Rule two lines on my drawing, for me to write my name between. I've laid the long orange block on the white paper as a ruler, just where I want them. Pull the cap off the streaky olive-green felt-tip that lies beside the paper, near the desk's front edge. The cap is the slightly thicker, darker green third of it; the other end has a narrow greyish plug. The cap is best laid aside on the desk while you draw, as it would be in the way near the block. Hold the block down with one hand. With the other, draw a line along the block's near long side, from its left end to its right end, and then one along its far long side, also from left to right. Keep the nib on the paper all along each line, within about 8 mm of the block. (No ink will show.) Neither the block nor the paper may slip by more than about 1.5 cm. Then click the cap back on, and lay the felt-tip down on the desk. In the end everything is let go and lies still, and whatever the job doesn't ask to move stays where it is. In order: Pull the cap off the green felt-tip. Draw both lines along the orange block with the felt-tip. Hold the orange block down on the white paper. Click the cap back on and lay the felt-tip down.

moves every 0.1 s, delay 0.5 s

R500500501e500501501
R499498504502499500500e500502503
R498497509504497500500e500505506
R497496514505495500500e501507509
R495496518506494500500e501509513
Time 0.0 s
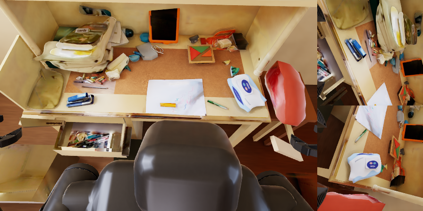C561 R625661315475560576595500532095e608663209 L376661325541558571587498451095e404666231

R494494522508492499500e501510516
R491493525509491499500e501512519
R490494527509490499500e501512522
R486494530510488498500e501513525
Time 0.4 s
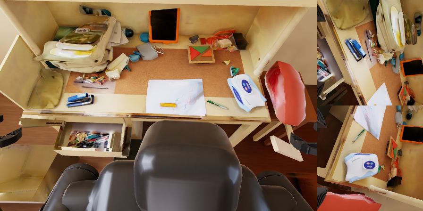C561 R624660318472557578594498535095e608664211 L376661325541558571587498451095e404666231

R484494532511487497500e500513527
R479494533511486496500e500513529
R476496534511485494500e500512532
R471497534511484493500e499511534
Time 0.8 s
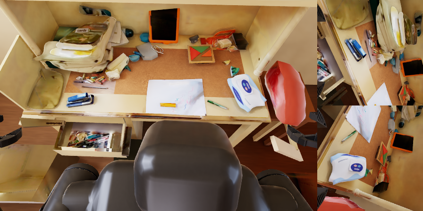C561 R621657328464548580588490546095e609669218 L376661325541558571587498451095e404666231

R466498533511483492500e498510535
R462500532511482490500e498508537
R458503531511481489500e498506539
R454505529511480487500e498504539
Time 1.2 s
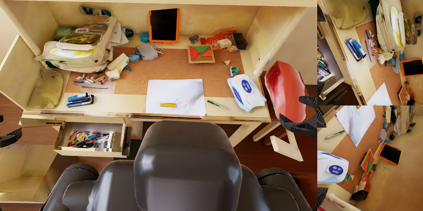C561 R614655342452539578576475560095e609674229 L376661325541558571587498451095e404666231

R451508526511479485500e498502541
R449510523511478483500e497499541
R449514519510477481500e497497541
R450517516510477480500e497494540
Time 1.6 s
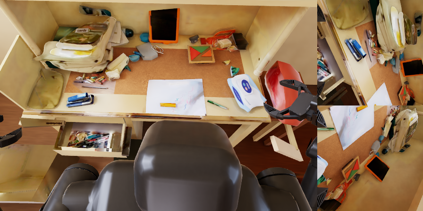C561 R600655355438536570554454571095e609677244 L376661325541558571587498451095e404666231

R452521513510477479500e497492539
R455525509509477477500e496491537
R461527506509477476500e496489536
R467529504509477476500e497487534
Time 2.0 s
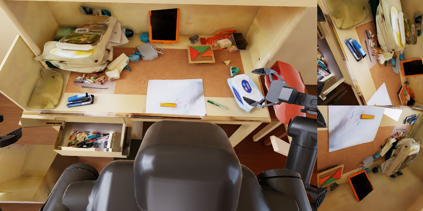C561 R580659365429544555516434573095e608677259 L376661325541558571587498451095e404666231

R475531503509478475500e497486531
R482531502509479474500e497485529
R489531501508480474500e497484527
R497530502507480475500e497484525
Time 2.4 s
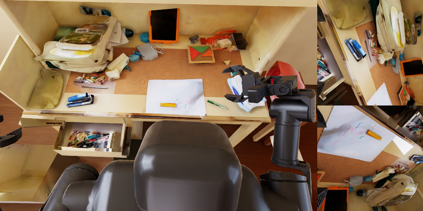C561 R562669369431562538469427561095e607674275 L376661325541558571587498451095e404666231

R504528503506481476500e497484524
R509525504506483477500e498484521
R513521504506485478500e498485518
R516518505505486479500e498486516
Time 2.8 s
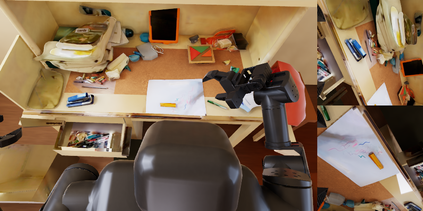C561 R554683370449581527428442537095e606668287 L376661325541558571587498451095e404666231

R517514505504487481500e498486515
R518511505503489483500e499487512
R517508505503491486500e500490509
R515506505502493489500e500492507
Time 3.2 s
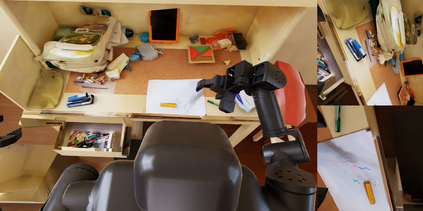C561 R557694371472593524406468512095e606662295 L376661325541558571587498451095e404666231

R512504504501496492500e500494505
R508502503501498495500e500496503
R504501501e501498501
R502500500
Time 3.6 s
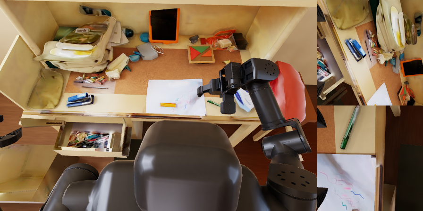C561 R563699373491596525400492494095e605658300 L376661325541558571587498451095e404666231

hold
hold
hold
R501502501499492499460
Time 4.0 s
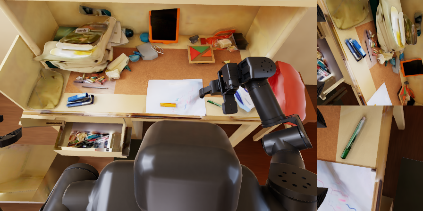C561 R566700373497597526400500490095e605656302 L376661325541558571587498451095e404666231

R501506501499485499460
R502506502498483499460
R501506501498482499460e512467513
R503504502499482498469
R506503502500481497479e521454509
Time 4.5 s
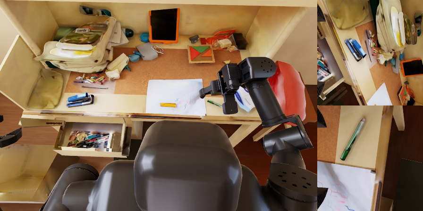C561 R566700373497597525401501485091e605654303 L376661325541558571587498451095e404666231

R504503500499479497490e515459508
R505504500499478497500e509467506
R504504500499477497500e507471505
R502504500498477498500
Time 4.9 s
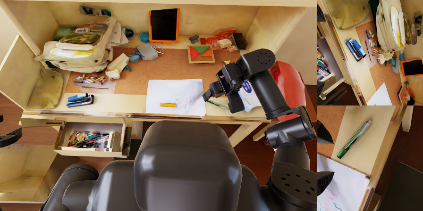C561 R566703374491597522407499463039e607646307 L376661325541558571587498451095e404666231

R502504499498477498500
R503505498499478497500e506470502
R504506498499481497500
R505507500499482497500
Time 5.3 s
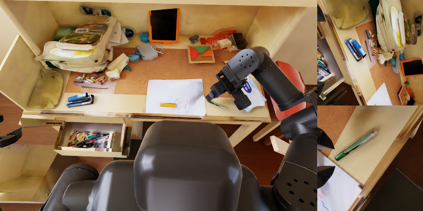C561 R567705374487598517420500440030e612633309 L376661325541558571587498451095e404666231

R504505499499490498500
R502504498499496499500
R501504500
R501505500500498500500
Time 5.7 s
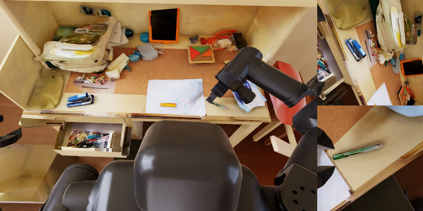C561 R567707374485598511442500419030e614624310 L376661325541558571587498451095e404666231

R501505500
R501505500500499500500
R501505500500499500500
R502505499
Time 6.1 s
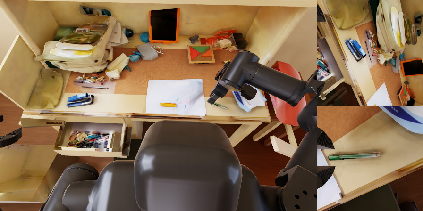C561 R567709374485598509450500413030e614620311 L376661325541558571587498451095e404666231

R502505499
R501505499
R501505499
R501505500
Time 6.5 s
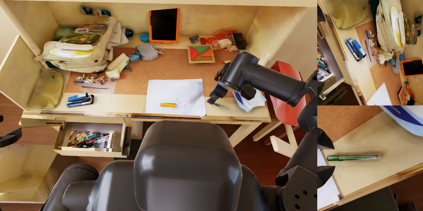C561 R567710374485598509453501412030e615621310 L376661325541558571587498451095e404666231

R501505500
R501505500
R501505500e498498502
R501505500
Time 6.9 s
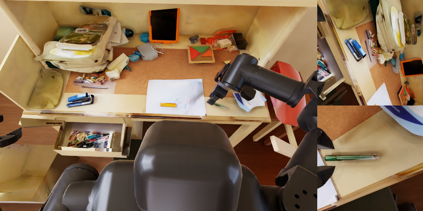C561 R567711374484598508453500412030e615621310 L376661325541558571587498451095e404666231

R501503501
R500502501
hold
hold
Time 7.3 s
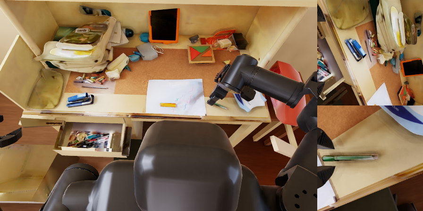C561 R568713374484598508452500412030e615622310 L376661325541558571587498451095e404666231

hold
hold
R499501500500499499500
R500500499499497499500
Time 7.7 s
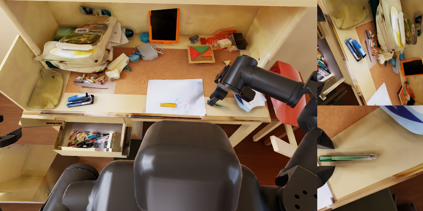C561 R568713374485598509452500412030e614621311 L376661325541558571587498451095e404666231

R500500499499498500471
R501500500500500500471
R501500501501500500480
R501500500500500500489
R500501499500500500489
R500501499500500500489
R500494499499501500490
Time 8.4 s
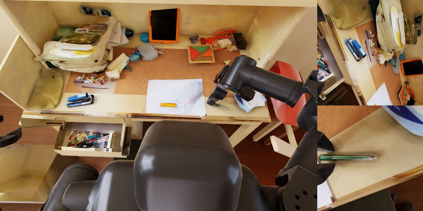C561 R568713374485599508454500411012e614621311 L376661325541558571587498451095e404666231

R499488499499503500490
R498486500500503500490
R495484504500509500490
R494484502498516499490
R492484503498518499490
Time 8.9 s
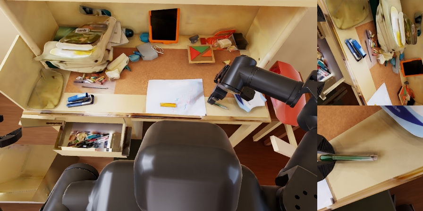C561 R568713374485599508454500411012e614621311 L376661325541558571587498451095e404666231

R492486503497518500490
R492488503497518501490e485498509
R492489502497518501490e487496508
R497488505498519499490
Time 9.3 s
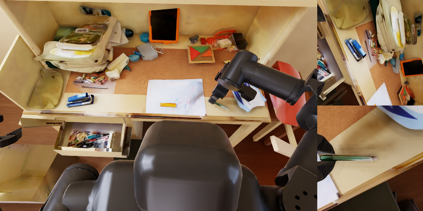C561 R568708373488599507442499419012e612620312 L376661325541558571587498451095e404666231

R494488504497519500490
R493491502496519502490
R494492502497519502490e499488502
R496493502497519500490e503485500
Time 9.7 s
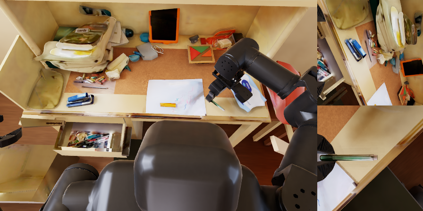C561 R565704373490599505422496437012e606622316 L376661325541558571587498451095e404666231

R501493502497518498490
R500493503497519500490
R498493502498519501490
R497493501498518501490
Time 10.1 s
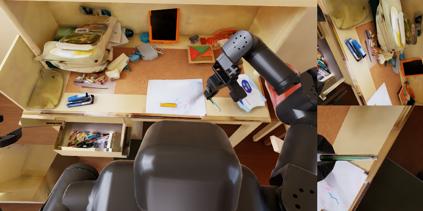C561 R560700373488599503408490461012e603622318 L376661325541558571587498451095e404666231

R495493499497517501490
R494493500497517501490
R494493500498518502490
R494493499498518502490
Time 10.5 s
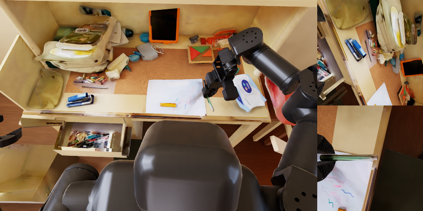C561 R560697374489599501401489488012e606619317 L376661325541558571587498451095e404666231

R493493498498517502490
R491493498498517503490
R492493499498518503490
R492493499499518503490
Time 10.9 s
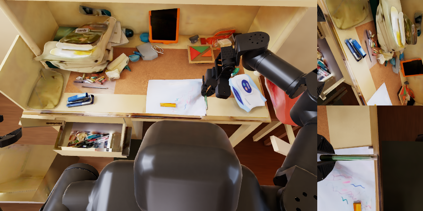C561 R557695374487599501402487516012e610619314 L376661325541558571587498451095e404666231

R490493498499517504490
R490493498499517504490
R490492498499517503490
R489492498499517504490
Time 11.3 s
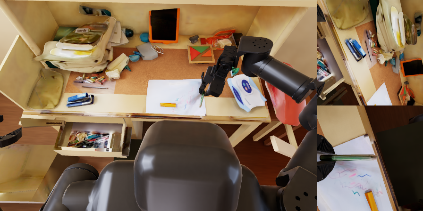C561 R555693374484599501411485542012e616619310 L376661325541558571587498451095e404666231

R489492498499517504490e506506494
R490493499500518504490
R488493498500518504490
R490493498500513503490
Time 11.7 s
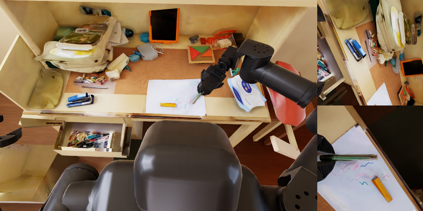C561 R552691374480598505426482565012e619620307 L376661325541558571587498451095e404666231

R492494498501508502490
R494495499501507502490
R494496499500506502490
R495496500500505502490
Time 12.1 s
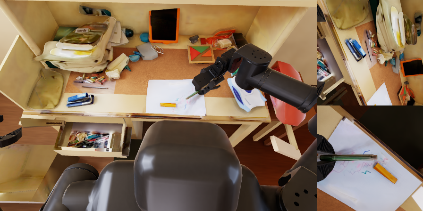C561 R549689374477597510447479582012e621621305 L376661325541558571587498451095e404666231

R496496500501504501490
R495496499501503501490
R495497499501503501490
R495497500501503501490
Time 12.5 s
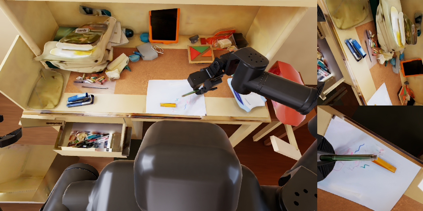C561 R546687373476596513458478588012e621621305 L376661325541558571587498451095e404666231

R494497499500503501490
R494496500500503501490
R494496500501503502490
R495496500501503502490
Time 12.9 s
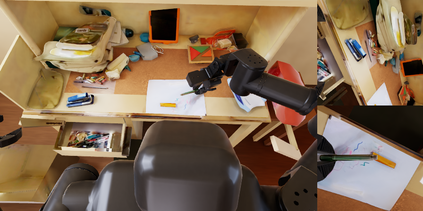C561 R546687373476596515463477590012e621621305 L376661325541558571587498451095e404666231

R495497499500503501490
R496497500501504501490
R494497499501503501490
R495497499
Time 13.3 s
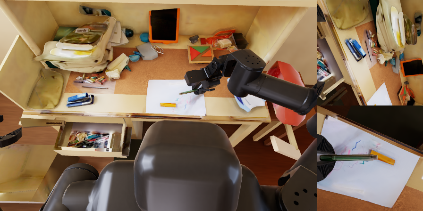C561 R544686373476596516468477592012e621622305 L376661325541558571587498451095e404666231

R496497500
R498497500
R498497500
R498497501
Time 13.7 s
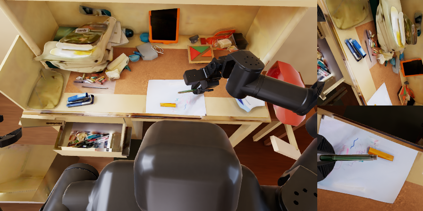C561 R544686373476595518473476593012e620622305 L376661325541558571587498451095e404666231

R498498501
R499498501
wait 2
L501501502e500500500
L505503507501501500500e500501502
L510506514502503501500e501502503
L516508522503505501500e501504505
L523510529504507500500e501505508
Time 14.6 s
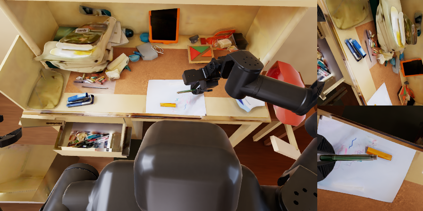C561 R543686373476595518473476593012e620622306 L376661325541558571587498451095e404666231

L530511535505508500500e502506509
L537511539507508499500e503507509
L546510543509509498500e504508510
L553509545510509497500e505509512
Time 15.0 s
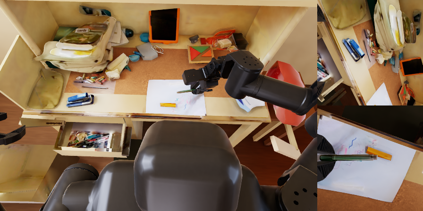C561 R543685373476595518473476593012e620622306 L380663330542557571586501448095e404666232

L561505545510509495500e505509513
L568500544511509493500e505509514
L575496542513508491500e507510514
L579491538513507488500e508510514
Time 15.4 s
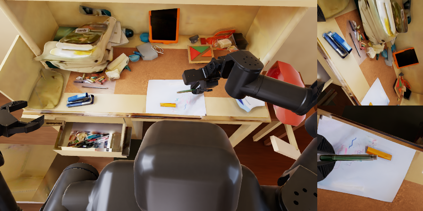C561 R543685373476595518473476593012e620622306 L394667346551549571580506440095e405669236

L582487532511506485500e508510515
L581482527510505482500e508509515
L581478522508504480500e509509515
L577477517506502478500e509509515
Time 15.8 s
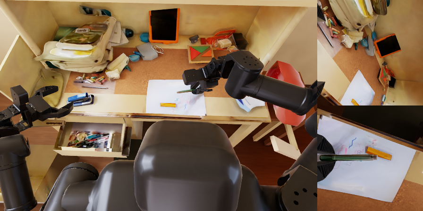C561 R543685373476595518473476593012e620622306 L421667363562531572574509433095e408672241

L572477511503501477500e510509514
L567481507499501476500e510508513
L562484504496500475500e510508513
L556490501492500476500e510507512
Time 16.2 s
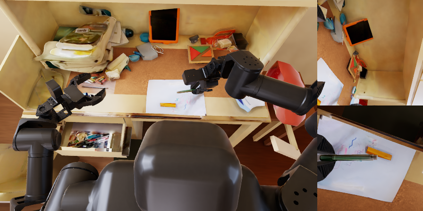C561 R543685373476595518473476593012e620622306 L453660375570503571572500430095e411676246

L552498498488500477500e510506511
L547504497486499479500e509506511
L546512495483500481500e509505510
L544518492481501483500e508505509
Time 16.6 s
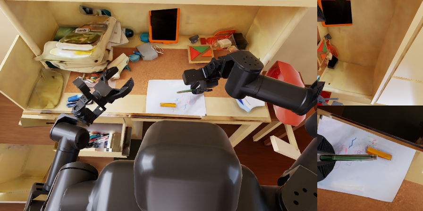C561 R543685373476595518473476593012e620622306 L480651378565480573568474432095e415679252

L541523489480501486500e508504508
L539527486480501489500e507504507
L537528484481502491500e506503507
L534528482482502492500e506503506
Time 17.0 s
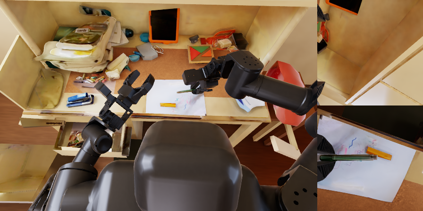C561 R543685373476595518473476593012e620622306 L498654377557479580557440444095e419682255

L530527482483502494500e505502505
L526524482485502496500e504502504
L520519485488502498500e503501503
L515513488492502498500e502501502
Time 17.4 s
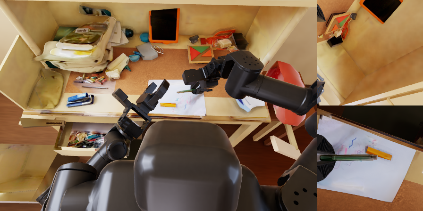C561 R543685373476595518473476593012e620622306 L512665372555495584546418465095e422683258

L509506493496501499500e501501502
L504502497e501500501
hold
hold
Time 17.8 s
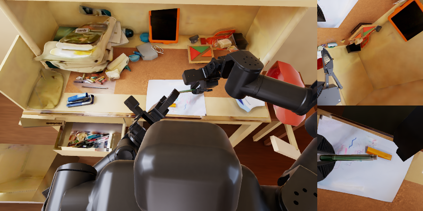C561 R543685373476595518473476593012e620622306 L522676364556512582541410484095e423684260

hold
hold
hold
hold
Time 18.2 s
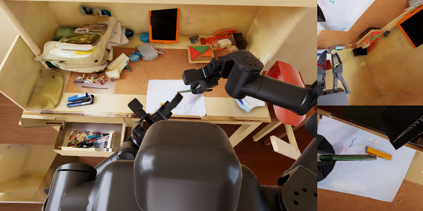C561 R543685373476595518473476593012e620622306 L524678363557514581541410487095e424684260

hold
L503501505500500500460
L507503510500500499460
L506504509500500500460
L507504509500500500460
L508503511500500500468
L507503510500501500478
L505502507500501501489
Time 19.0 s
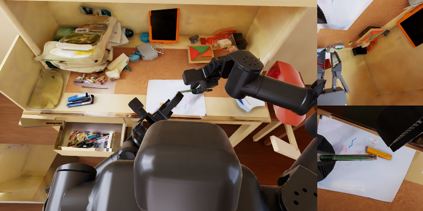C561 R543685373476595518473476593012e620622306 L525678365557513581540409487074e425684261

L503502505
L502501503
L501502501
hold
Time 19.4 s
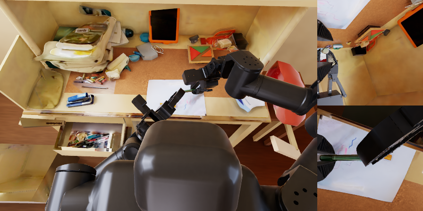C561 R543685373476595518473476593012e620622306 L528679368557513581539409487031e429686264

L501502499500500500473
L501501499500500500473
L500501500499500500482
L500501500499500500492
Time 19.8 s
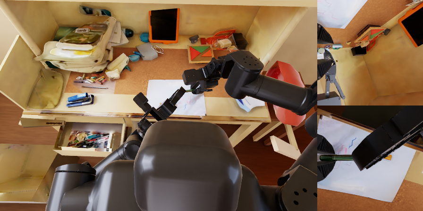C561 R543685373476595518473476593012e620622306 L529679370557514581540409487027e430686266

L500501500500500500492
L500500500500500500492
L499500499
L498499499
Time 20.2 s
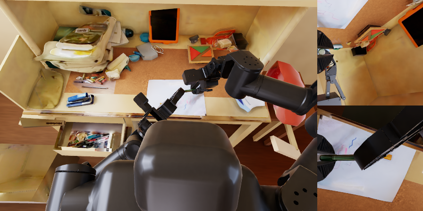C561 R543685373476595518474476593012e620622306 L529679370557514581540409487010e430686266

L496499498
L495498498
L492497497
L490496496
R503501502 L492496498
R503501502 L493497498
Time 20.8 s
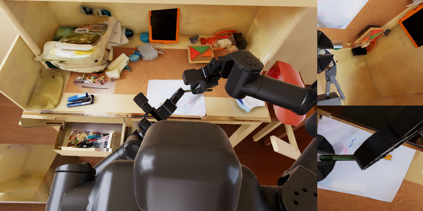C561 R542685373475595518473476593012e620622306 L529679369557514581540409488010e429685265

L493498497
L492498497
L493498497
L494498498
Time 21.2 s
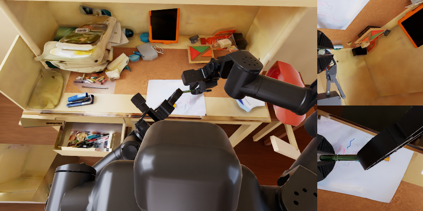C561 R542685373476595518473476593012e620622306 L526678368558514581540409487010e426685264

L495499499
L495498499
L494498499
L494498500
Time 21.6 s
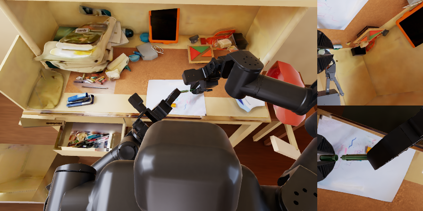C561 R542685373476595518473476593012e620622306 L524677367557514581540409487010e424684264

L495499500
L495499500
L495499499
L495498500
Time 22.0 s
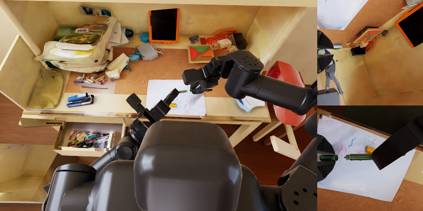C561 R542685373475595518473475593012e620622306 L522676367558514581540409487010e423683263

L496498501
L495498502
L495498502
L495497502
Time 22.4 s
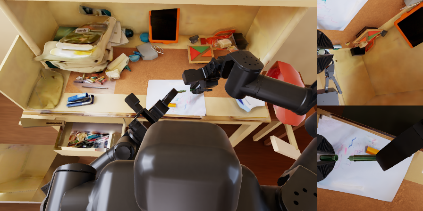C561 R542685373475595518473475593012e620622306 L521676367558514581540409488010e421683263

L496497501
L496497501
L497498501
L498499501
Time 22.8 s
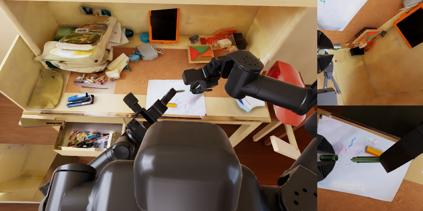C561 R542685373475595518473475593012e620622306 L519676367557514581540409488010e420682263

hold
hold
hold
hold
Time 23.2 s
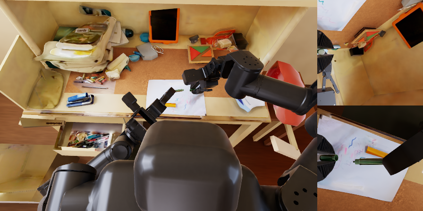C561 R542685373475595518473475593012e620622306 L518675368557514581540409488010e420682263

hold
hold
hold
R505502501500496499490 L495500499503502503492
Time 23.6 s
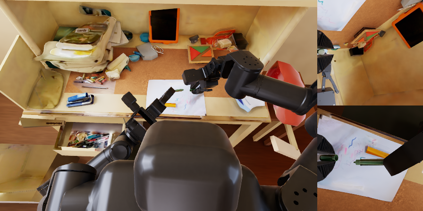C561 R542685373475595518473475593012e620622306 L518675368557514581540409488010e419682263

R511505501499492497490 L491501498506505506492
R515506503499493496490 L490502499506505506492
R514506504500492496490 L491503499507505507492
R514506502500489496490 L491505499508506509492
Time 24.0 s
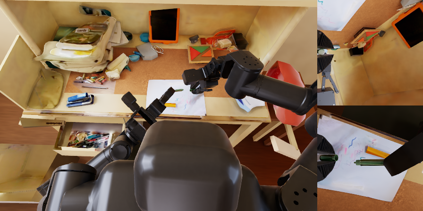C561 R542685373475595518473475593012e620622306 L518675368557514581540409488010e418681263

R514506502499490496490 L491506500507506508492
R515506503500489495490 L491505500508506508492
R515507502500487494490 L491505500510507510492
R512505501500491496490 L492505500507505508492
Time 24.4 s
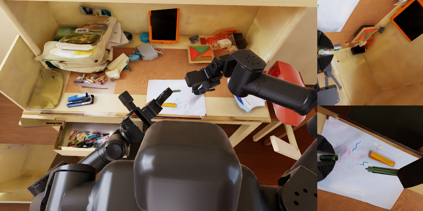C561 R546687373477596514461478589012e621621305 L515675367562511577545414476010e412677264

R511505502501490496490 L492504501507505508492
R512506502501486494490 L494505499509508510492
R511505502500491496490 L494505501507505507492
R509505502501490496490 L494504501507505507492
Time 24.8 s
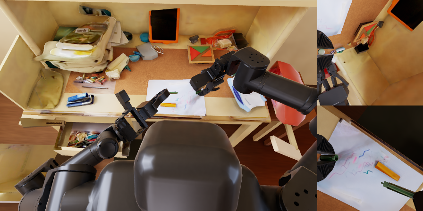C561 R551690373482598509443482580012e622621304 L512677366569509572551424460010e405671265

R511507501502486495490 L494505499509508510492
R509505501501491496490 L494505500507505508492
R509505502501491496490 L495505500507505507492
R510507501502486495490 L496506497509508509492
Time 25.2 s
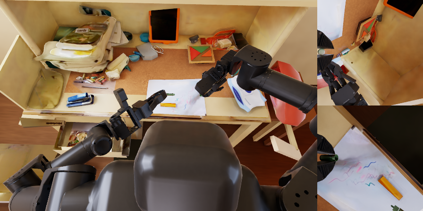C561 R555693373486599507431485571012e621620305 L509678366574509567555435448009e400666267

R508506501502490496490 L494505500506505507492
R508505502502490497490 L495505500506505507492
R509507501503486496490 L496506498509507510492
R509506501502491496490 L495505500507505507492
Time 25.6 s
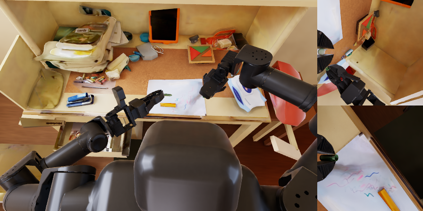C561 R559695372491599507419488558012e621620305 L508679365579508561555448435009e397663269

R507506501502491497490 L496505499506505507492
R508507502504487497490e499504500 L496507498508506509492
R508507501503490497490e500505500 L496504499507505507492
R507508500502491498490 L496505499507505507492
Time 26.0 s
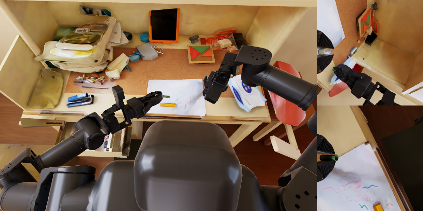C561 R563698372495600509409492542012e620620306 L506680365583511554554464424009e395660270

R509510501503489497490 L496506498508506508492
R509510500502490497490 L496505499507506507492
R508512499502492498490 L496505499507506507492
R507513500502493498490 L496506499508506508492
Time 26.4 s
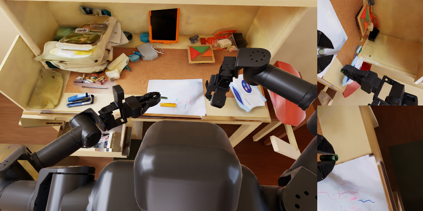C561 R566701372499599512404496527012e620620306 L504682364586514549551477417009e394657272

R506513498501494498490 L496506499507506508492
R505513499501497499490 L496506498507506508492
R504514499 L496506498509506508492
R503514498 L496506498508505507492
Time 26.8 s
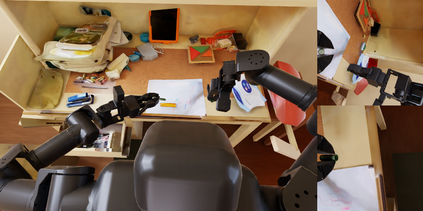C561 R569705373500599516401498513012e620621306 L503684363589517542544492411009e393655273

R503510499 L495508497508507508492
R502507500 L495510496510509511492
R501505500 L494512497511508512492
R500504500 L494511497512509511492
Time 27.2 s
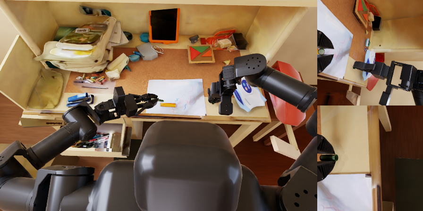C561 R570710372501598518400500507012e620622306 L502686362590523536535508407009e393654275

R499502500 L494513496511509510492
L494514497510508510492
L497509498506505506492
R500501500500500500517 L498509499505504505492
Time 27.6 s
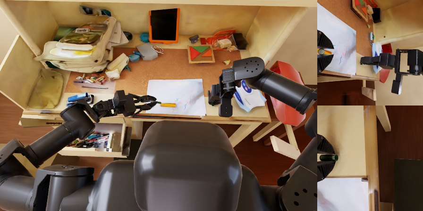C561 R571713372501598517400500508012e620623306 L500689360590530530522526406009e392653276

R500501500500500500517 L499513497507506507492
R500501500500500500514 L500510498505504505492
R499495500500500500507 L500503500
R498489500
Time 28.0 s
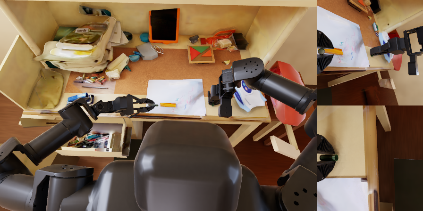C561 R571713372501598517400500508012e619624306 L497694359589538525508541409009e392652277

R498485500
R495485500499502500500
R493485500497504500500
R492486502497504501500
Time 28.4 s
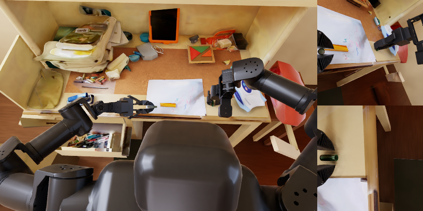C561 R571713372501599517400500508027e619623306 L497697358588542523500548412009e393652278

R492486503496507501500
R491487501494510501500
R490489501495509502500
R490491501494511502514
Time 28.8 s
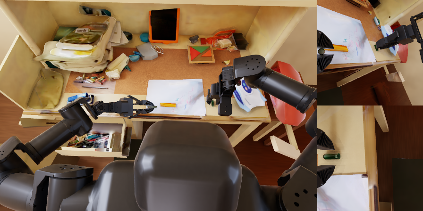C561 R569709371502599514401500511028e619622307 L497697358588542523500548412009e393652278

R488491500492513503514
R491493501495508502511
R492494501494510502505
R488494499491514504500e493508503
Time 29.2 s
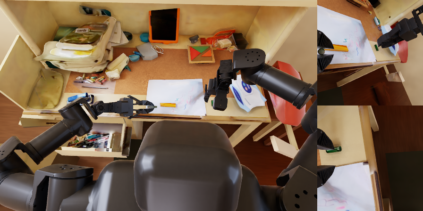C561 R565705370501600506402499522028e616621309 L497697358588542523500548412009e393652278

R486495499491515505500e494510503
R486496499491515506500
R486495499491515506500
R487495499492515506500
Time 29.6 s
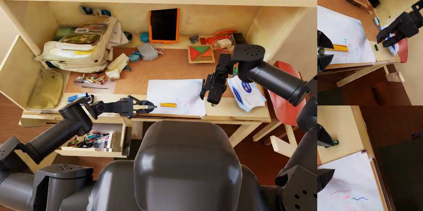C561 R561702370497600496407499538041e613622311 L497697358588542523500548412009e393652278

R487497498492514506500
R487497498492514507500
R487497498492515508500
R487497499493515508500
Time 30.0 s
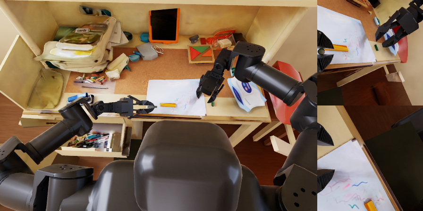C561 R556700370487598484418498558042e611625312 L497697358588542523500548412009e393652278

R488498499493515508500
R486498498494515509500
R487498498494515509500
R487498497494514509500
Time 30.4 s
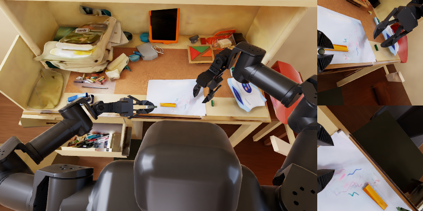C561 R550699369472593478433498574042e612627312 L497697358588542523500548412009e393652278

R487498498495514509500
R487498498496515510500
R486499498496515510500
R487500497496513509500
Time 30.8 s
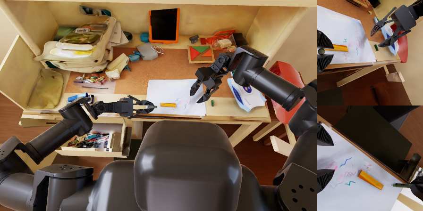C561 R544699369456587477452498587042e614629309 L497697358588542523500548412009e393652278

R491499498498508506500
R493499499499507506500
R491498500499509507500
R492500498498509506500
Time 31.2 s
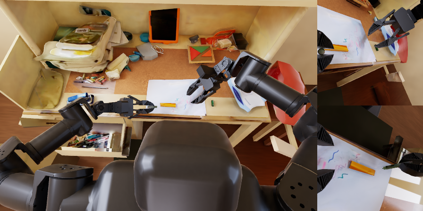C561 R539699369440578484472498596042e617632306 L497697358588542523500548412009e393652278

R494499498499505504500
R494499499500504504500
R494499500500506504500
R494500499499506504500
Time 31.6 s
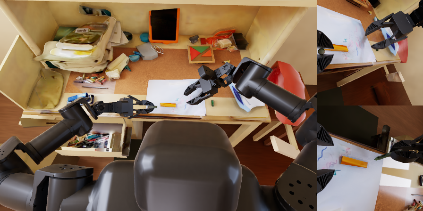C561 R535699369431572491486499599042e620634303 L497697358588542523500548412009e393652278

R494499499499505504500
R495499499500504504500
R496499499500504503500
R497500499500503503500
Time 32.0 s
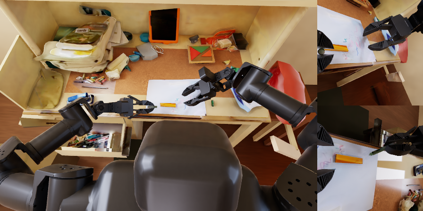C561 R532700369426568496494499600042e621636300 L497697358588542523500548412009e393652278

R497499500500503503500
R497500500500503502500
R497499500500502502500
R497499500
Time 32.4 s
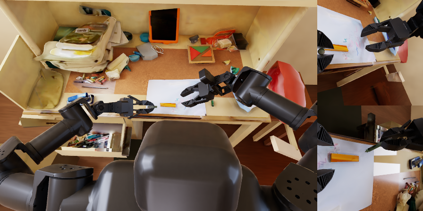C561 R530700368423564501501499600042e622638298 L497697358588542523500548412009e393652278

R498499501500502502500
R498499501500503502500
R498500500500502502500
R498499500500502502500
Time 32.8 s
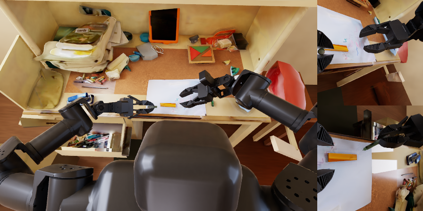C561 R528701368421562504504500600042e623639297 L497697358588542523500548412009e393652278

R498499501500503502500
R497499500
R497499500500502502500
R497499500500502502500e501506496
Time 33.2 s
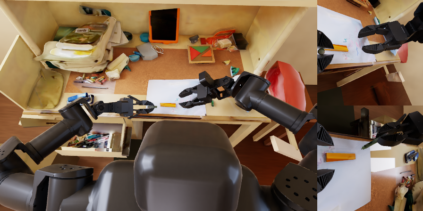C561 R527702368420560506507500600042e623640297 L497697358588542523500548412009e393652278

hold
R499498500
R500497500
R500498500
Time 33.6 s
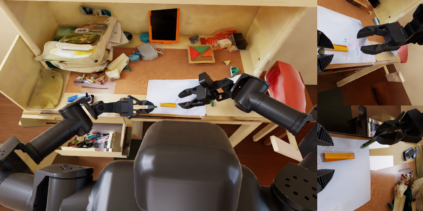C561 R526702369419558509511500599042e623641296 L497697358588542523500548412009e393652278

hold
hold
hold
hold
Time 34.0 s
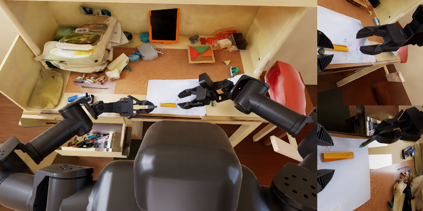C561 R526702368419558509512501599042e623642295 L497697358588542523500548412009e393652278

hold
R496503500500500500460
R492506500500500500460
R489508499500499500467
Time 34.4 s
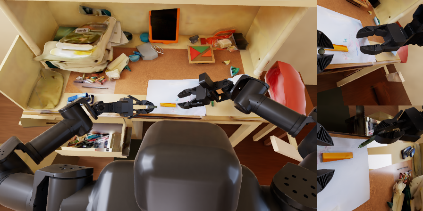C561 R526702369419557509512500599042e623642295 L497697358588542523500548412009e393652278

R491509500500499500487
R492510500
R492511499
R495508499
R496508499
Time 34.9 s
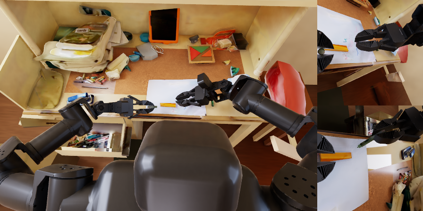C561 R524703369419557509511500599000e622643296 L497697358588542523500548412009e393652278

R496509500
R496509499
R498507500 L502503500
R499505500 L503505500
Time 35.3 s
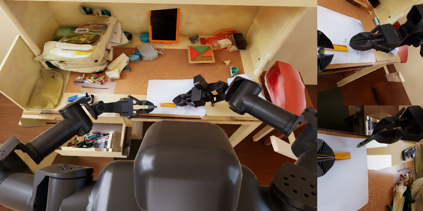C561 R521706369418557508510500599000e620645297 L497697358588542523500548412009e393652278

R499504500 L503506499
R499504500 L503505500
R499504500 L503505500499499500492
R500504499 L502505501
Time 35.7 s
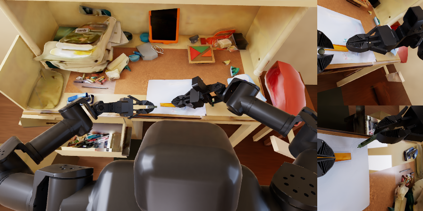C561 R520708369418557509510500599000e619646298 L497698358588542523500548412009e393653278

R500504499 L501504500
R500503499 L502504500
R500503500 L501504501
R499503500 L501504501
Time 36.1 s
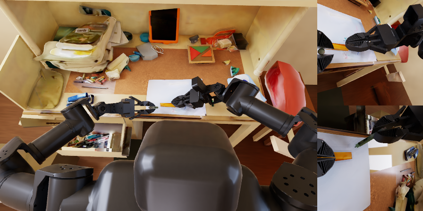C561 R520709369418557509510500599000e618646298 L498700358588542523500548412009e394654279

R499503499 L501503501
R499503499 L501502500
R500504499 L501503500
R500504499 L501503501
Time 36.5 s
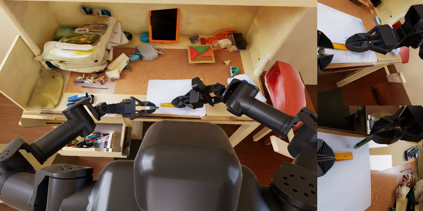C561 R520709369418557509510500599000e618647298 L499701359588542523501547412009e395655279

R501504499 L501502500
R501504499 L500502500
R501504499 L500504500
R501504499 L500505500
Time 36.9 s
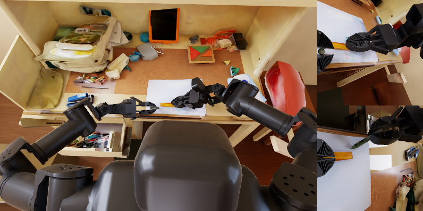C561 R519709369418557509510500599000e618647298 L499702359588542523501547412009e395656279

R501504499 L499505499
R501503499 L499505499
R501503499 L499505499
R501503499 L499505499
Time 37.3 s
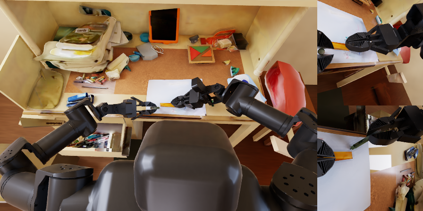C561 R519710369418557509510499599000e618647298 L500702359588541523501548412009e396656279

R501503499 L498505499
R501503499 L498505499
R501503499 L499504499
R501503499 L499504499
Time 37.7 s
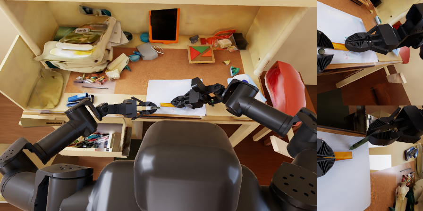C561 R519710369418557509510499599000e618647298 L500702360588541523501548412009e396656279

R501503499 L499504499
R501503499 L499503499
R501503499 L499503499
R501503499 L499504499
R501503499 L499503499
R501503499 L499503499
R501503499 L499503499
R501503499 L499503499
R501503499 L500502499
R501503499 L500500499
R501503499 L502500499
R501503499 L504501499
R501503499 L508501499
R501503499 L510501498
R501503499 L511501497
R501503499 L511501498
R501503499 L511501498
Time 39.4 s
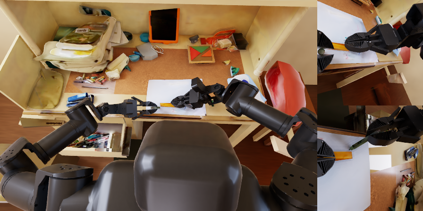C561 R519710369418557509510499599000e618647298 L500702360588542524501548412009e396657280

R501503499 L510501498
R501503499 L510501497
R501503499 L511501497
R501503499 L511501497
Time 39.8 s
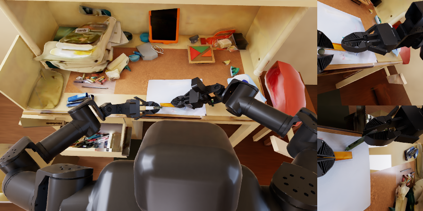C561 R519710369418557509510499599000e618647298 L504702360588542524501548412009e398658280

R501503499 L511501498
R501503499 L510501498
R501503499 L510501498
R501503499 L510501497
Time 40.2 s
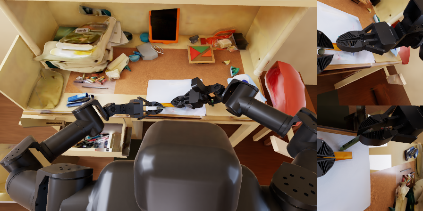C561 R519710369418557509510499599000e618647298 L508702359588542524501548412010e399659281

R501503499 L511501497
R501503499 L511501497
R501503499 L511501498
R501503499 L510501498
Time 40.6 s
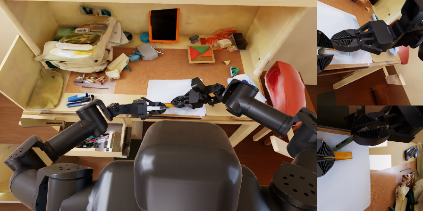C561 R519710369418557509510499599000e618647298 L512702359588542524501548412010e401661282

R501503499 L510501498
R501503499 L509501497
R501503499 L508501497
R501503499 L506501498
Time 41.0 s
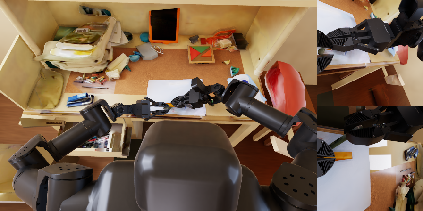C561 R519710369418557509510499599000e618647298 L516702359588542524501548412010e403662283

R501503499 L505501498
R501503499 L503501498
R501503499 L502501498
R501503499 L501500498
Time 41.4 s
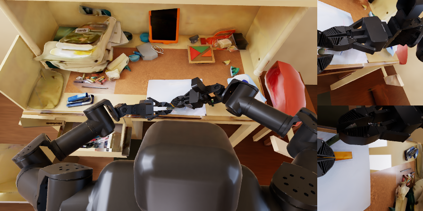C561 R519710369418557509510499599000e618647298 L519702359588542524501548412010e404663284

R501503499 L500498497
R501503499 L498496495
R501503499 L496494494
R501503499 L493489497
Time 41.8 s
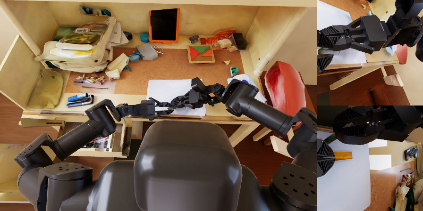C561 R519710369418557509510499599000e618647298 L520702359588542524501548412010e405664285

R501503499 L492485499
R501503499 L494487502
R501503499 L494488504498498499492
R501503499 L491487507495497499492
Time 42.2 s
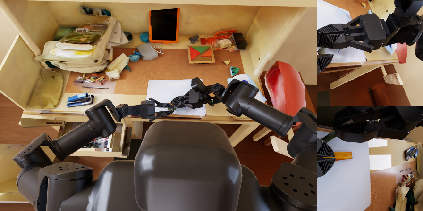C561 R519710369418557509510499599000e618647298 L519702357588543523500547412010e404663284

R501503499 L493488507497498499492
R501503499 L493488509495498499492
R501503499 L492488510490497499492
R501503499 L493488511494497499492
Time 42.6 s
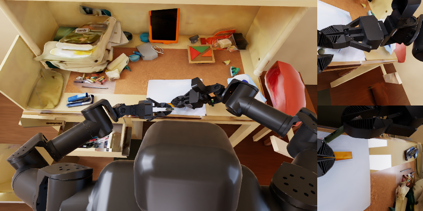C561 R519710369418557509510499599000e618647298 L517699356587543523501545410010e401661283

R501503499 L494488511494496498492
R501503499 L493490512489496498492
R501503499 L494489512493497499492
R501503499 L494489513493496499492
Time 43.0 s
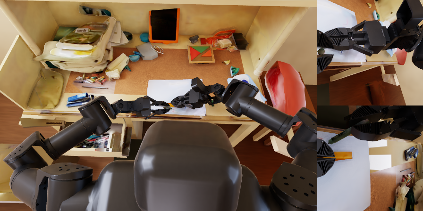C561 R519710369418557509510499599000e618647298 L514698358586546520504533406010e401659284

R501503499 L493491513488495498492
R501503499 L495490512493497498492
R501503499 L495490513493497499492
R501503499 L493492513488495499492
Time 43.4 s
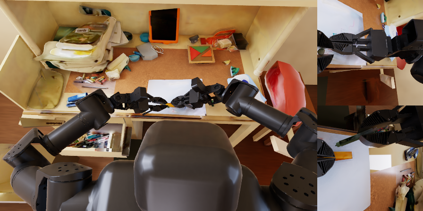C561 R519710369418557509510499599000e618647298 L511696362586548518509521403010e401658287

R501503499 L494490514492496498492
R501503499 L494491513492497498492
R501503499 L493494513488496498492
R501503499 L494492514493496499492
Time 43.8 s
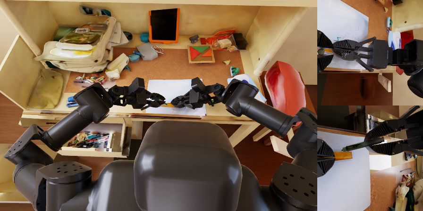C561 R519710369418557509510499599000e618647298 L509695364585551514514505401010e402658290

R501503499 L494492514492496499492
R501503499 L494494513488495498492
R501503499 L494493513493496499492
R501503499 L494494512493497499492
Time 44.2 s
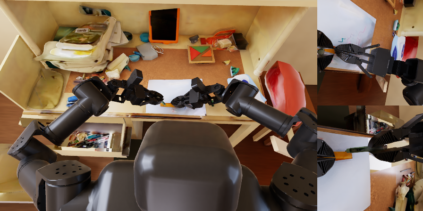C561 R519710369418557509510499599000e618647298 L507695368585552510519487403010e405657294

R501503499 L494495512491496498492
R501503499 L494495513492496498492
R501503499 L495495511493497499492
R501503499 L495495511493497499492
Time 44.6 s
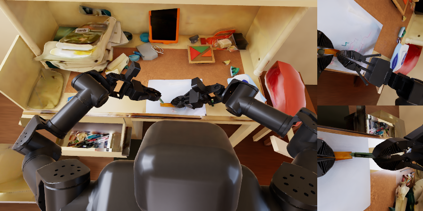C561 R519710369418557509510499599000e618647298 L504695372584554507524474406010e407656298

R501503499 L495496510494497499492
R501503499 L496497509495497499492
R501503499 L497496508495498498492
R501503499 L497496507496498498492
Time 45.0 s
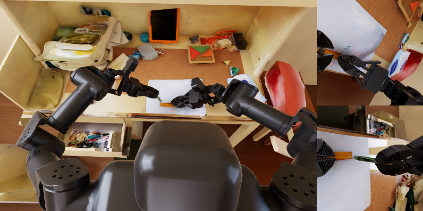C561 R519710369418557509510499599000e618647298 L502695375584554503528461412010e410655301

R501503499 L497497507497498499492
R501503499 L497497506497499499492
R501503499 L498497506497499499492
R501503499 L498497506498498500492
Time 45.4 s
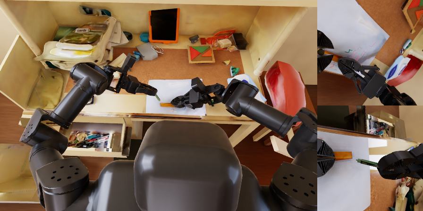C561 R519710369418557509510499599000e618647298 L500696377584554501531453417010e412654304

R501503499 L499496505499499499492
R501503499 L499496505499499499492
R501503499 L498497505498499499492
R501503499 L499497505498499499492
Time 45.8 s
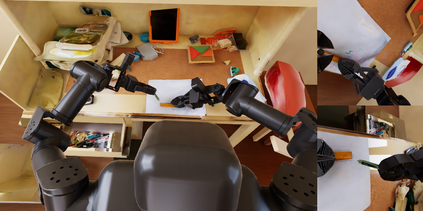C561 R519710369418557509510499599000e618647298 L499697379584554499532448421010e414653306

R501503499 L498498505498498499492
R501503499 L499498504
R501503499 L498498505499499499492
R501503499 L499497505498499499492
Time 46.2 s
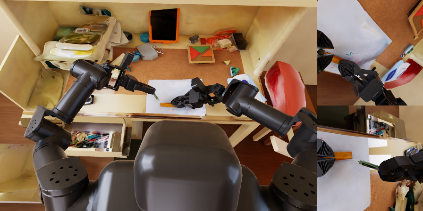C561 R519710369418557509510499599000e618647298 L498697380584553498533445424009e415653307

R501503499 L498497505
R501503499 L499497505499499499492
R501503499 L500497504
R501503499 L501495503
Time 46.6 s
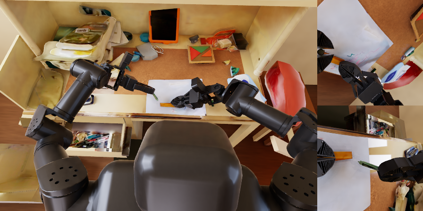C561 R519710369418557509510499599000e618647298 L497698380585553497534442426009e416652308

R501503499 L501495503
R501503499 L500495503
R501503499 L501495503
R501503499 L500496502
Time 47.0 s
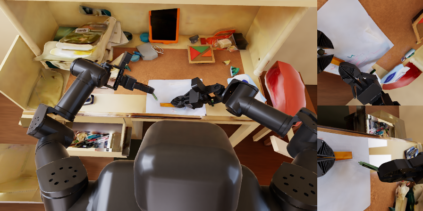C561 R519710369418557509510499599000e618647298 L497699381585553496535439429009e417652309

R501503499 L500497502
R501503499 L500498501
R501503499
R501503499
R501503499
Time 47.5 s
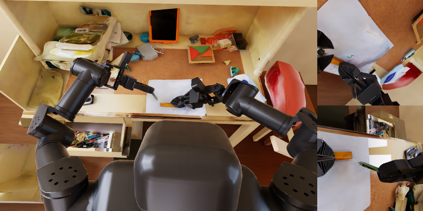C561 R519710369418557509510499599000e618647298 L497699381585553496535439428009e417652310

R501503499
R501503499
R501503499 L500503499
R501503499 L501505498
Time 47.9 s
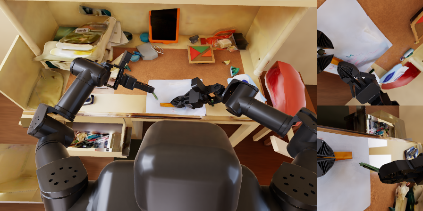C561 R519710369418557509510499599000e618647298 L497698382585553497534440428009e417652310

R501503499 L502507497
R501503499 L501507497
R501503499 L501505498
R501503499 L502505497
R501503499 L502505497
R501503499 L502506497
R501503499 L503505497
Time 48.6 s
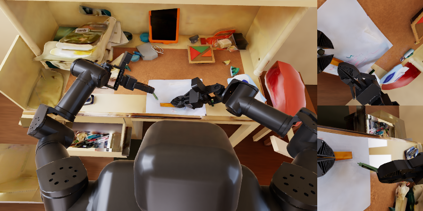C561 R519710369418557509510499599000e618647298 L497699381585552497535440428009e417652309

R501503499 L503505497
R501503499 L504505496
R501503499 L503505497
R501503499 L503505497
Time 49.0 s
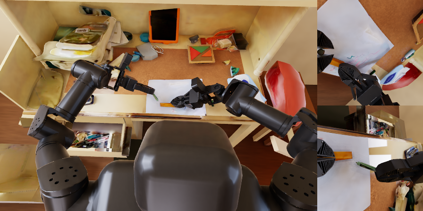C561 R519710369418557509510499599000e618647298 L497700381585552497535440428009e417653309

R501503499 L503505497
R501503499 L503505497
R501503499 L502505497
R501503499 L502506498
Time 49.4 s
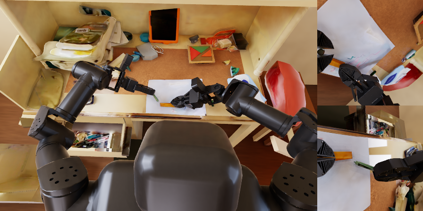C561 R519710369418557509510499599000e618647298 L498702380585553497535440428009e417654308

R501503499 L501505498
R501503499 L501504498
R501503499 L501504498
R501503499 L501504498
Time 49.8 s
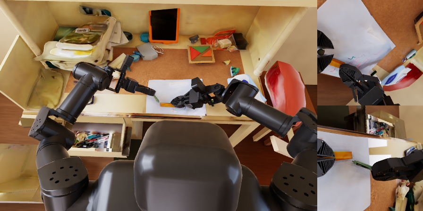C561 R519710369418557509510499599000e618647298 L498703380585552497535440428009e417654308

R501503499 L501504498
R501503499 L501504497
R501503499 L501504498
R501503499 L500503498
R501503499 L500503498
R501503499 L500503498
R501503499 L500503499
R501503499 L499502499
R501503499 L499502499
R501503499 L500502499
R501503499 L499502499
R501503499 L499502499
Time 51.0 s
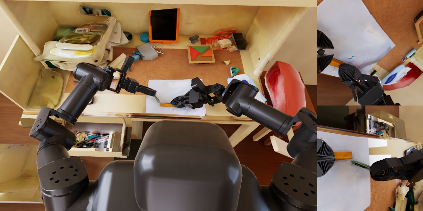C561 R519710369418557509510499599000e618647298 L499703380585552497534440428009e418654308

R501503499 L500502499
R501503499 L500502499
R501503499 L499502499
R501503499 L499502499
R501503499 L500501499
R501503499 L501500499
R501503499 L503500500
R501503499 L505501501
R501503499 L507501502
R501503499 L508500502
R501503499 L509500501
R501503499 L509500501
R501503499 L509500501
R501503499 L509500501
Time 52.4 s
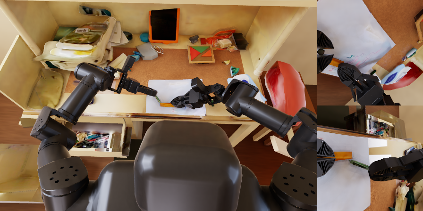C561 R519710369418557509510499599000e618647298 L501703380586552497534440428010e418655309

R501503499 L509500502
R501503499 L509500502
R501503499 L509500502
R501503499 L508500501
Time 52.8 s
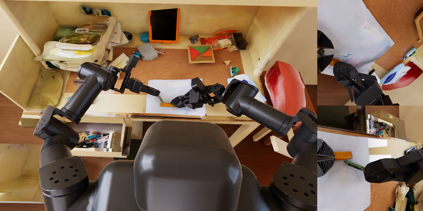C561 R519710369418557509510499599000e618647298 L505703380585552497534440428010e420655309

R501503499 L508500501
R501503499 L508500502
R501503499 L509500502
R501503499 L509501502
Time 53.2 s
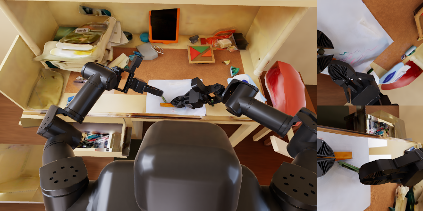C561 R519710369418557509510499599000e618647298 L509703380585552496534440428010e423656310

R501503499 L509500502
R501503499 L508500501
R501503499 L508501502
R501503499 L508501502
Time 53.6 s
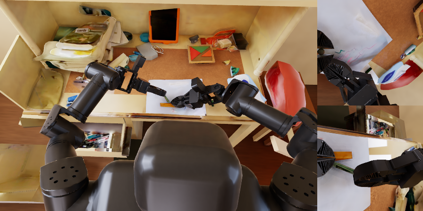C561 R519710369418557509510499599000e618647298 L513703380585552496534440428010e425657311

R501503499 L507501502
R501503499 L505501501
R501503499 L503500501
R501503499 L502500502
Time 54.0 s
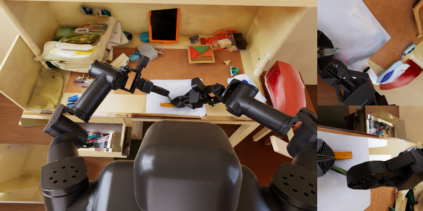C561 R519710369418557509510499599000e618647298 L516703379586552496534440428010e427657312

R501503499 L501500502
R501503499 L500501502
R501503499 L499499501
R501503499 L498498501
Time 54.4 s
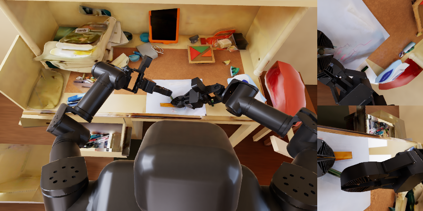C561 R519710369418557509510499599000e618647298 L519703379586552497534440428010e429657312

R501503499 L496495503
R501503499 L494493504
R500501500 L492488506
R499499501 L491484508
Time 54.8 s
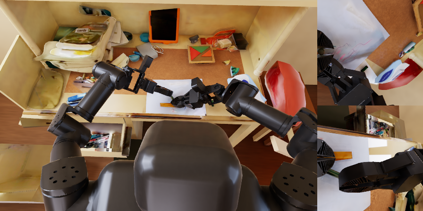C561 R519710369418557509510499599000e618647298 L520703379585552496534439428010e429657313

R499499501 L495484508
R499498501 L496483508
R499496501 L495481508
R499495500 L494481508
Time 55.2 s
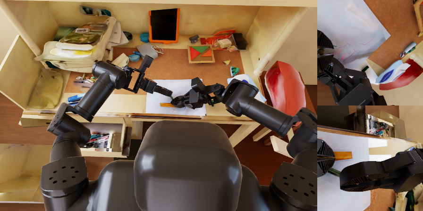C561 R519710369418557509510499599000e618647298 L518703379585553496535439428010e429657313

R504492500501499499500 L495482508
R508488501501497499500 L495482508
R509486503501497499500 L496482508
R510485505501495497500 L497486507
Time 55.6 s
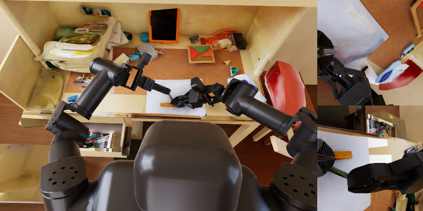C561 R519710369418557509511500599000e618647298 L516699381584554496535439428010e428655314

R512487504501492494500 L498490505
R511487506502492494500 L499492504
R510488505503490494500 L499492504
R512489504503488493500 L499492504
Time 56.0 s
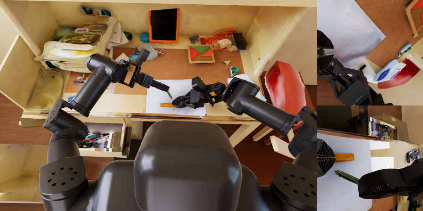C561 R521708368419559506508500600000e618645299 L515696382584554496535440428010e427653315

R510489505502491495500 L499492504
R509490505503491494500 L500493503
R511491504503488492500 L500496502
R507490504503491495500 L500498501
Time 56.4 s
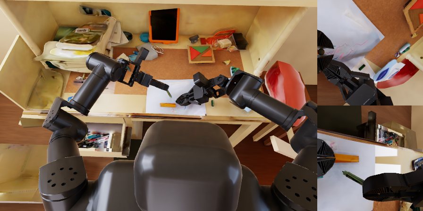C561 R527706368426567496495500600000e618641301 L514695383584553496535440428010e427652315

R509491506504490495534
R512493503504487492534
R506492505503492495528
R507492504504491495511
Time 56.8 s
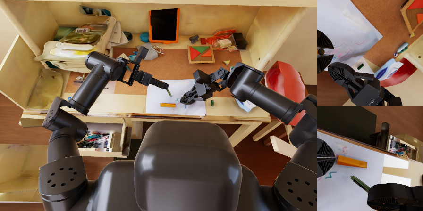C561 R532704368435575486478500598000e616637305 L514693383585553497535440428010e427652315

R512494503505487492500
R512491505506485492500
R512491505507485492500
R513493505507485492500
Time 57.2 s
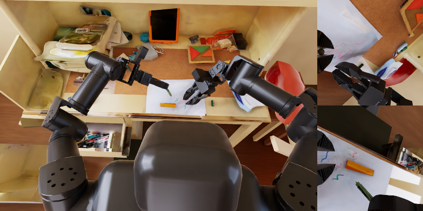C561 R536703369444581481466499594031e613634308 L514693384585553497535440428010e427652315

R512493504507485493500
R512494504508485493500
R513494504508485493500
R512493503508485494500
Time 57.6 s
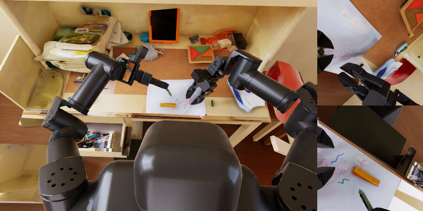C561 R542703369460588476447499585033e611631311 L514693384585553497535440428010e427652315

R512494504509485494500
R513494504509485494500
R513494503509485495500
R513494503510485496500
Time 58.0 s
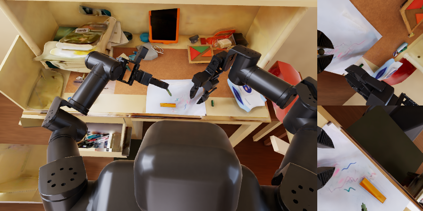C561 R548702369476595478429499571033e609628313 L514693384585553497535440428010e427652315

R513495503510485496500
R507495502506491498500
R507495502506491498500
R510496503508488498500
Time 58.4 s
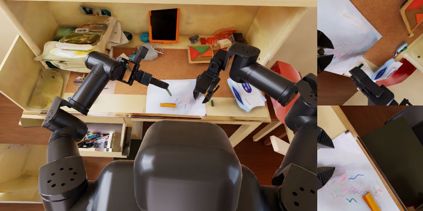C561 R554702370490598486416499554033e610626313 L514693384585553497535440428010e427652315

R508495503506491499500
R507496502506492499500
R507496503507491499500
R508496502506491499500
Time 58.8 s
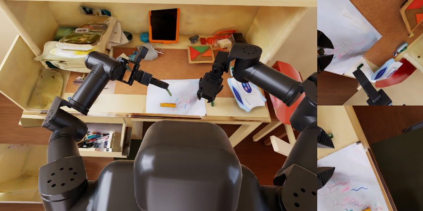C561 R559702371497600495408499539033e612624312 L514693384585553497535440428010e427652315

R506496502505493500500
R505497502504495500500e506502495
R505497502504495500500
R503497501503495501500
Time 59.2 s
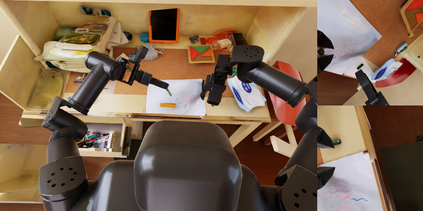C561 R563703371501600504403500526033e615623310 L514693384585553497535440428010e427652315

R503497501503495501500
R503497502503496500500
R502497501503496500500
R501497501503496501500
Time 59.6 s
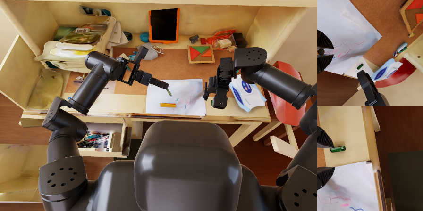C561 R567703372502599510402500518033e617623308 L514693384585553497535440428010e427652315

R501497501502498501500
R500498501
R499498501
R500498501501499501500
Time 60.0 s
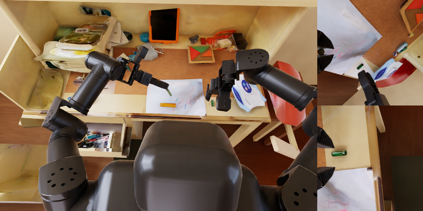C561 R569704372502599514401501512033e619623307 L514693384585553497535440428010e427652315

R500498501
R500498501501499501500
R499498501
R500498501501498500500
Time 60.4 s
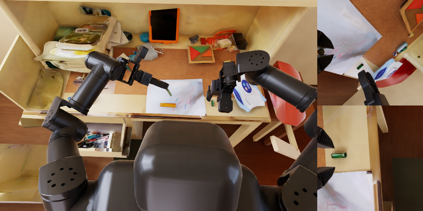C561 R570705372502599515401500511033e620623306 L514693384585553497535440428010e427652315

R500498501
R500498501
R500499501
R500499501501499501500
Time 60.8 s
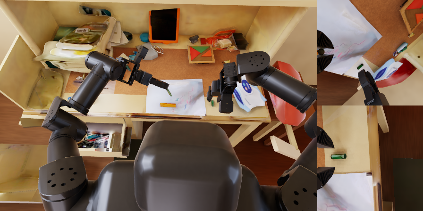C561 R571706372502599516400500510033e620623306 L514693384585553497535440428009e427652315

R501499501
R500497501
R499497501
R498496501
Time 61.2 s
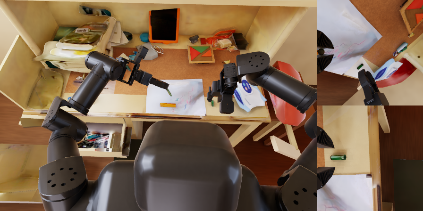C561 R571706372502599516400501508033e620624305 L514693384585553497535440428009e427652315

R498496501
R498496501
R498496501
R499497501
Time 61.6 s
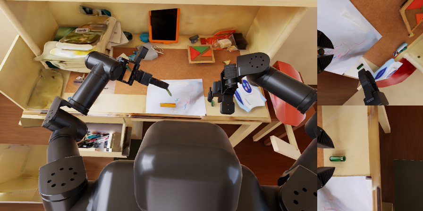C561 R571707372501599517400500508033e620624305 L514693384585553497535440428009e427652315

R499497501
R500498501
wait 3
R499504500
R499509500
R499512499
R499513499500499500500
R499514499
R500514498
R500511498
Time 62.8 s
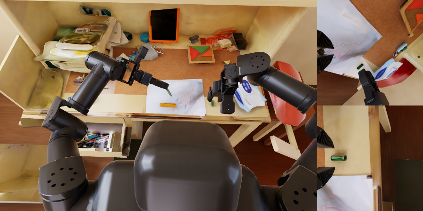C561 R571707373501598517400500508033e620624305 L514693384585553497535440428009e427652315

R500508498
R500506499
R500505498
R500504498
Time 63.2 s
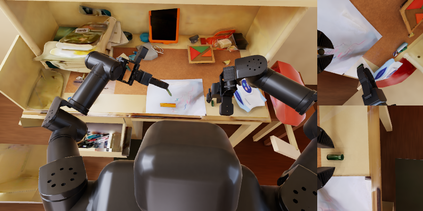C561 R571711373501598518400499507033e620625305 L514693384585553497535440428009e427652315

R500504498
R500504498499500499467
R500504498499500500467
R500502499500500500476
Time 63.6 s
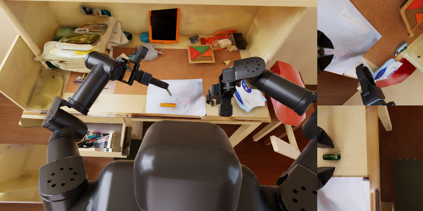C561 R571712373501598518400499507033e619626305 L514693384585553497535440428009e427652315

R501501500500500500490
R501501499500500500490
R500501499500500500490
R500495500
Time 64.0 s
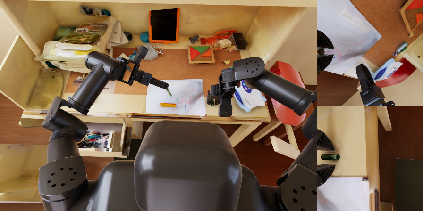C561 R571713373501598518400500507012e619626305 L514693384585553497535440428009e427652315

R499489500499501500490
R498486500
R496484503500505501490 L499495499500496499492
R494482503499508502490 L498491498500492497492
R494483503499508503490 L497492496499492496492
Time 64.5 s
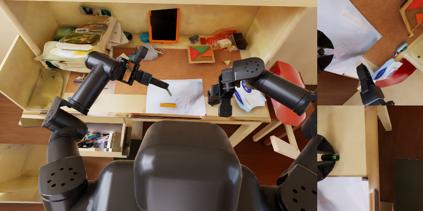C561 R571713372501598518400500507012e619626305 L514693384585553497535440428009e427652315

R494484503499509503490 L497494494498492495492
R493484503498511503490 L497492494498490494492
R492485503498510503490 L496494494498490495492
R491485503498511504490 L497494493499489494492
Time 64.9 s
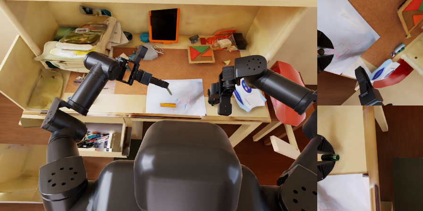C561 R570709371501599514401499514012e620625305 L514690384586551502538440430009e426654313

R489485503498512504490 L498493492499488493492
R491487502499510503490 L499496491498490494492e495517476
R490488501499511504490 L499495492498490494492e496517474
R489488501498513505490 L498496492498488494492
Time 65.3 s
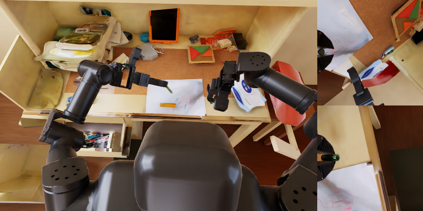C561 R567704372499599511404496528012e620625305 L513687383588545513542435437009e423661306

R492490501499510504490 L500498491498490494492
R491490501499510504490 L501497490498490494492
R489489500498513505490e502506497 L500494491498487493492
R491491500499510504490e501506498 L502497490499490494492
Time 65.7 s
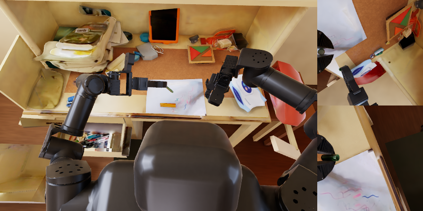C561 R564699373495599509411492544012e620624305 L511683381589538527546430445009e421669296

R490491499499510504490 L502498489499490494492
R488489500499513505490 L502495490498487493492
R490491500499509504490 L503498490498491494492
R490492500500510504490 L504497490498491495492
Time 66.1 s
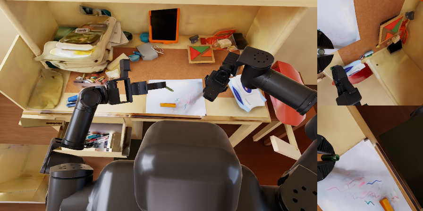C561 R560696373491599508421488560012e621625304 L511681378586531541549425455009e422676285

R489490501500513505490 L502495492498488494492
R488490499500509505490 L505496489499491494492
R490492500500508504490 L504498491499492495492e507505475
R490492500500509504490 L504497492498491495492e505503478
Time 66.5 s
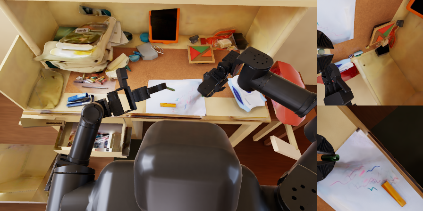C561 R557693373486599508431485571012e622627303 L512679374581525553548420464009e427683272

R489492500500509504490 L507499489498492496492
R490493500501507503490 L506499491499494497492
R490493500501506503490 L506499493499496497492
R490493499500505503490 L506500495499496497492e499499491
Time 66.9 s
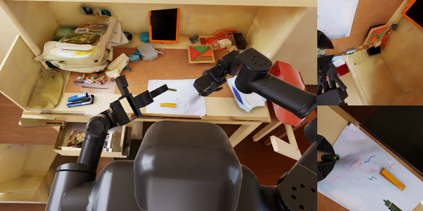C561 R553691373482598510445482581012e622627303 L511676373574520565547416472009e432687262

R491494500500504503490 L506500495499496497492e496499492
R491494500501504502490 L507501494499497498492
R492494500501504502490 L505501495499496498492
R492494499501503502490 L505500496499497498492
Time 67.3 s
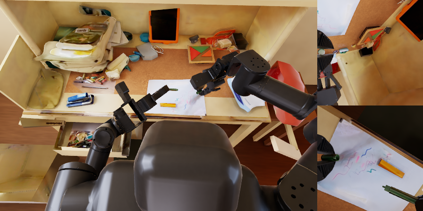C561 R550689373480597513456479587012e622628303 L513675370568518571545414478009e434688255

R494496500501503502490 L505500496499498498492e493498499
R494496499 L504500498499498499492e489497501
R494496499500502501490 L505502497499499500492
R494495500 L505500498500499499492
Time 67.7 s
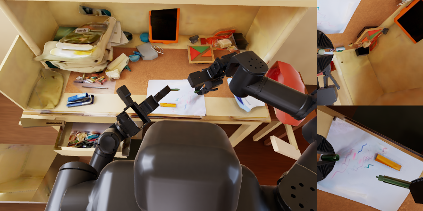C561 R548688373478597514462478590012e621628303 L514675369564516575544412481009e434688252

R494495499500501502490 L504501498500498499492
R495495499501502502490 L504501498e496499500
R495496500 L504501498499499498492e493498502
R496496500500501501490 L504501498
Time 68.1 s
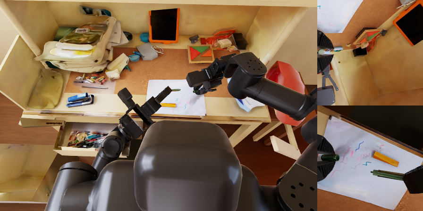C561 R547687373478596516466477591012e621629303 L515675368562516577543411484009e434688251

R496496500500502501490 L505502498499499499492
R495496500 L503501499
R494496499501501501490 L504501498499498499492
R495496500501502501490 L503502498
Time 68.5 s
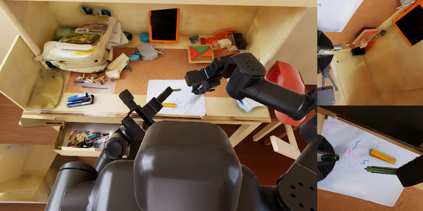C561 R545687373477596516469477592012e620629304 L516674368560515579542410485009e434688251

R495496500 L505502497499499499492e495499502
R495496500501501501490 L503501499500498499492e493498504
R496496500 L504501498
R497496500 L503502499
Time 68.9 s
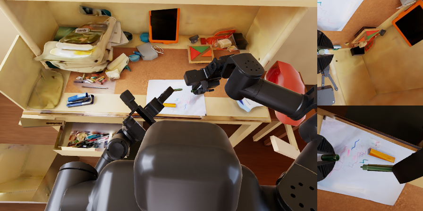C561 R544686373476596517472476593012e620629304 L517674368558515580541410486009e434688251

R497497500
R497497501
R498497501
R499498501
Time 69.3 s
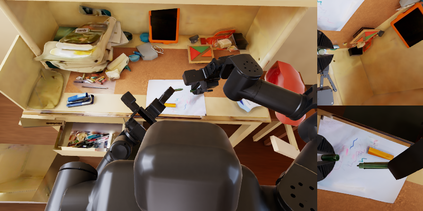C561 R543686373476595518474476593012e619629305 L518675368557514581540409487009e434688251

hold
hold
hold
L502501498
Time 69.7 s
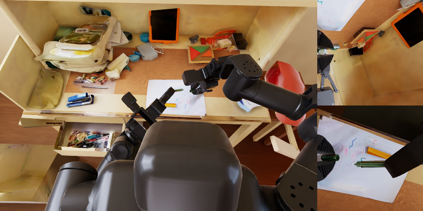C561 R543686373476595518474476593012e619629305 L518675368557514581540409487009e434688251

L504502497499501500492
L505504497
L505504497499502500492
L505504498e494499504
L504503499e494499505
L504502500
L504501500
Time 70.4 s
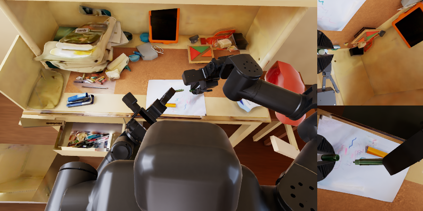C561 R543685373476595518474475593012e619629305 L519676367557515581540409488009e433688251

L504501501
L504501501
L504501502
L504501502
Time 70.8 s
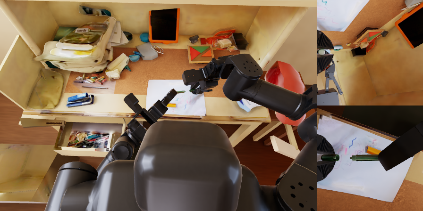C561 R543685373476595518474475593012e619629305 L521677366559515580540409487009e433687252

L505502502e498500507
L506503502e498500508
L507503502
L506503502
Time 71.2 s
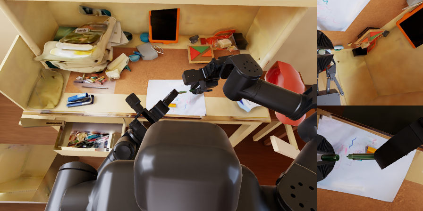C561 R543685373476595518474475593012e619629305 L522677367559515580540409487009e433688253

L506503502
L504502501
L504502501
L504502501e497499507
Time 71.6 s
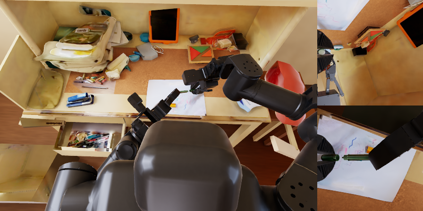C561 R543685373476595518474475593012e619629305 L524678368559515580540409487009e434688255

L504503501e496499507
L504502501
L503502501
L503502501
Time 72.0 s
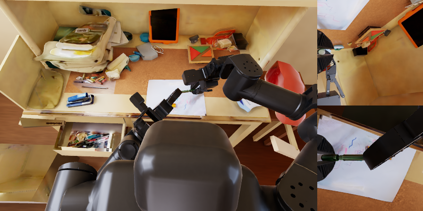C561 R543685373476595518474475593012e619629305 L526678368559515580540409487009e435688256

L503502501
L503502501
L503502500e497499505
L503502501e496499506
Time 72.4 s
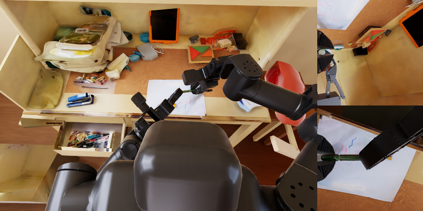C561 R543685373476595518474475593012e619629305 L527679369559515580540409487009e435688258

L504502501
L504502500
R499500498 L504503500
R498500498 L505503500
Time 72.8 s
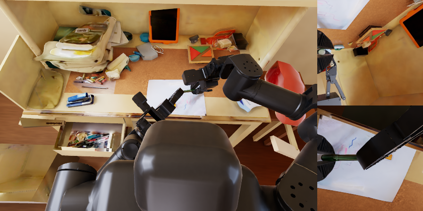C561 R543685373476595518474475593012e619629305 L528679369558515580540409487009e435688259

R498499498 L505503500
R497499498 L504503500
R497500498 L503503499e497499504
R497500498 L502503499e496499504
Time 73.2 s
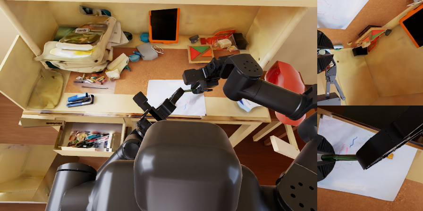C561 R543685373476595519474475593012e619629305 L529679370558514580540409487009e435688260

R497500497 L502503498
R497500497 L502503498
R497500497 L502503498
R497500498 L502503499
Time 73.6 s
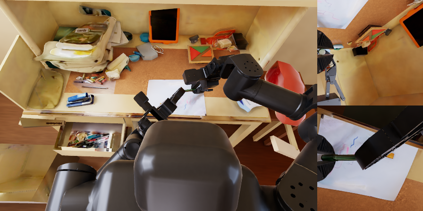C561 R544685374476595519475475593012e619629305 L530679370558514580540409487009e435688261

R497500498 L502503499
R497500497 L502503498
R497500497 L502503498
R497500498 L502503499
R497500498 L502503499
R497500497 L502503498
R497500497 L499502497
R497500498 L497501496
R497500498 L498501497499500500530
L499501498500500500530
L500501499500500500524
R504500502 L500501499500500500510
R504500502
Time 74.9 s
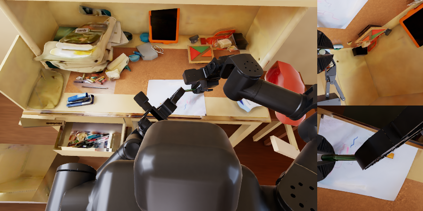C561 R543685373476595519474475593012e619629305 L529679370558514580540409487009e434688261

R503500502
R502500501
hold
L496499495
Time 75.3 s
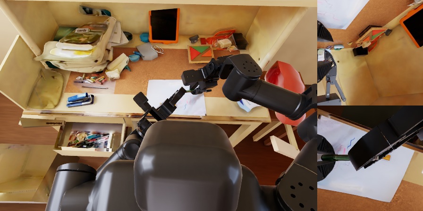C561 R542685372475595518473475593012e619629305 L529680370558514580540409487037e434688261

L493498490
L491497488
L491497489
L490497489
R504502502500499500490 L490497489
R508504504499498499490 L491497489
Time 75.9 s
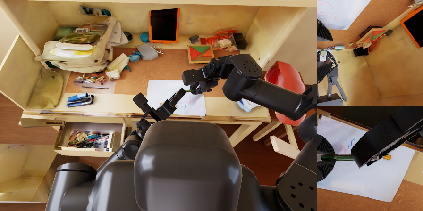C561 R542685373476595518473475593012e619629305 L528680367559515580540409487038e432687259

R511505505499497499490 L491497488
R507504503 L493497491
R509506503500495498490 L493497492
R510508503499490496490 L492497491
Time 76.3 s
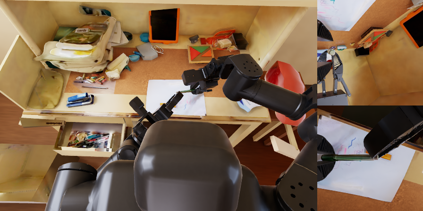C561 R543685373476595518473475593012e620629304 L525679363559515580540409487038e428686255

R513507504499491496490 L492498491
R512506505500490496490 L495498496
R512507504500488495490 L498498500
R511507504499491496490 L499498501
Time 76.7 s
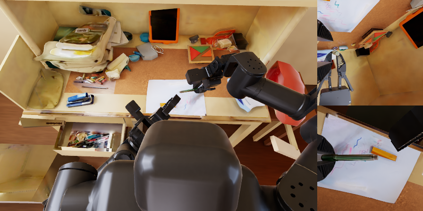C561 R546686374476596517467476591012e621629304 L522678359559515580540409487038e424684252

R510507504500490496490
R510508504500486495490
R507506503500490496490
R508506504500490496490
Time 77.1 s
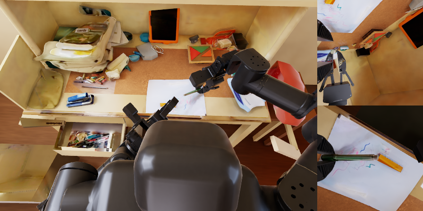C561 R551689376480597512451479585012e621628304 L520678356559515580540409487038e422683250

R509507504501486495490
R507506504501491496490
R507506503501490496490
R508508503501485495490
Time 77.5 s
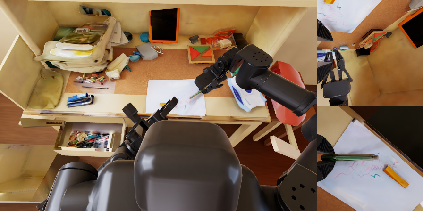C561 R556691377484598509438482577012e620627305 L520678356559515580540409487038e422683250

R507506503500491496490
R506506503501491497490
R507508504502486496490
R506507503501491497490
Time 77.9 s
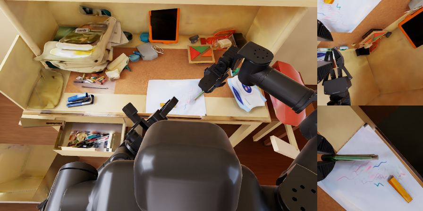C561 R559693378488599508425486564012e618626306 L520678356559515580540409487038e422683250

R505506503502491497490
R507508504503486496490
R506507502501490497490
R506507503502491497490
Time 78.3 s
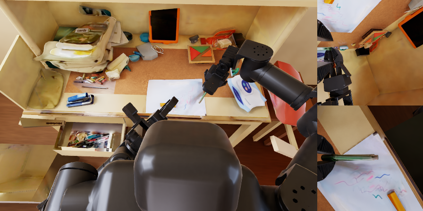C561 R563696380493599508414490550012e616625308 L520678356559515580540409487038e422683250

R507509504503488496490
R505508502502490497490
R505509503502490498490
R506511503502489497490
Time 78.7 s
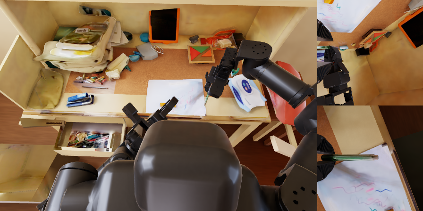C561 R566699381496599510408493537012e615625310 L520678356559515580540409487038e422683250

R506510502502490497490
R504510502502492498490e496506501
R504512502501493499490e496507501
R501513500500495500490
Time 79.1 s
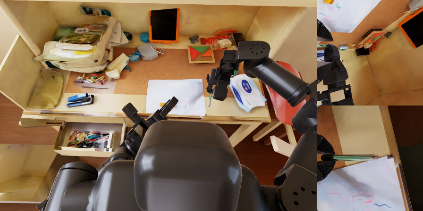C561 R568702383499599514403496522012e613625311 L520678356559515580540409487038e422683250

R501513500
R500514500
R500514498
R500511497
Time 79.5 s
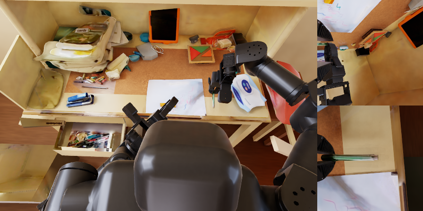C561 R572706384501599517400499510012e612626312 L520678356559515580540409487038e422683250

R499509498
R498507498
R498506498
R498504498
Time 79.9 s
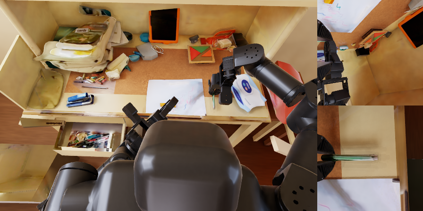C561 R573710385501598517400500508012e611627312 L520678356559515580540409487038e422683250

R498503498
R498503498500499500520
R498503498500499500520
R497502497499499500516
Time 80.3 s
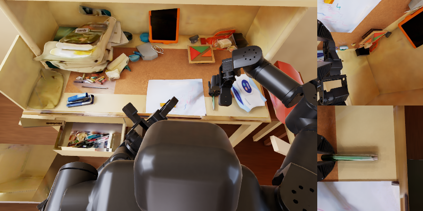C561 R573712385501598517400500508012e610628312 L520678356559515580540409487038e422683250

R498502498499500500507
hold
hold
hold
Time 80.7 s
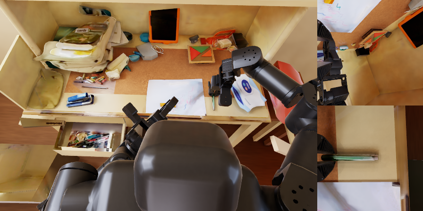C561 R573713385501598518400500508023e610628312 L520678356559515580540409487038e422683250

hold
R501495500
R500490500
R500486501
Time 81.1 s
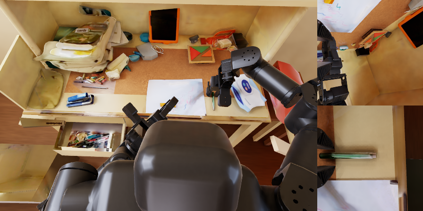C561 R572713384501599517400500508029e610628312 L520678356559515580540409487038e422683250

R500484501
R500484502
R499487502
R499488502
R499488501
R499487502
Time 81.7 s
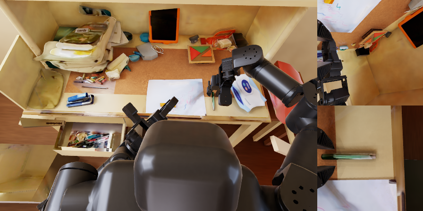C561 R573710383502599516400500508029e611627312 L520678356559515580540409487038e422683250

R500488502
R500489502
R500490502
R499490501
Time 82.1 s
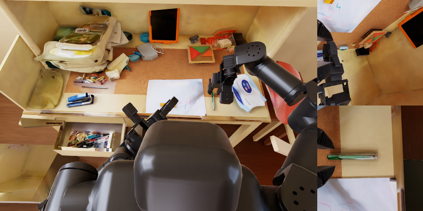C561 R573706383502599516400500508029e611626312 L520678356559515580540409487038e422683250

R499493501
R499493502
R500493502
R500492502
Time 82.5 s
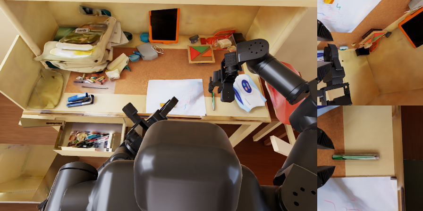C561 R573703384502599516400500508029e612624312 L520678356559515580540409487038e422683250

R500493501
R500493502
R499493502
R499493502
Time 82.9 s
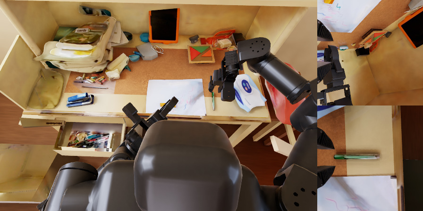C561 R573701384501599516400500508029e612624312 L520678356559515580540409487038e422683250

R499494501
R499494501
R499494501
R499493502
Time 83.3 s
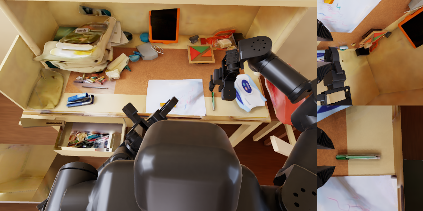C561 R573700384502599516400500508029e612623312 L520678356559515580540409487038e422683250

R500493502
R500493502
R500494501
R500494501
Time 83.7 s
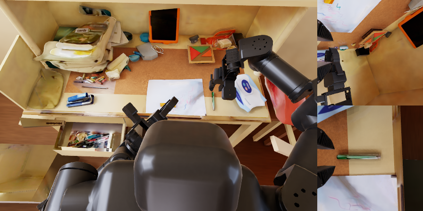C561 R573699384502599516400500508029e612623312 L520678356559515580540409487038e422683250

R500495502
R499496502
R499496501
R499496501
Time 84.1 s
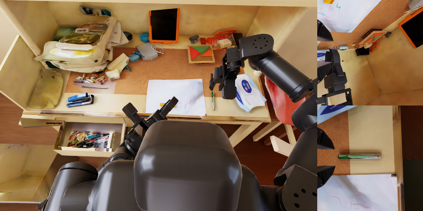C561 R573697384502599516400500508029e612622312 L520678356559515580540409487038e422683250

R499496502
R500498501
hold
hold
hold
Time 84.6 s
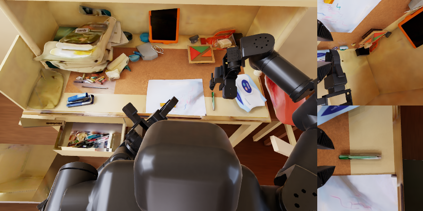C561 R573697384501599516400500508029e612622312 L520678356559515580540409487038e422683250

hold
hold
hold
hold
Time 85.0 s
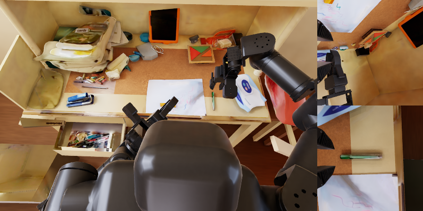C561 R573696384501599517400500508029e613622312 L520678356559515580540409487038e422683250

hold
hold
hold
hold
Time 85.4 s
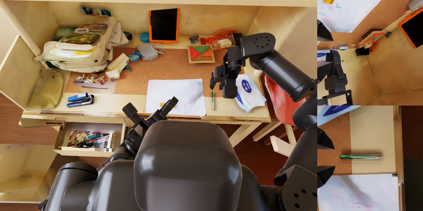C561 R573696384501599517400500508029e613622312 L520678356559515580540409487038e422683250

hold
hold
hold
hold
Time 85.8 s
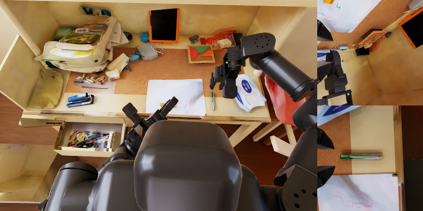C561 R573696384501599517400500508029e613622312 L520678356559515580540409487038e422683250

done
